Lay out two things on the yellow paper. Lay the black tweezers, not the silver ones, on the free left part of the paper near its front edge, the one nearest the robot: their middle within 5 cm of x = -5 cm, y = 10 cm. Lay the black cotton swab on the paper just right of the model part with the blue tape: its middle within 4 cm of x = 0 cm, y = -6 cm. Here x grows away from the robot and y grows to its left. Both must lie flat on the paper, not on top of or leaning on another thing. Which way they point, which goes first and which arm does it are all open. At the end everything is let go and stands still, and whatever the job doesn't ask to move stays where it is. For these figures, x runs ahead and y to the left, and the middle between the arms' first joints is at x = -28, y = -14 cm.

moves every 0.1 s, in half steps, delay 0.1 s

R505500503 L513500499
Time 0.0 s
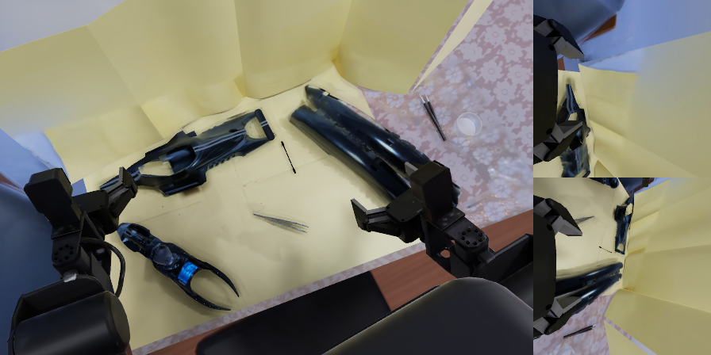C576 R543692297454560566583502556107e608627190 L424689300478557579596497529107e466657178

R510500508498502500500 L525500499
R522500519497504497493e533502528 L562502499496500499491
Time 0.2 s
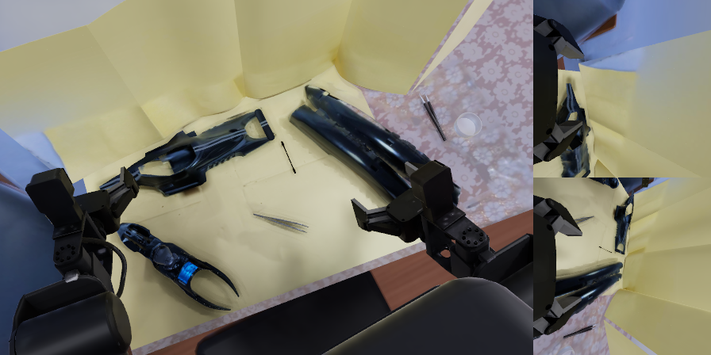C576 R544692297454561565583503555107e609627191 L427689300478557579596497529107e467657178

R530496529497506497493e543502538 L586502498494500499491e505498485
R548498541497506493486 L618502501495502497484e510498482
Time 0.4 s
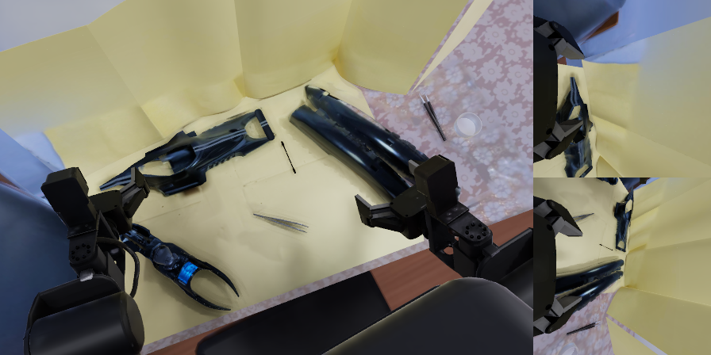C576 R547692300456562565584503553102e612627194 L435689300477559578595497530100e469656177

R557500547495510493490 L629506500494502501489
R567500558493512494483e524516542 L643508503495502497485
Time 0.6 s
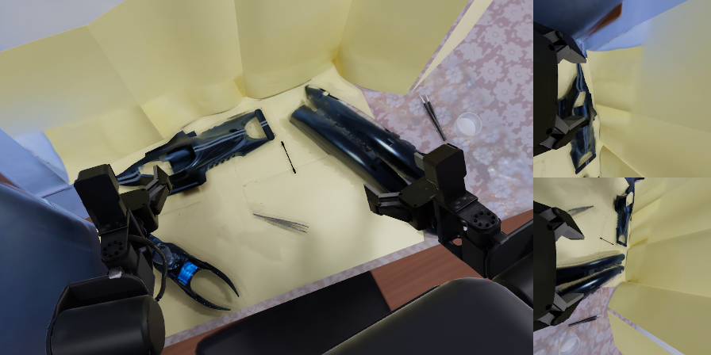C576 R553693304460565565586502551093e614629197 L447690300476561576595499530091e472656176

R570498562493512494488e528516551 L641510502493502496489e539498500
R578504566494512490482 L639514502492502498484e527500506
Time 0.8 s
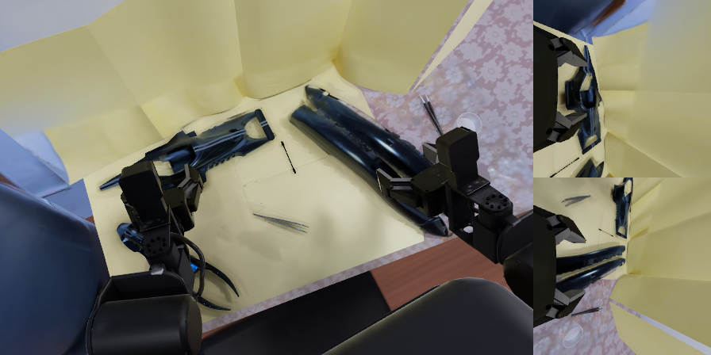C576 R560693310464568564588503547083e616630202 L460691300477563574595499531082e476656176

R574508565493514492487 L640516504494504499489
R574514565493514494481 L641520508495504497484
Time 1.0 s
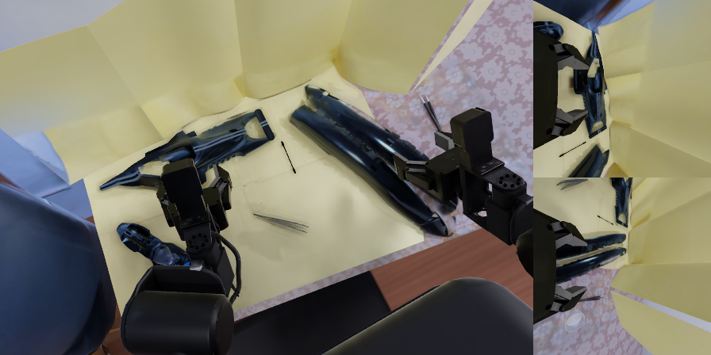C576 R567695315469571563591502542073e617633206 L474692300477564573595500530073e480656177

R574518565493514494487e514520558 L638526506493502496489
R565524557493512494484e516516557 L633536509492502498485
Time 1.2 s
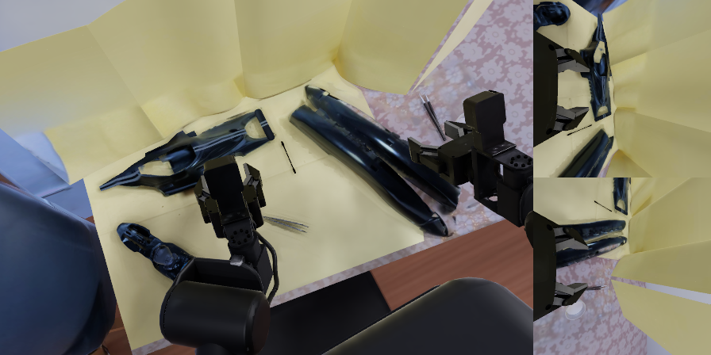C576 R574697321473573562593502538062e617635211 L488695300478567571595499531064e483656180

R561530550493510494490 L628540516494504499489
R543534536493508496489 L606548519494504499487
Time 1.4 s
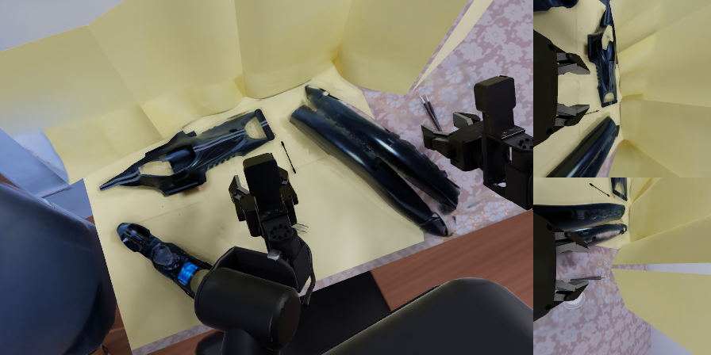C576 R580700326476576561594501535054e618637216 L501700301478569569595499531056e483657184

R531532527497506497494 L586552521496502501492e467506575
R515524516498504500495 L551542517497502503494
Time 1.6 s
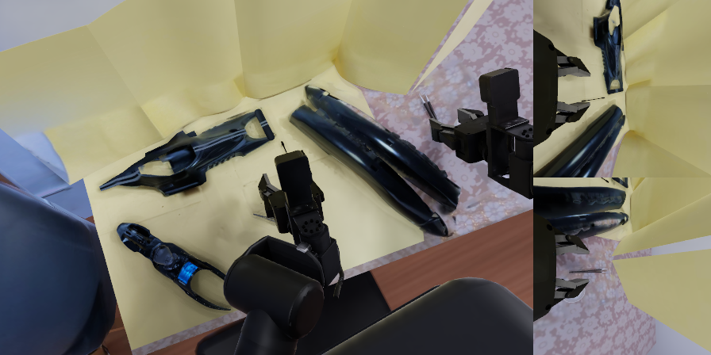C576 R584703329479577561595500532049e618638219 L510705303479570568595498531049e481657191

R507518508 L526530514
R501508504 L510514508
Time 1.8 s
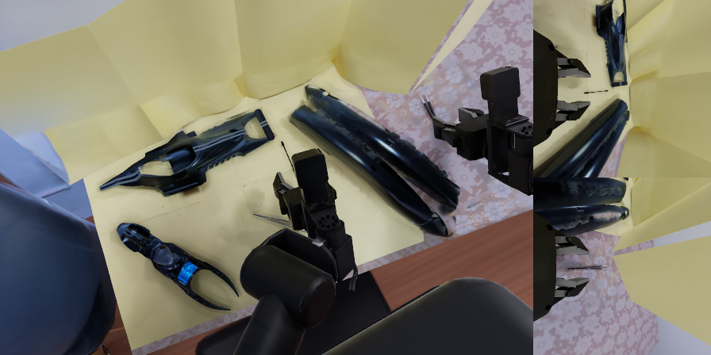C576 R585705330479577560595501531047e618639220 L513708304479570568596500530047e479657195

L503504505
hold
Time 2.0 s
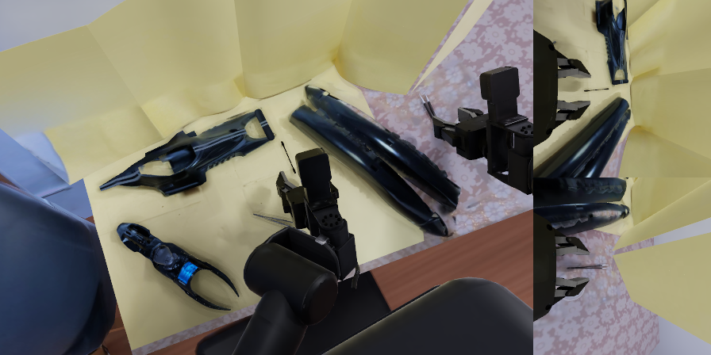C576 R585706330479577560595501531047e618639220 L513709305479570568596500529047e479657196

hold
hold
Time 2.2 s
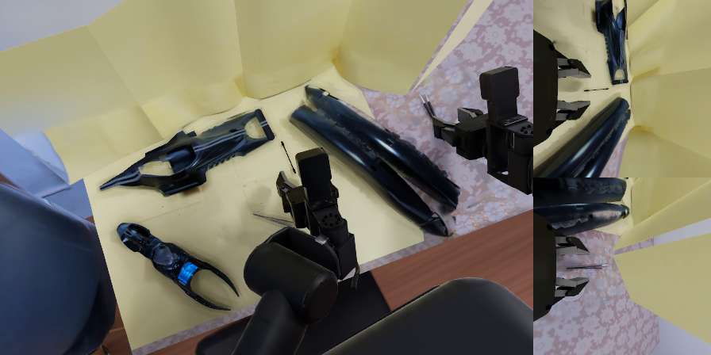C576 R585706330479577560595501532047e618639221 L513709305479570568596500529047e479657196

R498508510500500500495 L499504506500500500492
R496516518500498500495 L497512512500500500492
R491530531500496500486 L496520520500500500484
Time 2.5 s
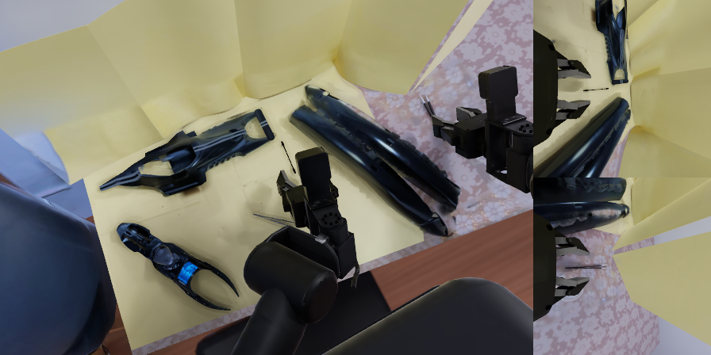C576 R585707332479577560595501532043e618639223 L513710306479570568596500530040e478657197

R489542539500496500489 L497526524500500500488e479496538
R488538534500496500488 L496524520500500500487e480496537
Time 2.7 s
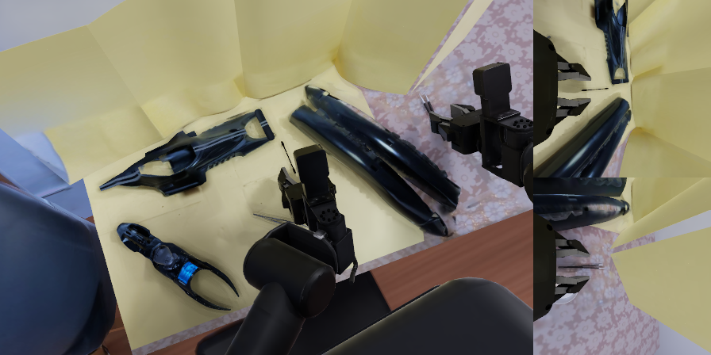C576 R584711336478577560594501534034e617641226 L513713308479571568595499530031e477657201

R491530525498496500493 L493520515502500502492
R494522517500498500494 L494514511502500502492
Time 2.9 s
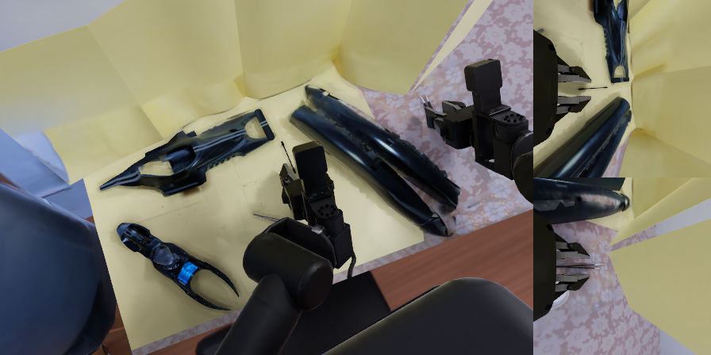C576 R583715338477577559594501535029e617642230 L512715310479570568595500530024e476657203

R497516514 L498512508
R497512505 L501508506e481496522
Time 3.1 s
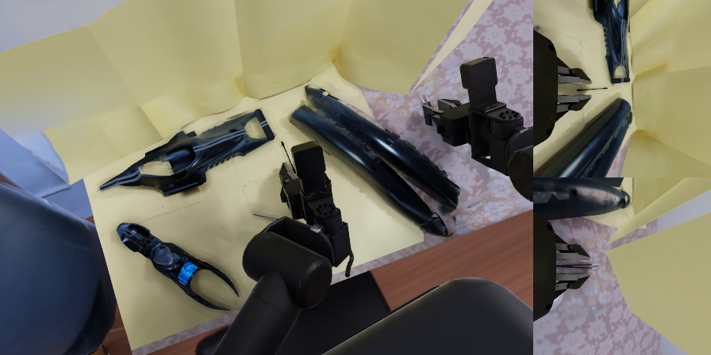C576 R583716340477577560594500535026e616642231 L512716310478570568595500530021e475656204

R497508503 L501506504e476496523
R498504502500498500474 L495504505500502502480
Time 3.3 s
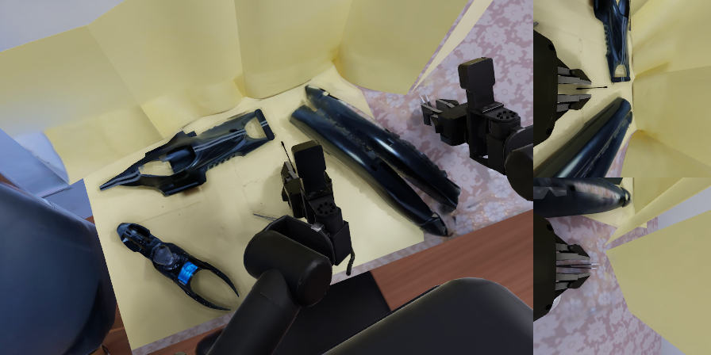C576 R582717340477577560594500535026e616643232 L513716311479570568595499530020e474656206

R500502500498498500474 L496504501500500502480
R500502500498500500486 L497504497500500502490
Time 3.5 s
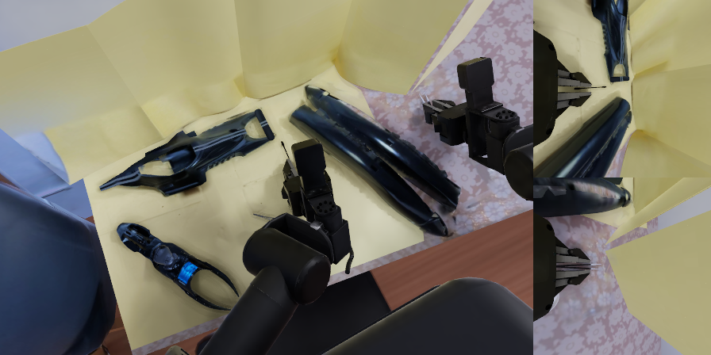C576 R582717340477577559593500536005e616643232 L512716311479570568595500530004e473656207

L497504497
L497504497
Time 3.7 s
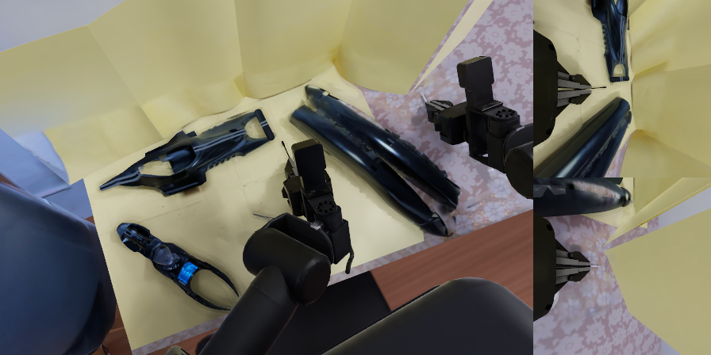C576 R582717341477577559593500536005e616643232 L512716311479570568595500530004e473656207

L497504497
L497504497
L498504498
L498504498
L498502498
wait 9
R501494494500494500496 L499496494498498500497
R502488490500488500497 L501488488498494500497
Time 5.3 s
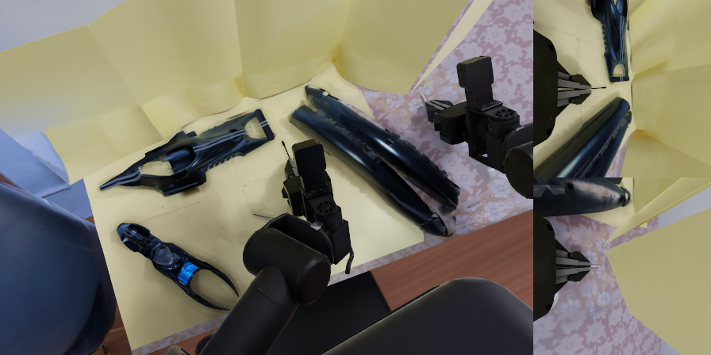C576 R582717340476577558593501537005e617642232 L512716311478570568595501530004e473656207

R504466482502476498497 L503466478500490498497
R502446480504464499496 L508446473503486497497e488502487
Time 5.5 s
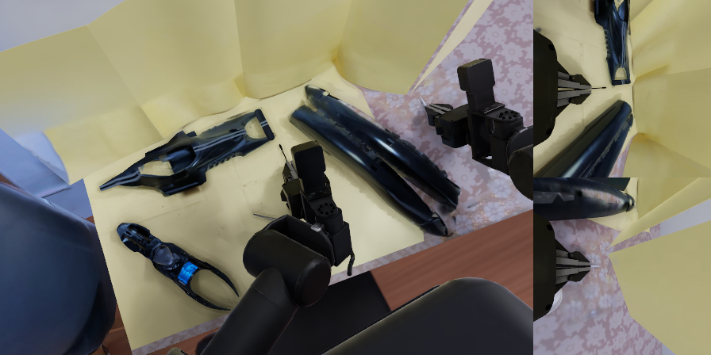C576 R581715337471578556590502544005e621639232 L511715308474571566594503534004e472656205

R501436478504460499496 L508436475503484495497e488502489
R497436477502460498497 L507432477505488497497
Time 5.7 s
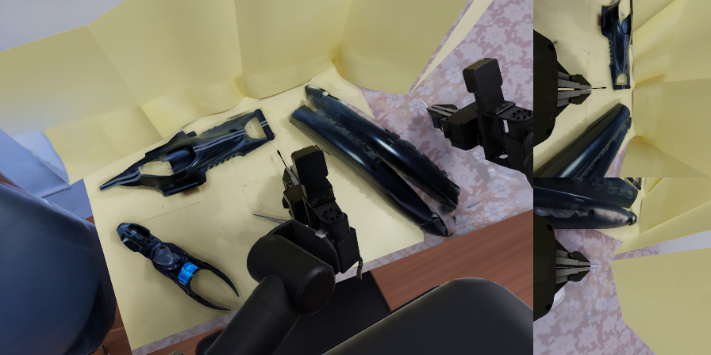C576 R581709334463578551582502557005e627634232 L510710304471571564592502540004e471657204

R497450485502472498496 L505446485505492497497
R499466494504482499497 L506466489503494497497
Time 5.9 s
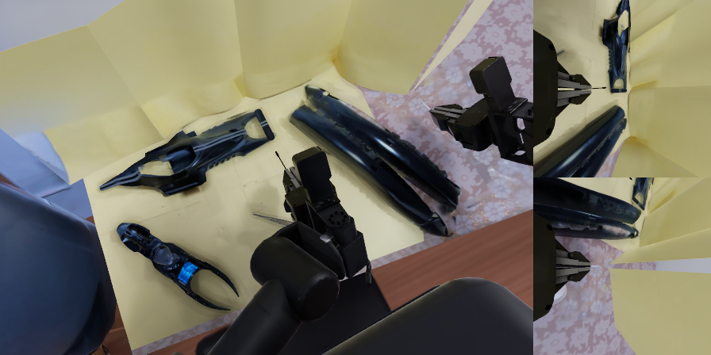C576 R581705332458578547576502566005e631629232 L510704302468570564590502543004e471657202

R498482500502490498497 L507482497
R501488506 L509488504
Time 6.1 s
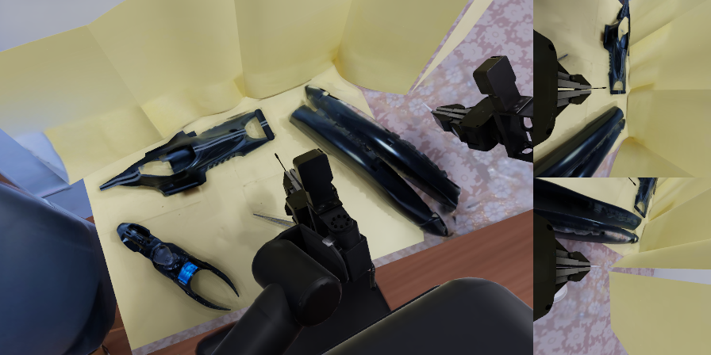C576 R580703330456578545573502568005e632627232 L510703301467570563590502544004e471657202

R498490508 L507490506
R498490510 L505490505
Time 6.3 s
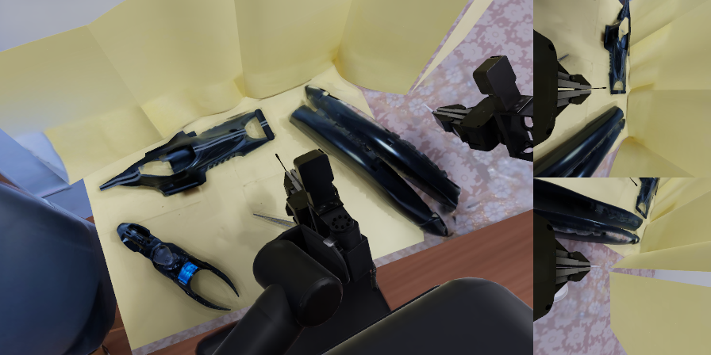C576 R580703330456578544573502569005e633627233 L510703301468570563590502544004e471657202

R500492510 L505490505
R500492510 L507490506
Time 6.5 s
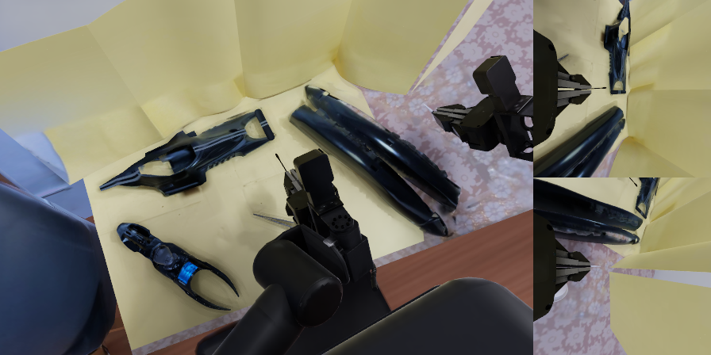C576 R580703331456578545573501569005e633627233 L510703301468570563590502544004e471657202

R498494508 L505494503
R499496504 L503496503
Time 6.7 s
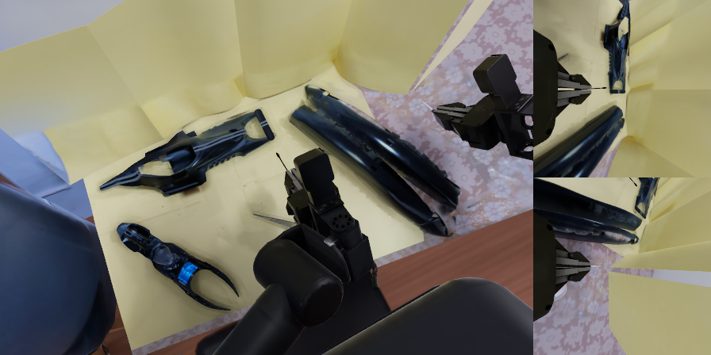C576 R580703331456578545573501569005e633627233 L511702302468570564590501544003e471657202

hold
hold
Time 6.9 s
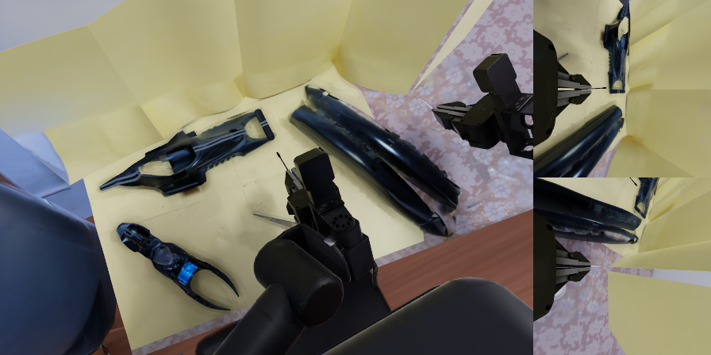C576 R580702331456578545573501569005e633627233 L511702302468570564590501544003e471657202

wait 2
R495494495 L492500492500496500497
R490488492500496500497 L483500482500492500497
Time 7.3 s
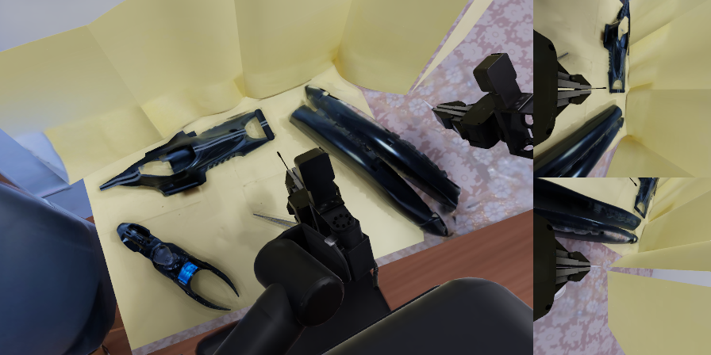C576 R580702331456578546573500569005e633627233 L511702302468570564589500545003e471657201

R481484486500494502497 L460504458500482500497
R477484483500492500497 L441506442500472500497
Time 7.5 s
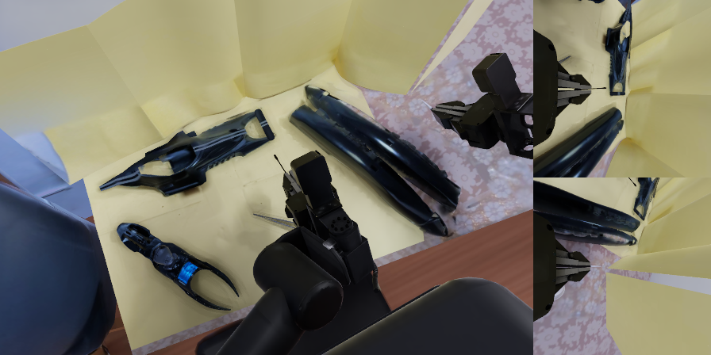C576 R578700330455577545571500570005e633626233 L507702298464570562586499550003e471657198

R475484482500492500497 L425516422498464502497
R475486482500492500497 L415520410498460500497
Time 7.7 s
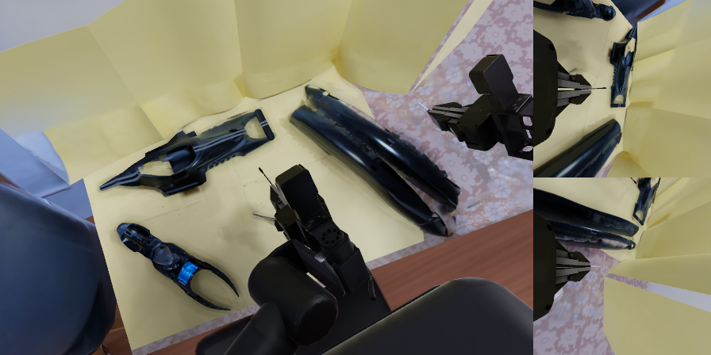C576 R576698329454577544569500572005e634625232 L500702291456570557579500561003e470658192

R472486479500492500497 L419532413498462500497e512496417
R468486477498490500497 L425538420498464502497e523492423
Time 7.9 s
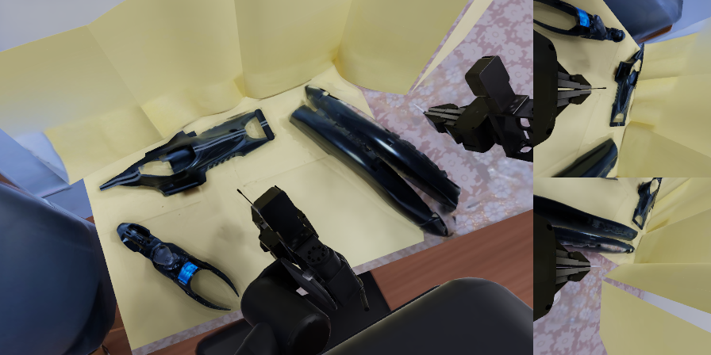C576 R573697327453577543567500574000e634625232 L491705283449570550570499572003e470657184

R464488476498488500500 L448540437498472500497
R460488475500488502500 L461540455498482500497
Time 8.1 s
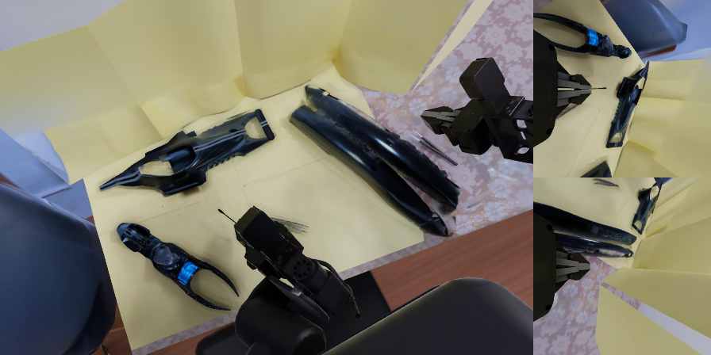C576 R570695325451577541564500577000e635624233 L485709276444570544561499579003e472657179

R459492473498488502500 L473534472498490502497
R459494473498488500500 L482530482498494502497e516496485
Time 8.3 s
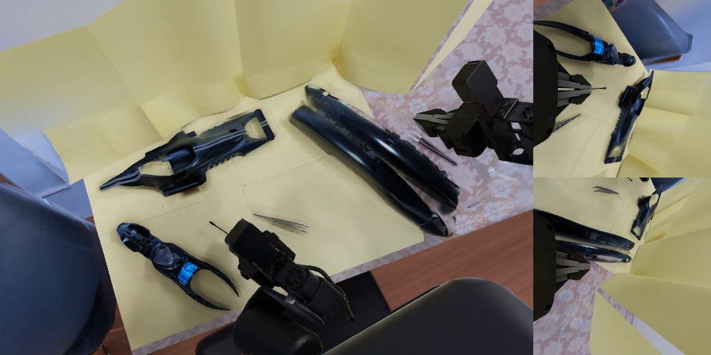C576 R566694323449577539561500579000e635623233 L482712273442570541558500581003e473656176

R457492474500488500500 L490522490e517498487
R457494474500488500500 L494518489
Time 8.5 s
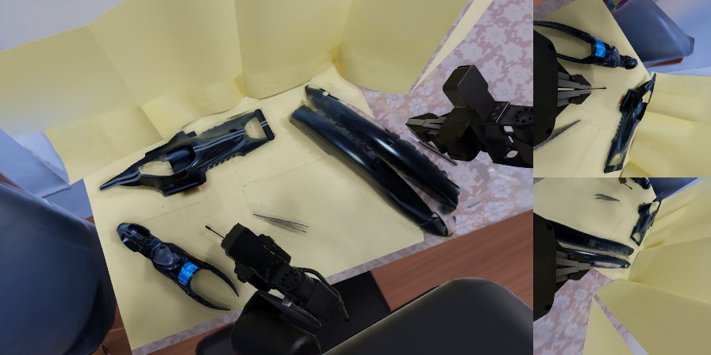C576 R561693320448577537557500582000e635623234 L481714272442571541557500582003e474656175

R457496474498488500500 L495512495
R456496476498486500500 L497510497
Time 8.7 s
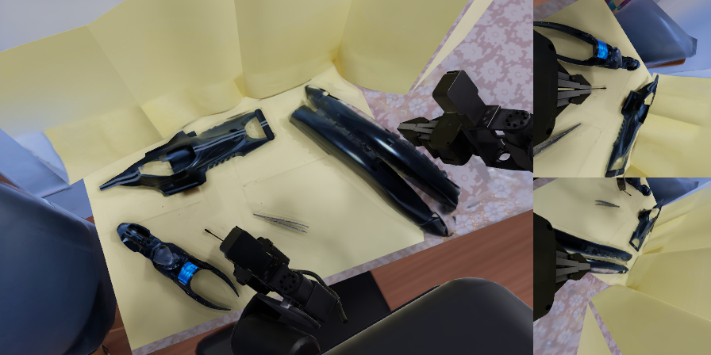C576 R557692318447577534554500584000e635623236 L481716272442571541557500582003e474656175

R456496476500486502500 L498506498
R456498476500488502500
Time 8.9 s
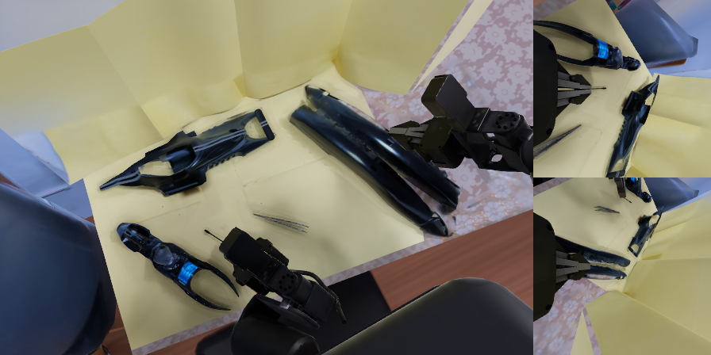C576 R553692316445577532550500587000e635623237 L481716272442571541557500582003e474656175

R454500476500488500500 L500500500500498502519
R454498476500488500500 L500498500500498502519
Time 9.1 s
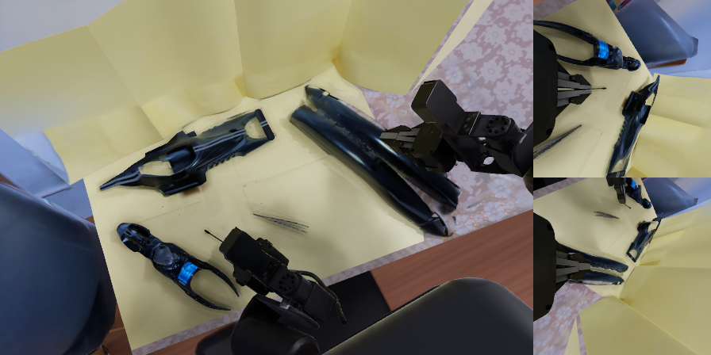C576 R549692313444577529546500589000e635624239 L481716272442570540557500582006e475656175

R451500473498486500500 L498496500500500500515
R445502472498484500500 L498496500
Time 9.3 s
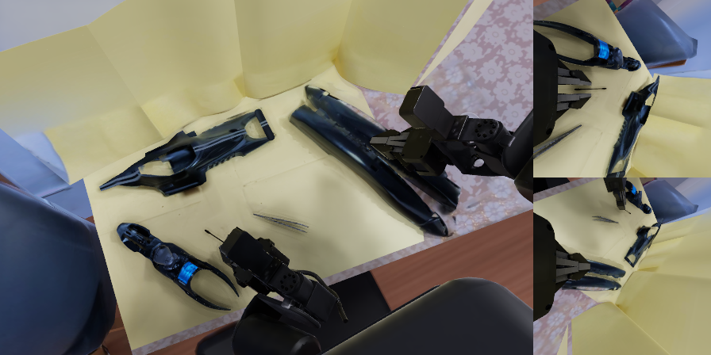C576 R544692311443578526542501591000e634625242 L481716272442570540557500582020e475656175

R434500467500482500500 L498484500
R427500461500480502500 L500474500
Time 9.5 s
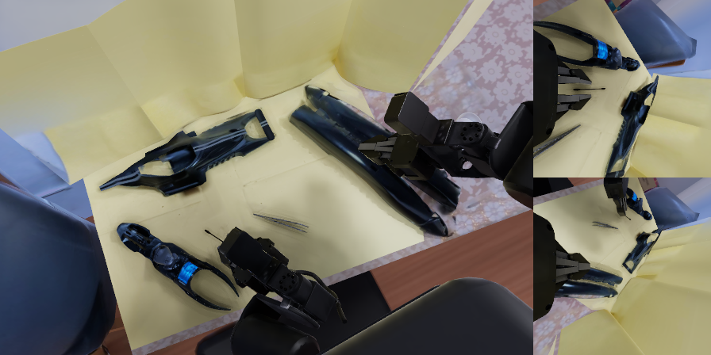C576 R538692308441578523537500593000e633626245 L480715272442570540557500582021e474656175

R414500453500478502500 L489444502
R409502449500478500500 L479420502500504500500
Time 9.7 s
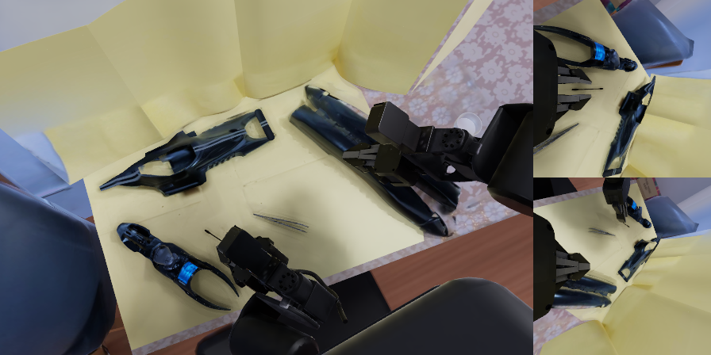C576 R530692303440578519530500595000e630629249 L480710272442571540557501582021e472656174

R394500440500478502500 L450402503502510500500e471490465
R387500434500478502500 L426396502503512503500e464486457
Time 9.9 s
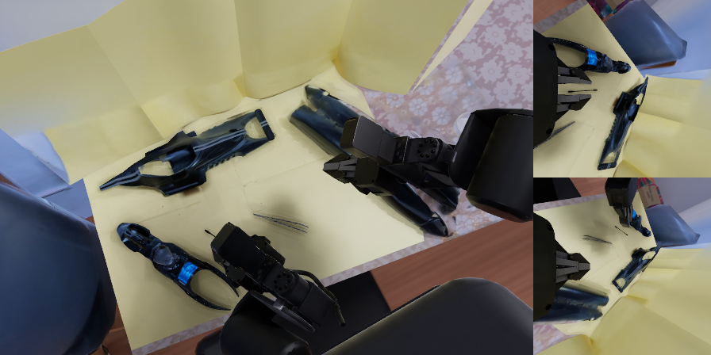C576 R521693298439578514523500597000e625633253 L476700272443570543561501579021e469655171

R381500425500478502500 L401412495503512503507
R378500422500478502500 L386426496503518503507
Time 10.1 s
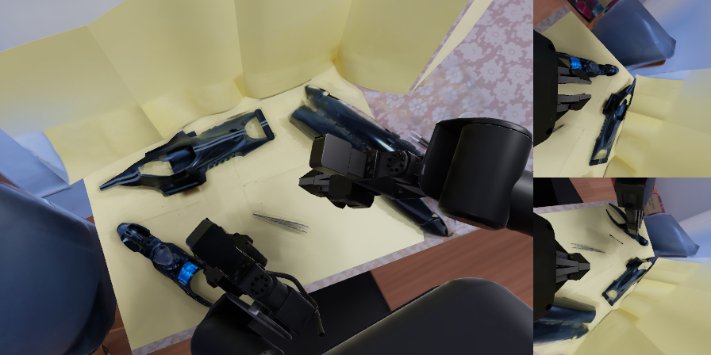C576 R509693291438578510516500599000e618639257 L467691272446570546565500576023e462653167

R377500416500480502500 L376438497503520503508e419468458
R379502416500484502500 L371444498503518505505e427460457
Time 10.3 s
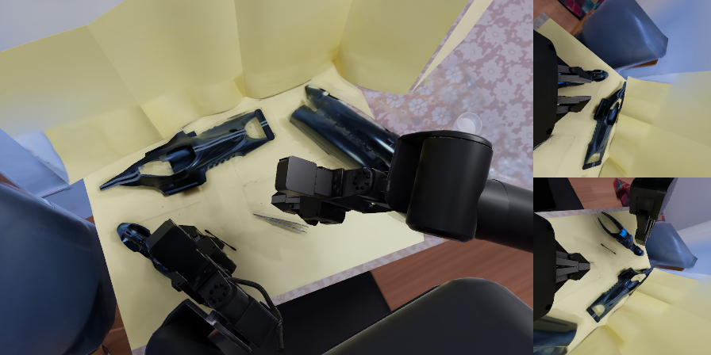C576 R497693283437578506509500600000e608645259 L455685272450569552572499570028e453650163

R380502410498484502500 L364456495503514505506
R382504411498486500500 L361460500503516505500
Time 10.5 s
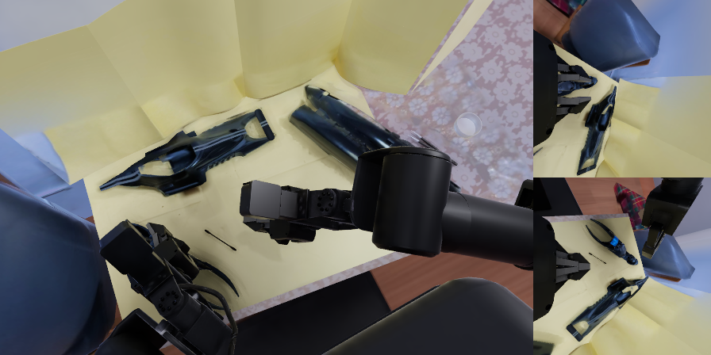C576 R485694274437577503504500600000e597649259 L443681272453569556576499565032e444645159

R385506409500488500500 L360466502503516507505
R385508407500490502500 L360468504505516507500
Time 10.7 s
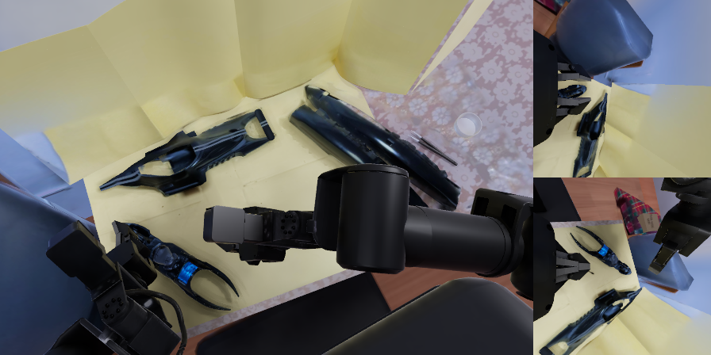C576 R474694266437577501501500600000e586653258 L430677272457568560580498559035e434638156

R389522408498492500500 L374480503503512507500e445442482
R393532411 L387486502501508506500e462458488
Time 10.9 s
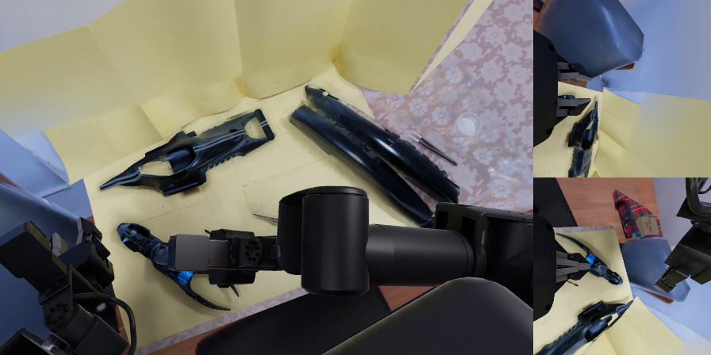C576 R462696257436577499499500600000e575655255 L417675273459566563584499555036e428632154

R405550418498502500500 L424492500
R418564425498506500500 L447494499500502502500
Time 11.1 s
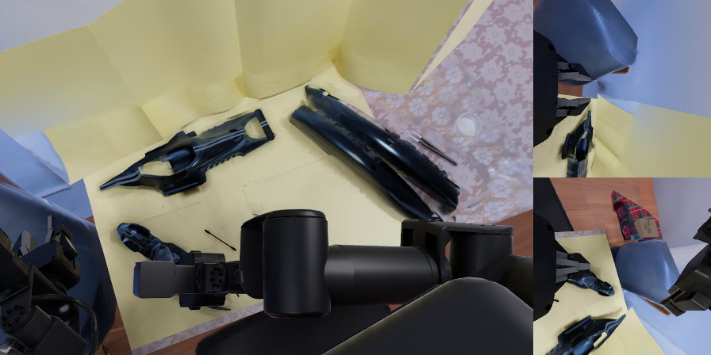C576 R451700250436576500500500600000e566655250 L409674273460565564585500553036e425628154

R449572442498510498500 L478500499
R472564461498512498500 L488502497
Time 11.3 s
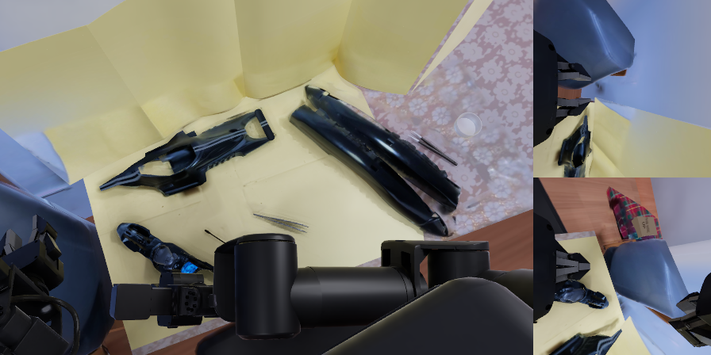C576 R445707243436577502504501600000e561655248 L406674274461565565585500552036e424627154

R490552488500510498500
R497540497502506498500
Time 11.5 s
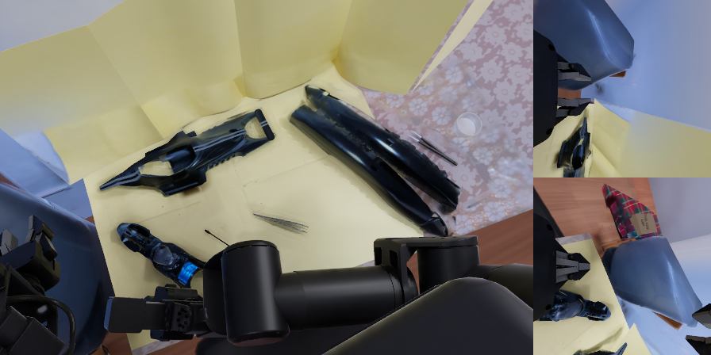C576 R444712242436577505508501600000e559654249 L406674273461565565585500552036e423627153

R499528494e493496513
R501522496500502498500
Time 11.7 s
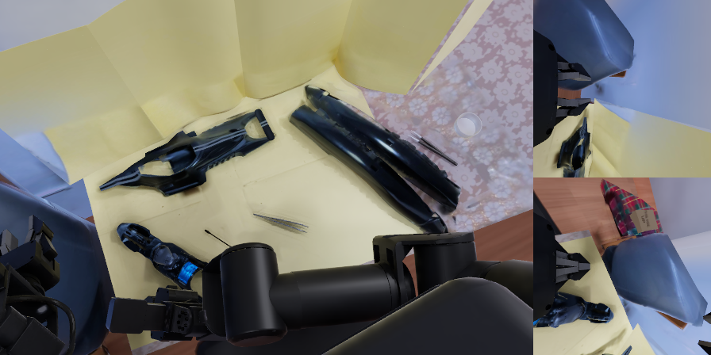C576 R443715242436577506510501600000e558654250 L406674273461565565585500552036e423627153

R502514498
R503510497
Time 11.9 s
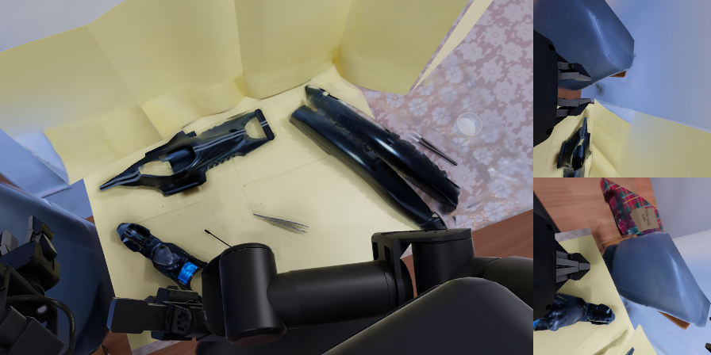C576 R444717242437577507511500599000e558654251 L406674273461565565585500552036e423627153

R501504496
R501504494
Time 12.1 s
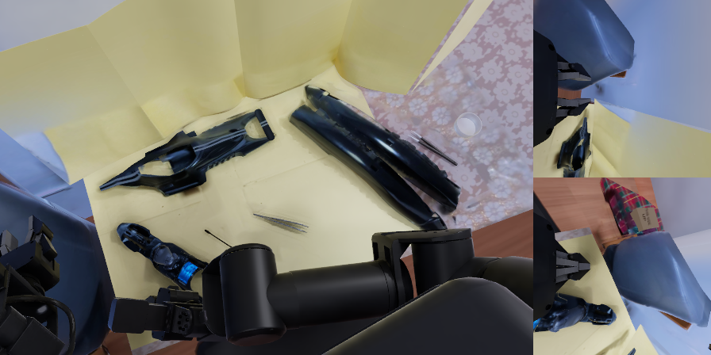C576 R444717242437577507511500599000e558654251 L406674273461565565585500552036e423627153

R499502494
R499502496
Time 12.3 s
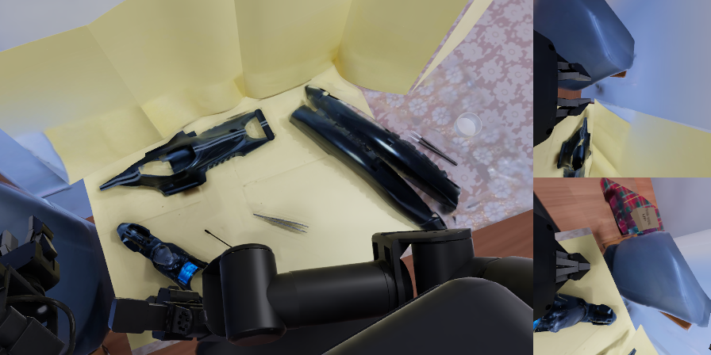C576 R444717242437577506511501599000e558654251 L406674273461565565585500552036e423627153

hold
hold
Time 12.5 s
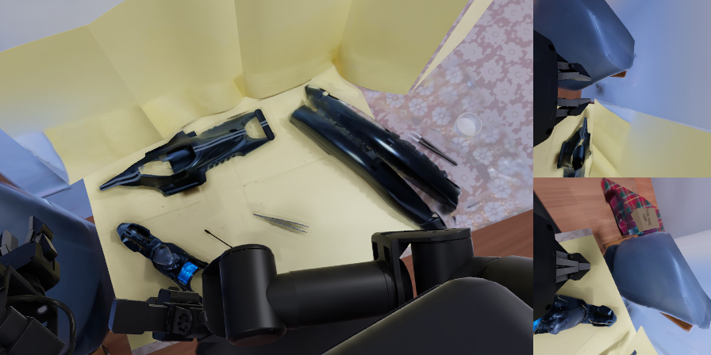C576 R444717242437577506511501599000e558654251 L406674273461565565585500552036e423627153

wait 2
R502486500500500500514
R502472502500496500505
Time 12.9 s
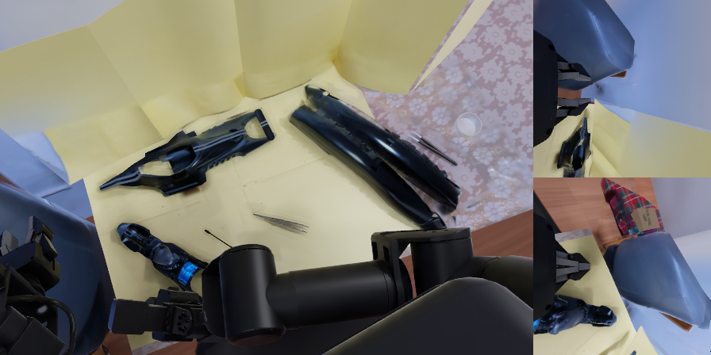C576 R444716241437578506510500599002e558654251 L406674273461565565585500552036e423627153

R515442516500492500505
R530420531500490500500
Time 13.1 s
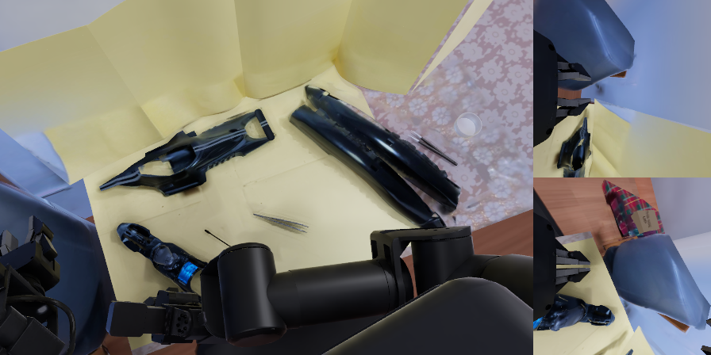C576 R445712241438578504507501600004e559654253 L406674273461565565585500552036e423627153

R557416556502492500505e552494561
R583426571502496500505e574490563
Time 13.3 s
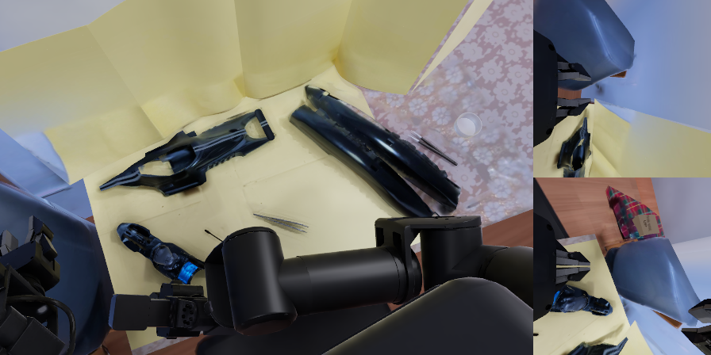C576 R451703245438578501503502600005e564653258 L406674273461565565585500552036e423627153

R600448585502502498506
R606462585
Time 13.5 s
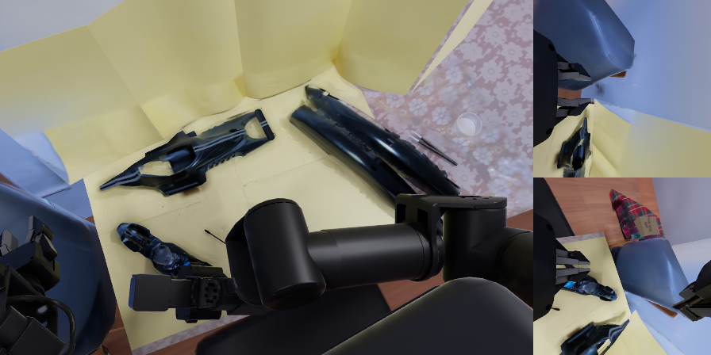C576 R461698253438579501503501600008e573652264 L406674273461565565585500552036e423627153

R613478584500506498505
R615486583501510496500
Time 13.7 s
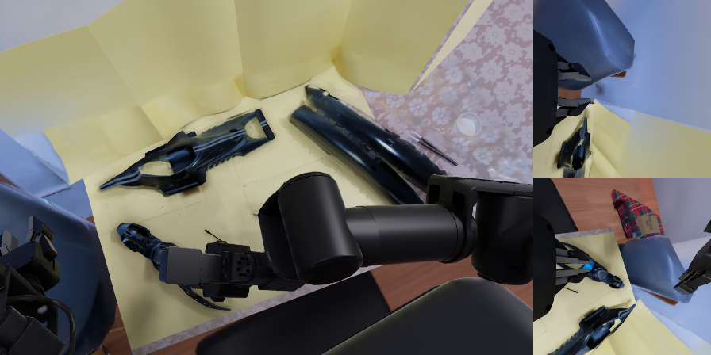C576 R472695262439579502505501600011e583650268 L406674273461565565585500552036e423627153

R616490579501510496505
R616492579500510498500
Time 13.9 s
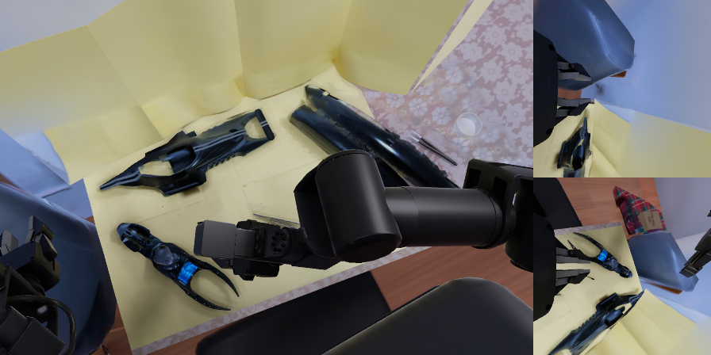C576 R484694269440580504508501600013e595646270 L406674273461565565585500552036e423627153

R618492577501512496505
R623494574501512496500
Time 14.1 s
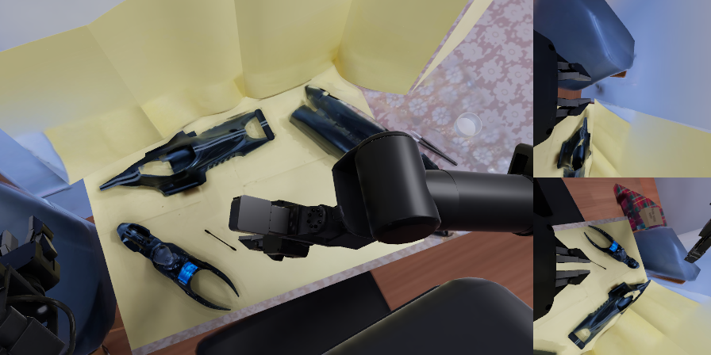C576 R496694277441580506512501599016e607640272 L406674273461565565585500552036e423627153

R622494570501512496506
R626496569501514496500
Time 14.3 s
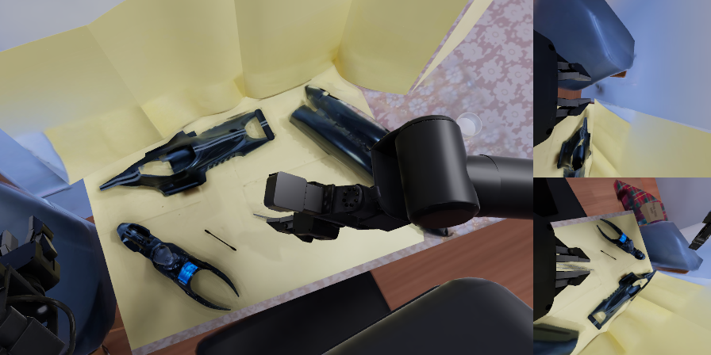C576 R508693284442581509516501599019e618631272 L406674273461565565585500552036e423627153

R628494563501514496506
R632498560501514494500
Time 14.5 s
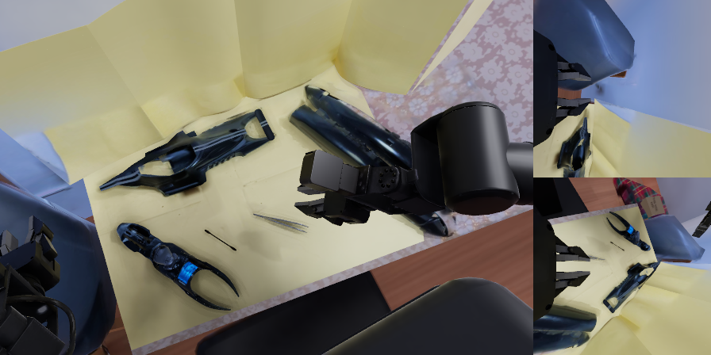C576 R520692291442581512522501598022e629619273 L406674273461565565585500552036e423627153

R633498556499516496506e569352505
R636500552499516494505e539328527
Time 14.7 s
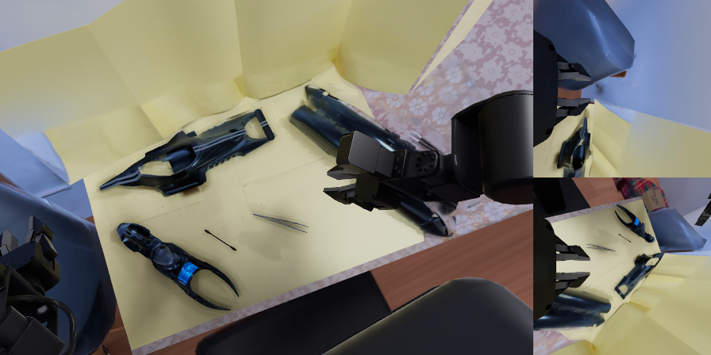C576 R532691297443581515527501596025e636604274 L406674273461565565585500552036e423627153

R639502547499516494507
R642502545499516494505
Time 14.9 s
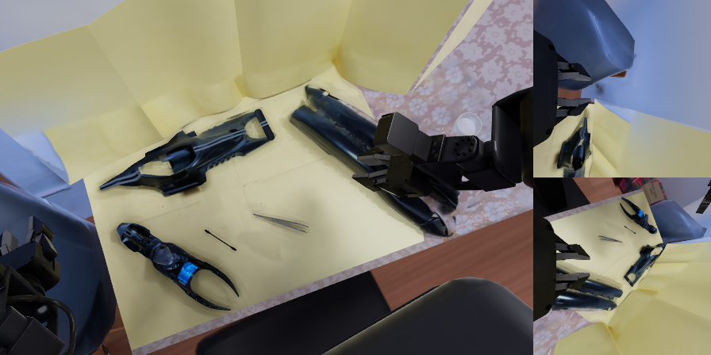C576 R545689303444581519534501594029e637586278 L406674273461565565585500552036e423627153

R647512540498518491507e459372548
R645514538498518491505e467418528
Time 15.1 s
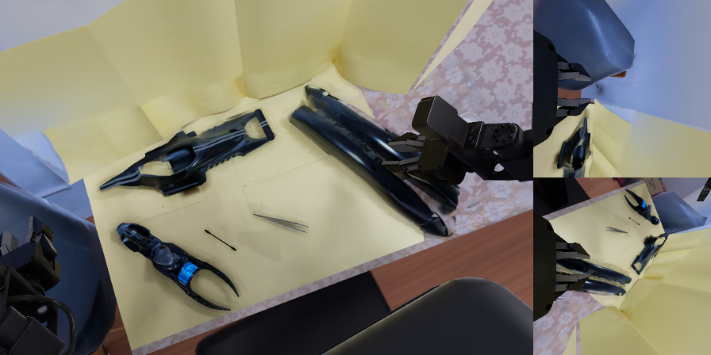C576 R559689308446581523540500592033e634573283 L406674273461565565585500552036e423627153

R642528535495520493508
R637536540497522495506
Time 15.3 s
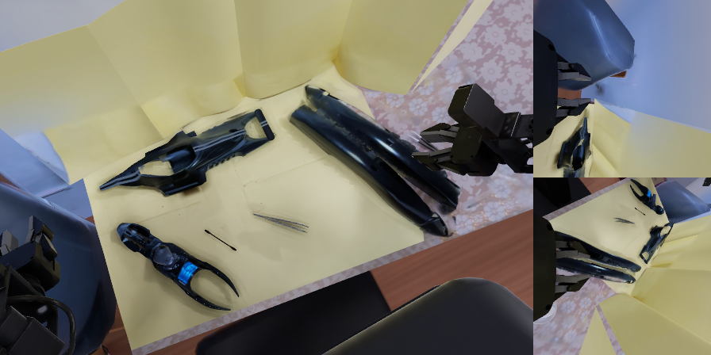C576 R573692312449582525546501589037e632568284 L406674273461565565585500552036e423627153

R605550533499518496508
R577564523501516496506
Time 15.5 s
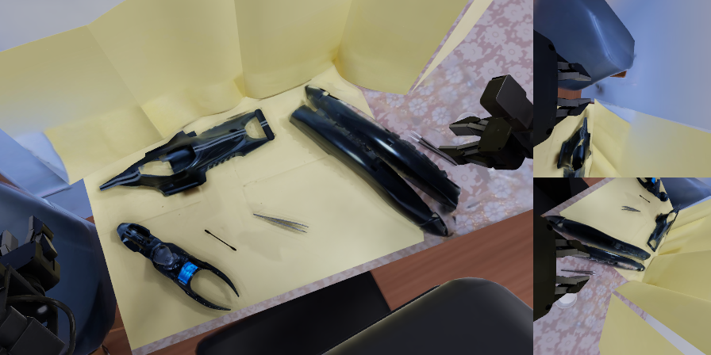C576 R584696316453583529552500585041e634570283 L406674273461565565585500552036e423627153

R539556511500512500505
R516542503500506500500
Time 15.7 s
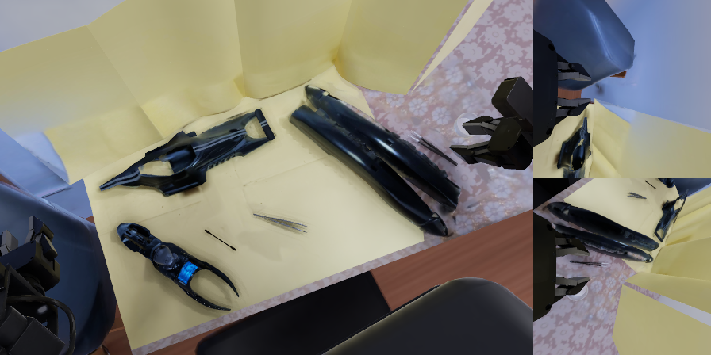C576 R589703317454584531556500583045e636575281 L406674273461565565585500552036e423627153

R501520504
R500506502
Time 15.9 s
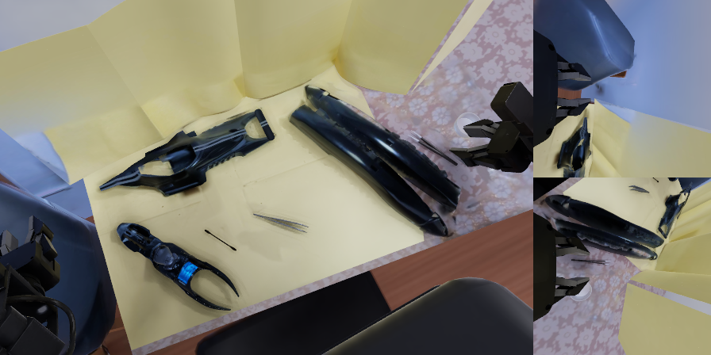C576 R590705317455583531557500582046e637578280 L406674273461565565585500552036e423627153

hold
hold
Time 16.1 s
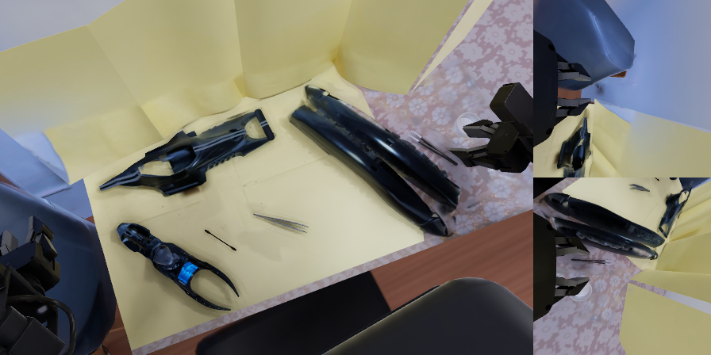C576 R590705317455583531557500582046e637579279 L406674273461565565585500552036e423627153

hold
R492508500498500500494
R484518500498502498494
R475532503498502498484
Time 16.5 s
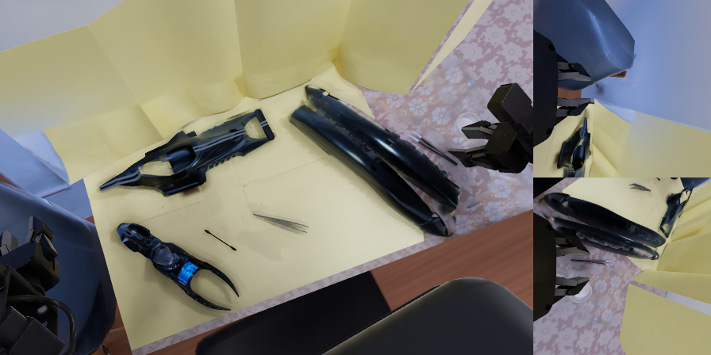C576 R589707317456584531557500582041e637581278 L406674273461565565585500552036e423627153

R468542505498502500487
R474538509500502500488
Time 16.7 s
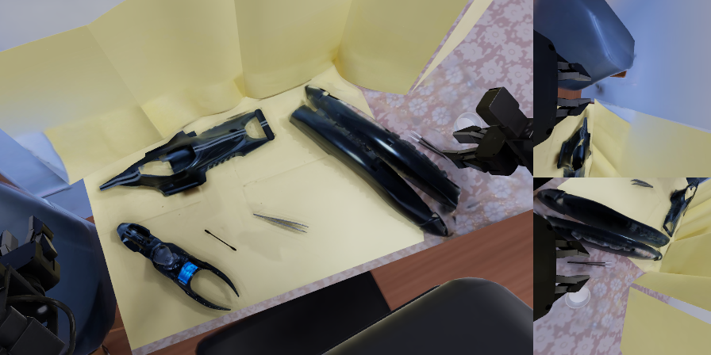C576 R586712317457585530558501582031e638586276 L406674273461565565585500552036e423627153

R480528508500502500494
R488518508500502500495
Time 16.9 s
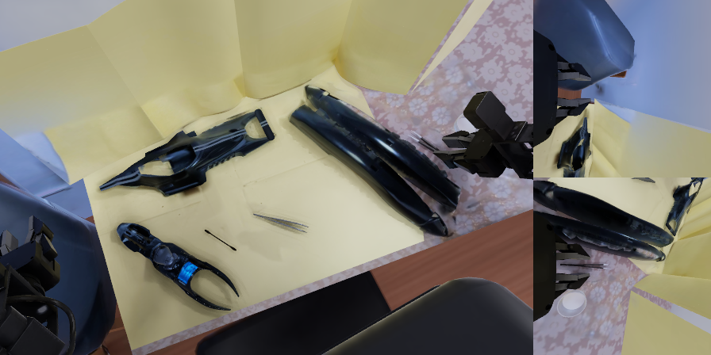C576 R584715317457585530558501581026e639591274 L406674273461565565585500552036e423627153

R490514506
R495510505
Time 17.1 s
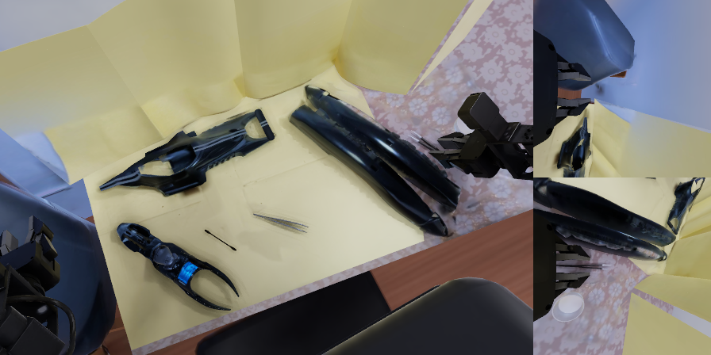C576 R583717318457585530558501581024e639594273 L406674273461565565585500552036e423627153

R495508505
R497502505500500500477
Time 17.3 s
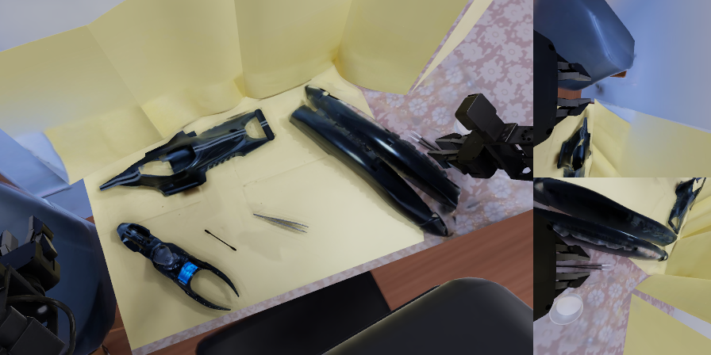C576 R583718318457585530558501581024e639595273 L406674273461565565585500552036e423627153

R500502500500502498477
R501502496498500500487
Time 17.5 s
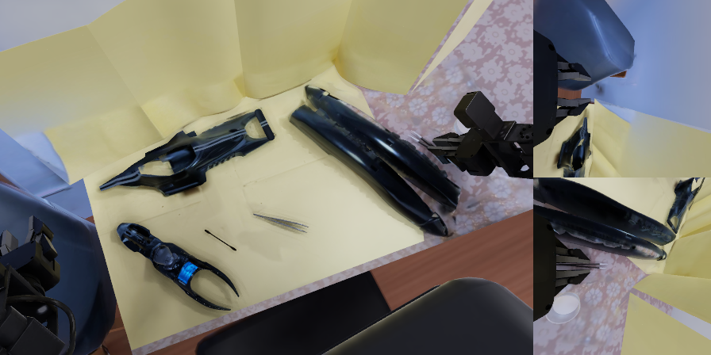C576 R582717319458585531559500581005e639595273 L406674273461565565585500552036e423627153

R501502494
R503502497
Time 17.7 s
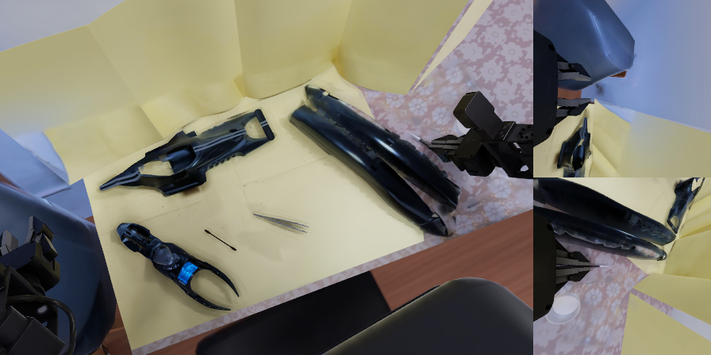C576 R582717319457585530558501581005e639595273 L406674273461565565585500552036e423627153

R502502498
R502502498
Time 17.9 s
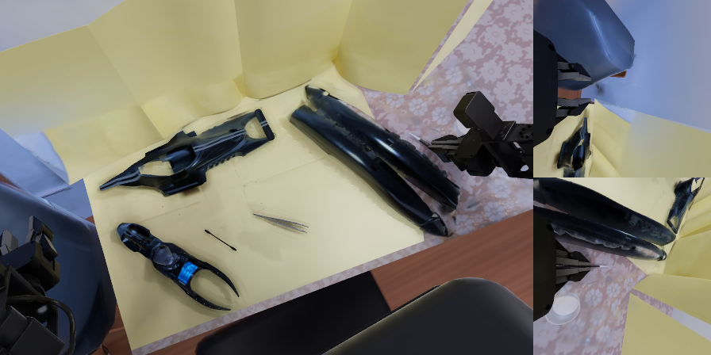C576 R582717319457585530558501581005e639595273 L406674273461565565585500552036e423627153

R502502498
R502502498
R502502498
R502502498
R502502498
R502502498
R502502498
R502502498
R502502498
R502502498
R502502498
R502502498
R502492498
R502482498
R498454502500496500497
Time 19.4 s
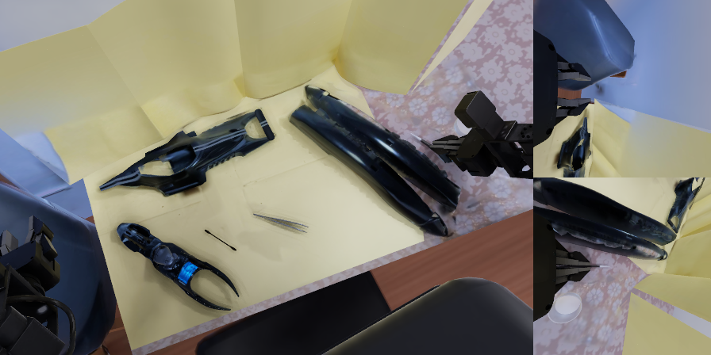C576 R583716318458585530559501581005e639592274 L406674273461565565585500552036e423627153

R496434501500494500497
R496426501502488500497
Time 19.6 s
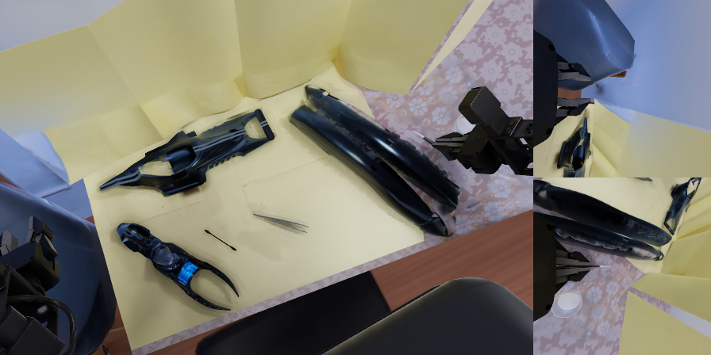C576 R583709319457585530558501582005e638585277 L406674273461565565585500552036e423627153

R495428497500484500497
R495448497500488500497
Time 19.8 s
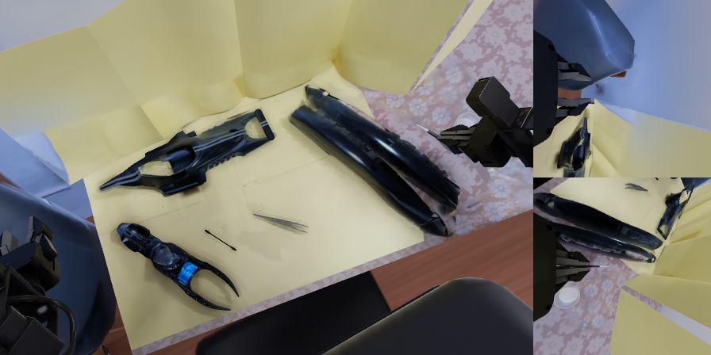C576 R582702319456585527553501585005e636577280 L406674273461565565585500552036e423627153

R494466499500492500497
R495484497
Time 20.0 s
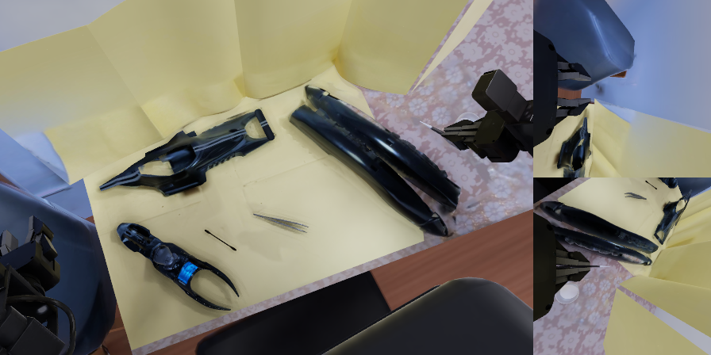C576 R582699318455586526551500586005e635573282 L406674273461565565585500552036e423627153

R496492501
R496496501
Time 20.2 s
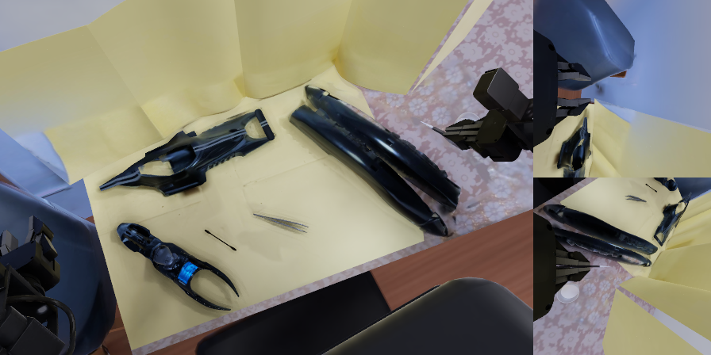C576 R582698318455586526550500586005e634572282 L406674273461565565585500552036e423627153

R496498501
R496498501
R496498501
R496498501
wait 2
R484494497500496500497
R473490492500492500497
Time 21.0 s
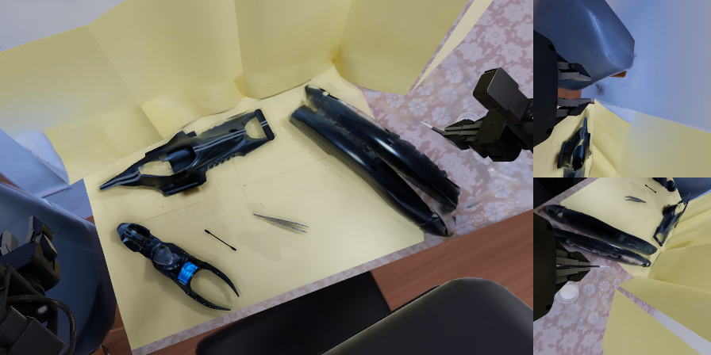C576 R581698318455586525549501587005e634571283 L406674273461565565585500552036e423627153

R441484481502486500497
R414482471502482500497
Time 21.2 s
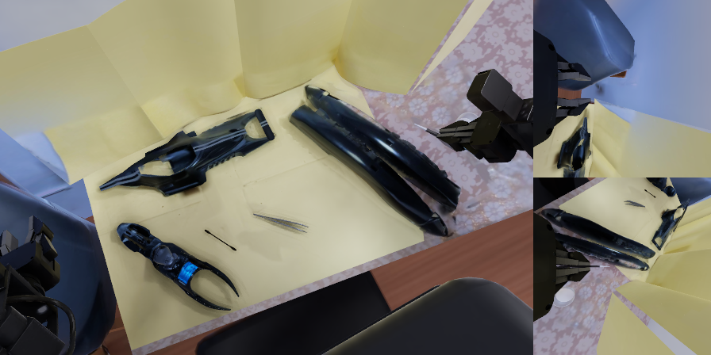C576 R576697316454586523545500589005e634572283 L406674273461565565585500552036e423627153

R384484458500480502497
R371488451500478502497
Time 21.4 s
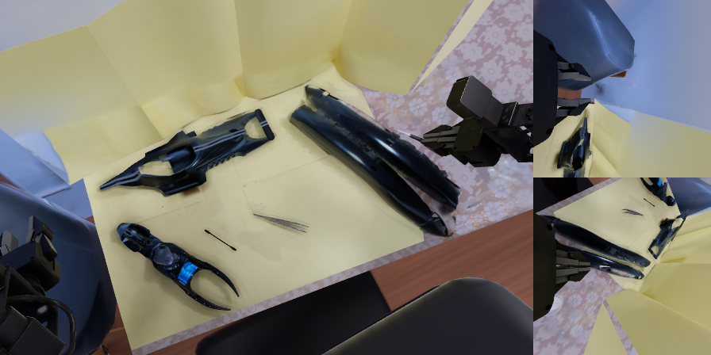C576 R566695312453586520539500592005e635576282 L406674273461565565585500552036e423627153

R364490450499478504497
R363492454501480504497
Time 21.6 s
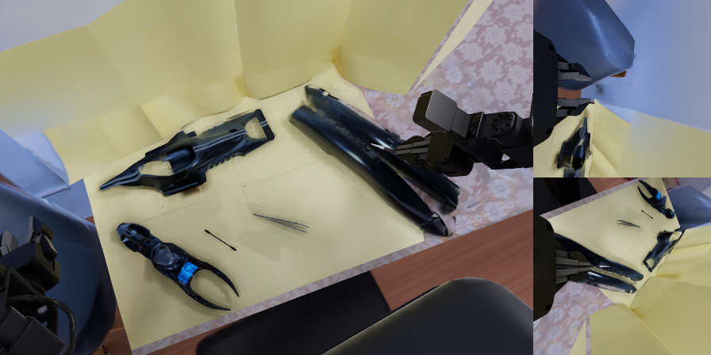C576 R553696306452587514530501595005e637589277 L406674273461565565585500552036e423627153

R360492455501484504497
R355488454501486506497
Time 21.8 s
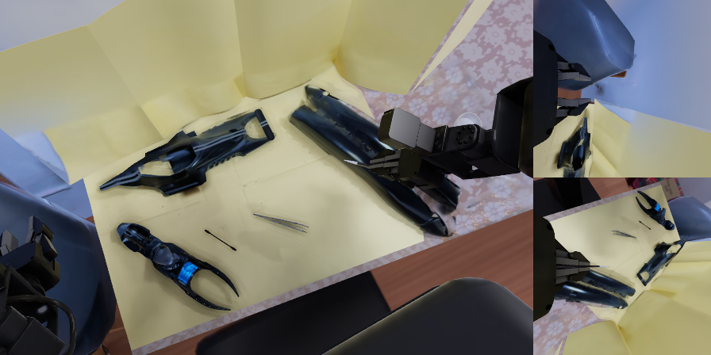C576 R540696301452587512524500597005e635607271 L406674273461565565585500552036e423627153

R358492446501484506497
R366496440501484504497
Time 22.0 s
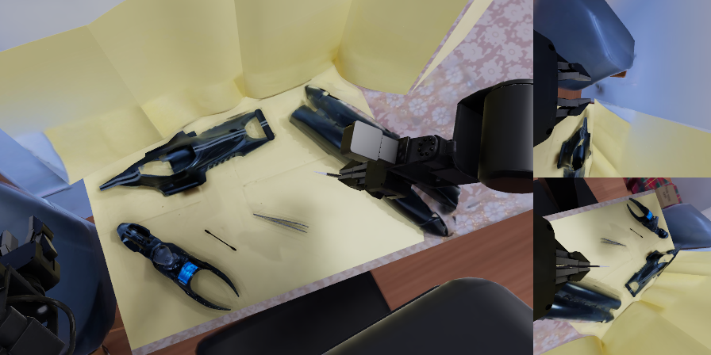C576 R526696295450586509519501598005e628622270 L406674273461565565585500552036e423627153

R370496431501484504497e393606501
R373496427500484502497e384594497
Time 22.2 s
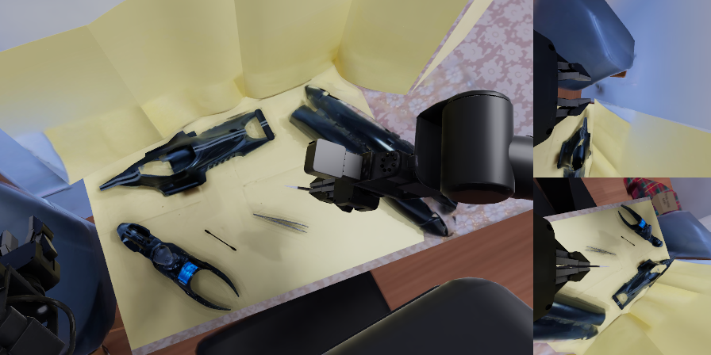C576 R514696289449586507514500599005e617633270 L406674273461565565585500552036e423627153

R376500420498486502497
R378500422500488502497
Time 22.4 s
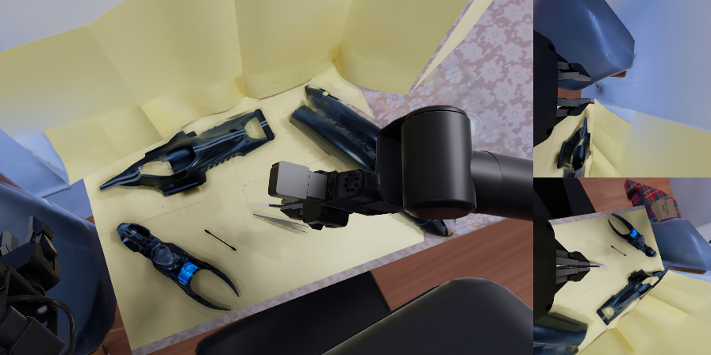C576 R501696281449586505509500600005e605642270 L406674273461565565585500552036e423627153

R383502417500490502497
R385502415500490502497
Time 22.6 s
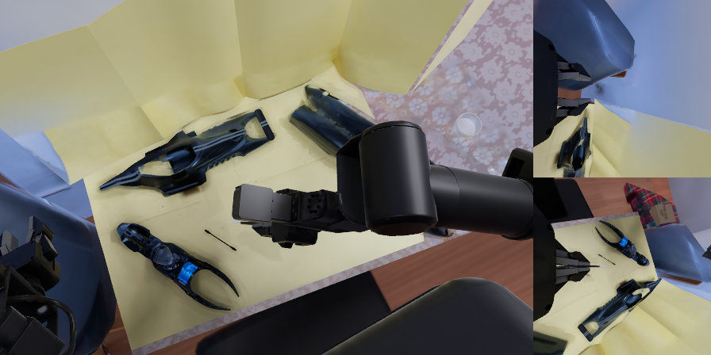C576 R489696273448585503506500600005e592648268 L406674273461565565585500552036e423627153

R390506412498490500497
R390508412498490500497
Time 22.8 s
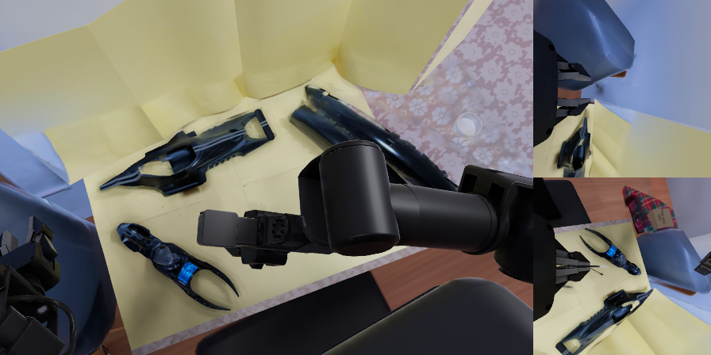C576 R478696265448585501503500600005e580651264 L406674273461565565585500552036e423627153

R393518411500494500497e391508474
R396528412e397500473
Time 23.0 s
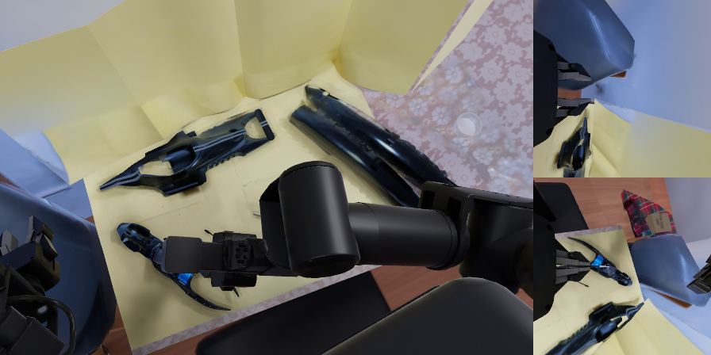C576 R466697256447585501501500600005e569653261 L406674273461565565585500552036e423627153

R410548423498500498497
R419562429498504498497
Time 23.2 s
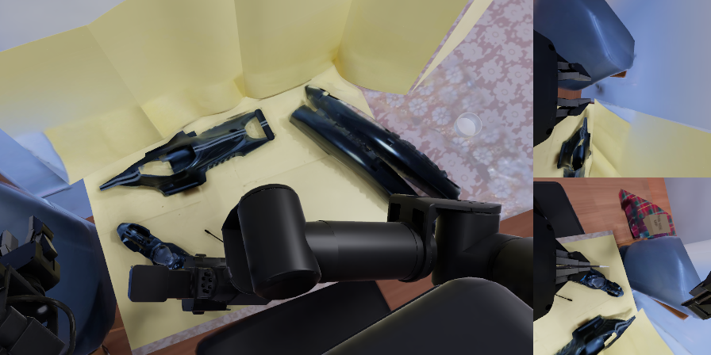C576 R456701248447585500502501600005e560653259 L406674273461565565585500552036e423627153

R451568450501508496497
R476562470501508496497
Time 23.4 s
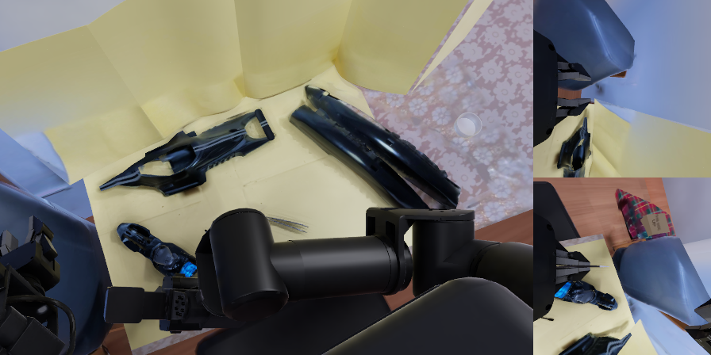C576 R449707242447585501505502600005e555652258 L406674273461565565585500552036e423627153

R493552492503508497497
R500542500502506498497
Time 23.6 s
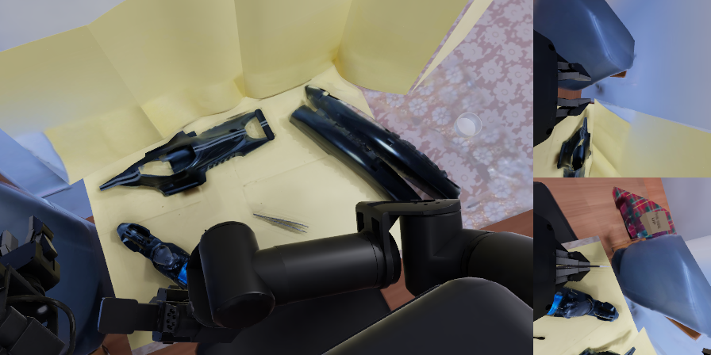C576 R448712241448585504508501600005e553650260 L406674273461565565585500552036e423627153

R503530497500504498497
R505524497e496496509
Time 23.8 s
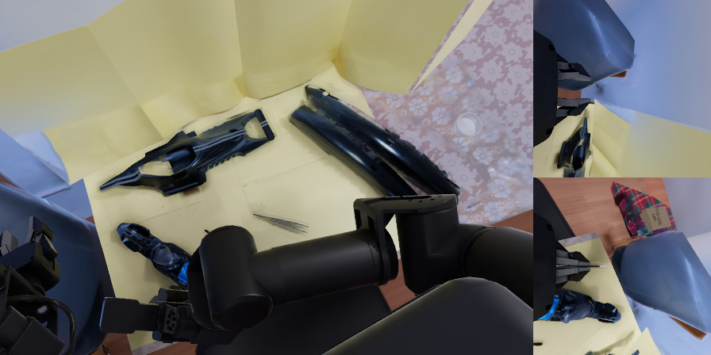C576 R448715241448585504510502599005e552650262 L406674273461565565585500552036e423627153

R503516503502502498497
R504512501
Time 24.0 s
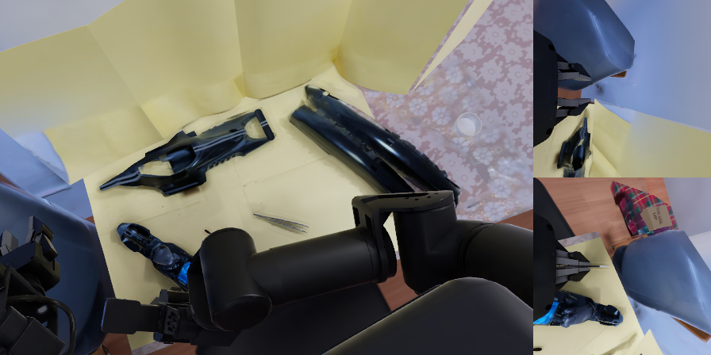C576 R448717241448585505511501599005e552650262 L406674273461565565585500552036e423627153

R504508499
R503504497
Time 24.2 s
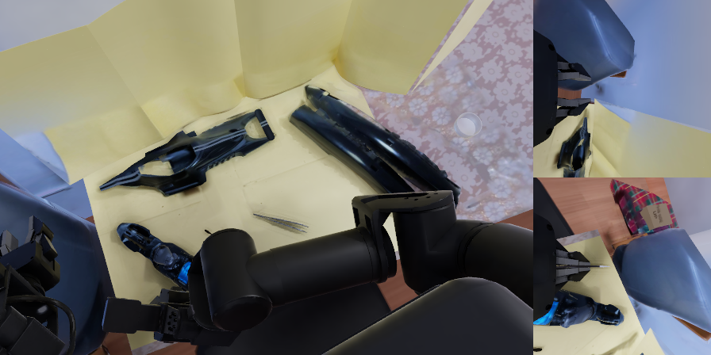C576 R448717241448585505511501599005e552650262 L406674273461565565585500552036e423627153

R503504497
R504504501
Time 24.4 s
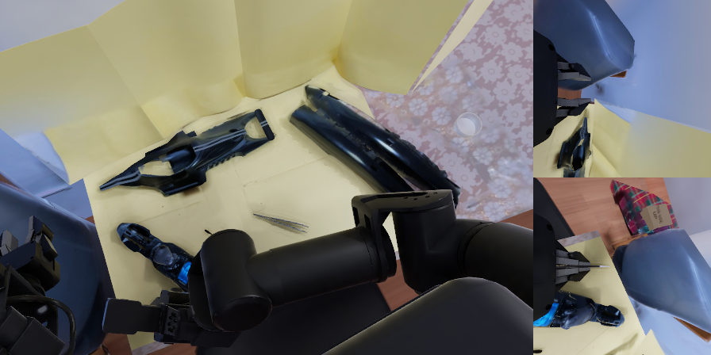C576 R448717241448585505511501599005e552650262 L406674273461565565585500552036e423627153

hold
hold
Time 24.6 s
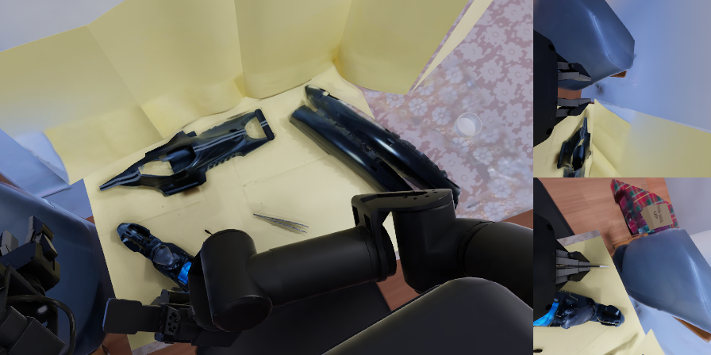C576 R448717241448585506511500599005e552649263 L406674273461565565585500552036e423627153

hold
hold
hold
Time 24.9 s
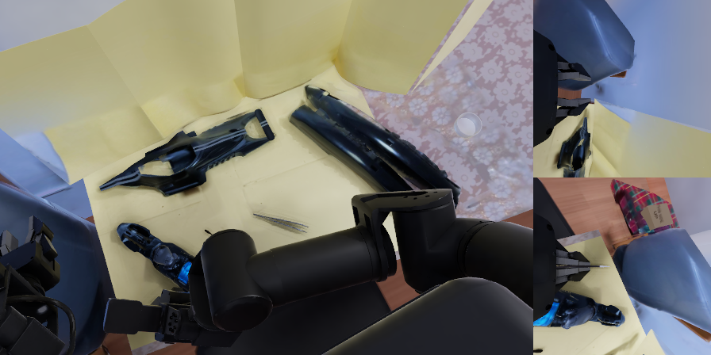C576 R448717241448585505511501599005e552649263 L406674273461565565585500552036e423627153

hold
hold
R500500500500500500523
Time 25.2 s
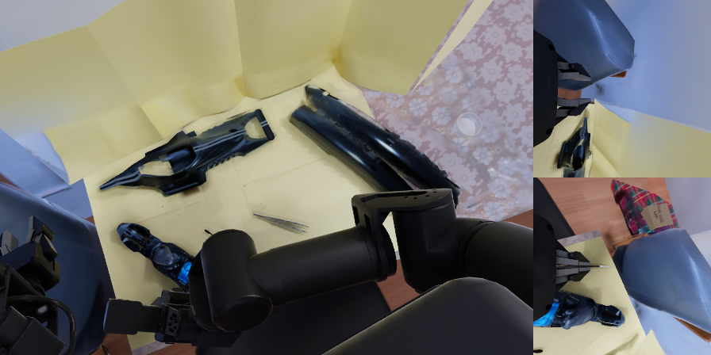C576 R448717241448585505511501599005e552649263 L406674273461565565585500552036e423627153

R500498500500500500523
R500496500500500500518
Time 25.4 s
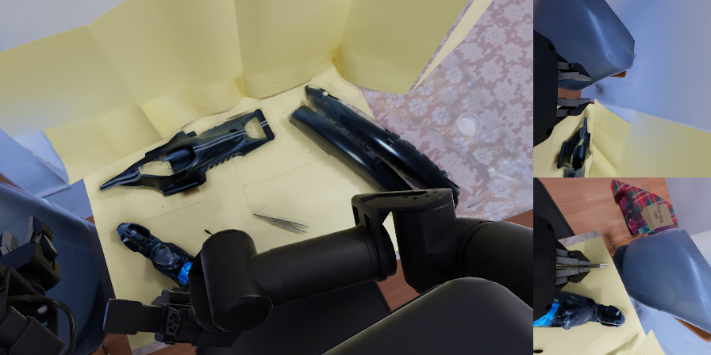C576 R448718241448585505511501599022e552649263 L406674273461565565585500552036e423627153

R498494500500500500505
R500480500
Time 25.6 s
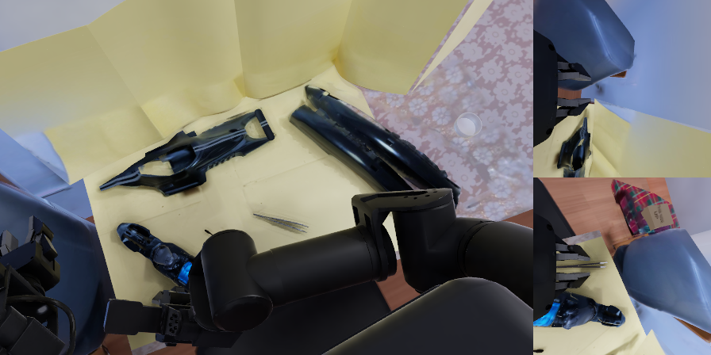C576 R449717241449586505511500599026e552649263 L406674273461565565585500552036e423627153

R500466502
R506440499500494502514e507492526
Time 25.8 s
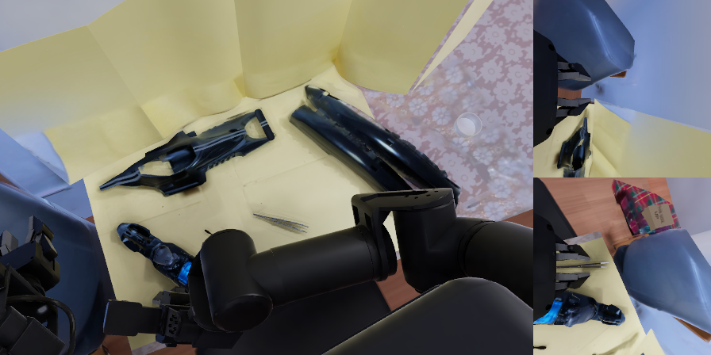C576 R449714241449586505511500599026e552649264 L406674273461565565585500552036e423627153

R517422498500488502514e509490535
R514432503502486502520
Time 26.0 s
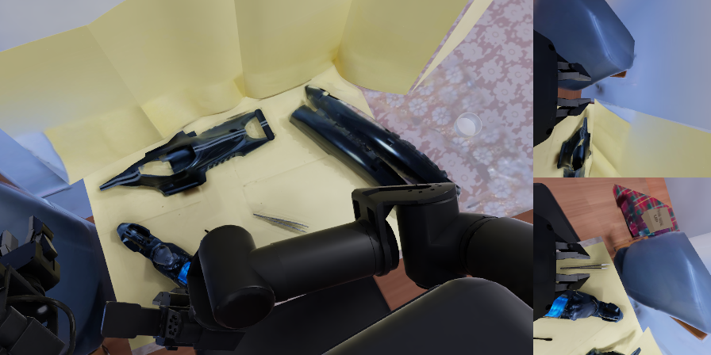C576 R451707240449586503506501600037e553648266 L406674273461565565585500552036e423627153

R510454502502488502513
R505476503502494502508
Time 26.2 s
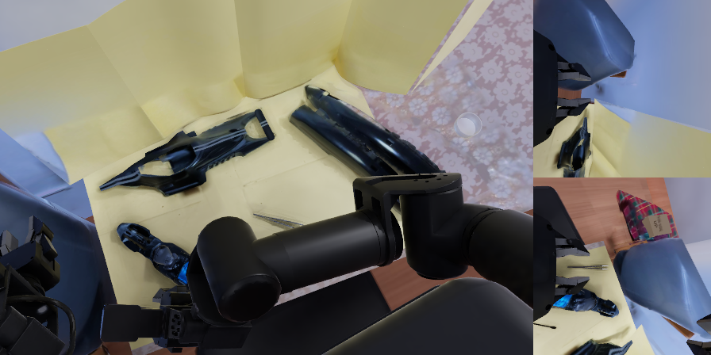C576 R453703239449586500502500600048e553648268 L406674273461565565585500552036e423627153

R499490504
R497496503
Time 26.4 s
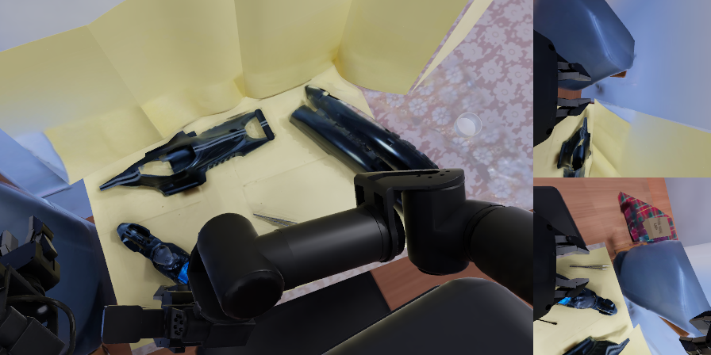C576 R453702240448586500501500600050e554648269 L406674273461565565585500552036e423627153

R498496502
R498498502
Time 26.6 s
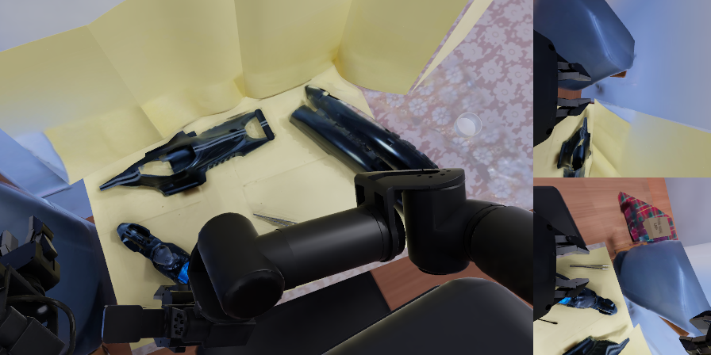C576 R453702240448586500501500600050e554648269 L406674273461565565585500552036e423627153

R498498502
hold
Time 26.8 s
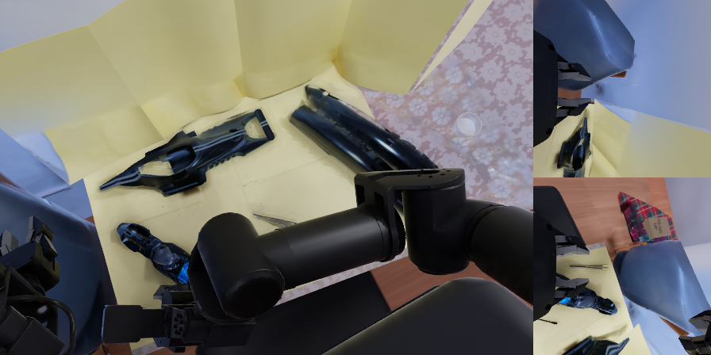C576 R453702240448585500501500600050e554648269 L406674273461565565585500552036e423627153

hold
hold
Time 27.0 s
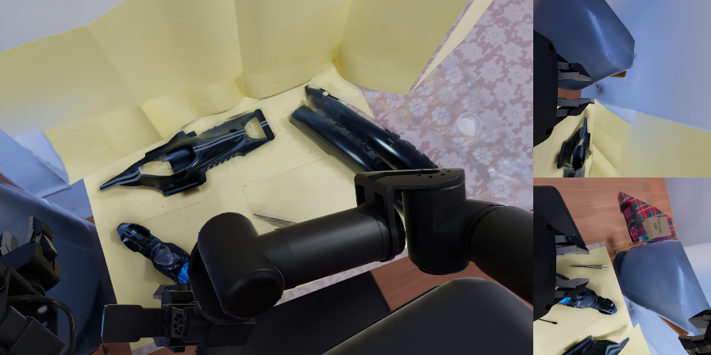C576 R453702240448585501501500600050e554648269 L406674273461565565585500552036e423627153

hold
hold
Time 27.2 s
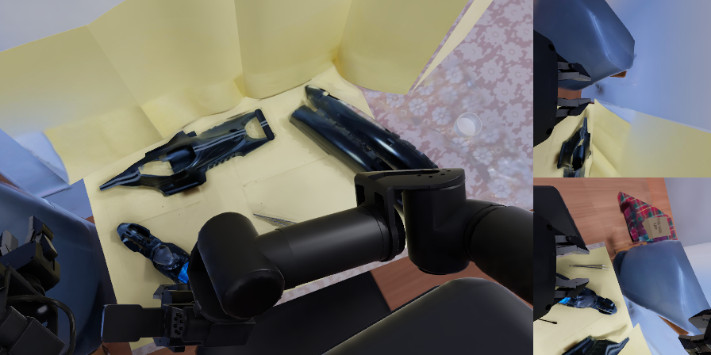C576 R453701240448585501501500600050e554647269 L406674273461565565585500552036e423627153

hold
hold
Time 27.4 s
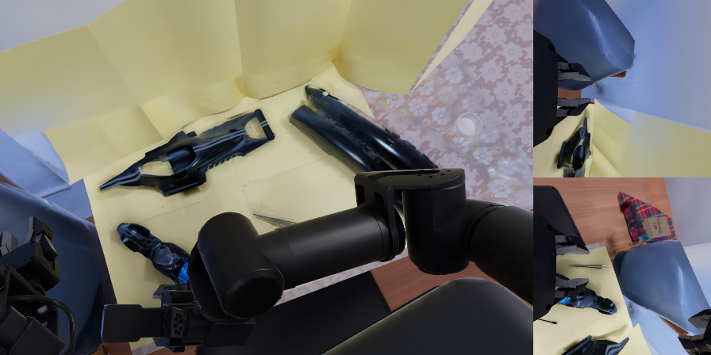C576 R453701240448585501501500600050e554647269 L406674273461565565585500552036e423627153

hold
hold
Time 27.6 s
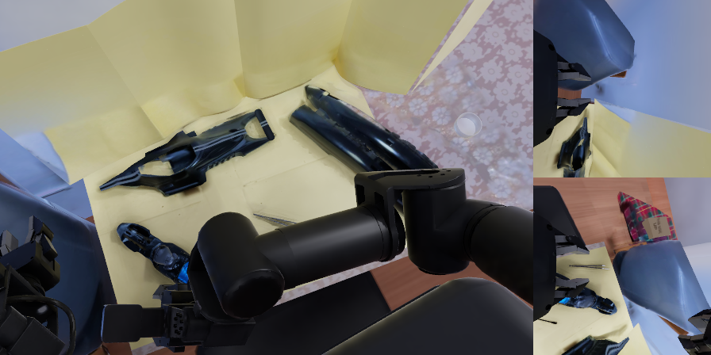C576 R453701240448585500501500600050e554647269 L406674273461565565585500552036e423627153

done
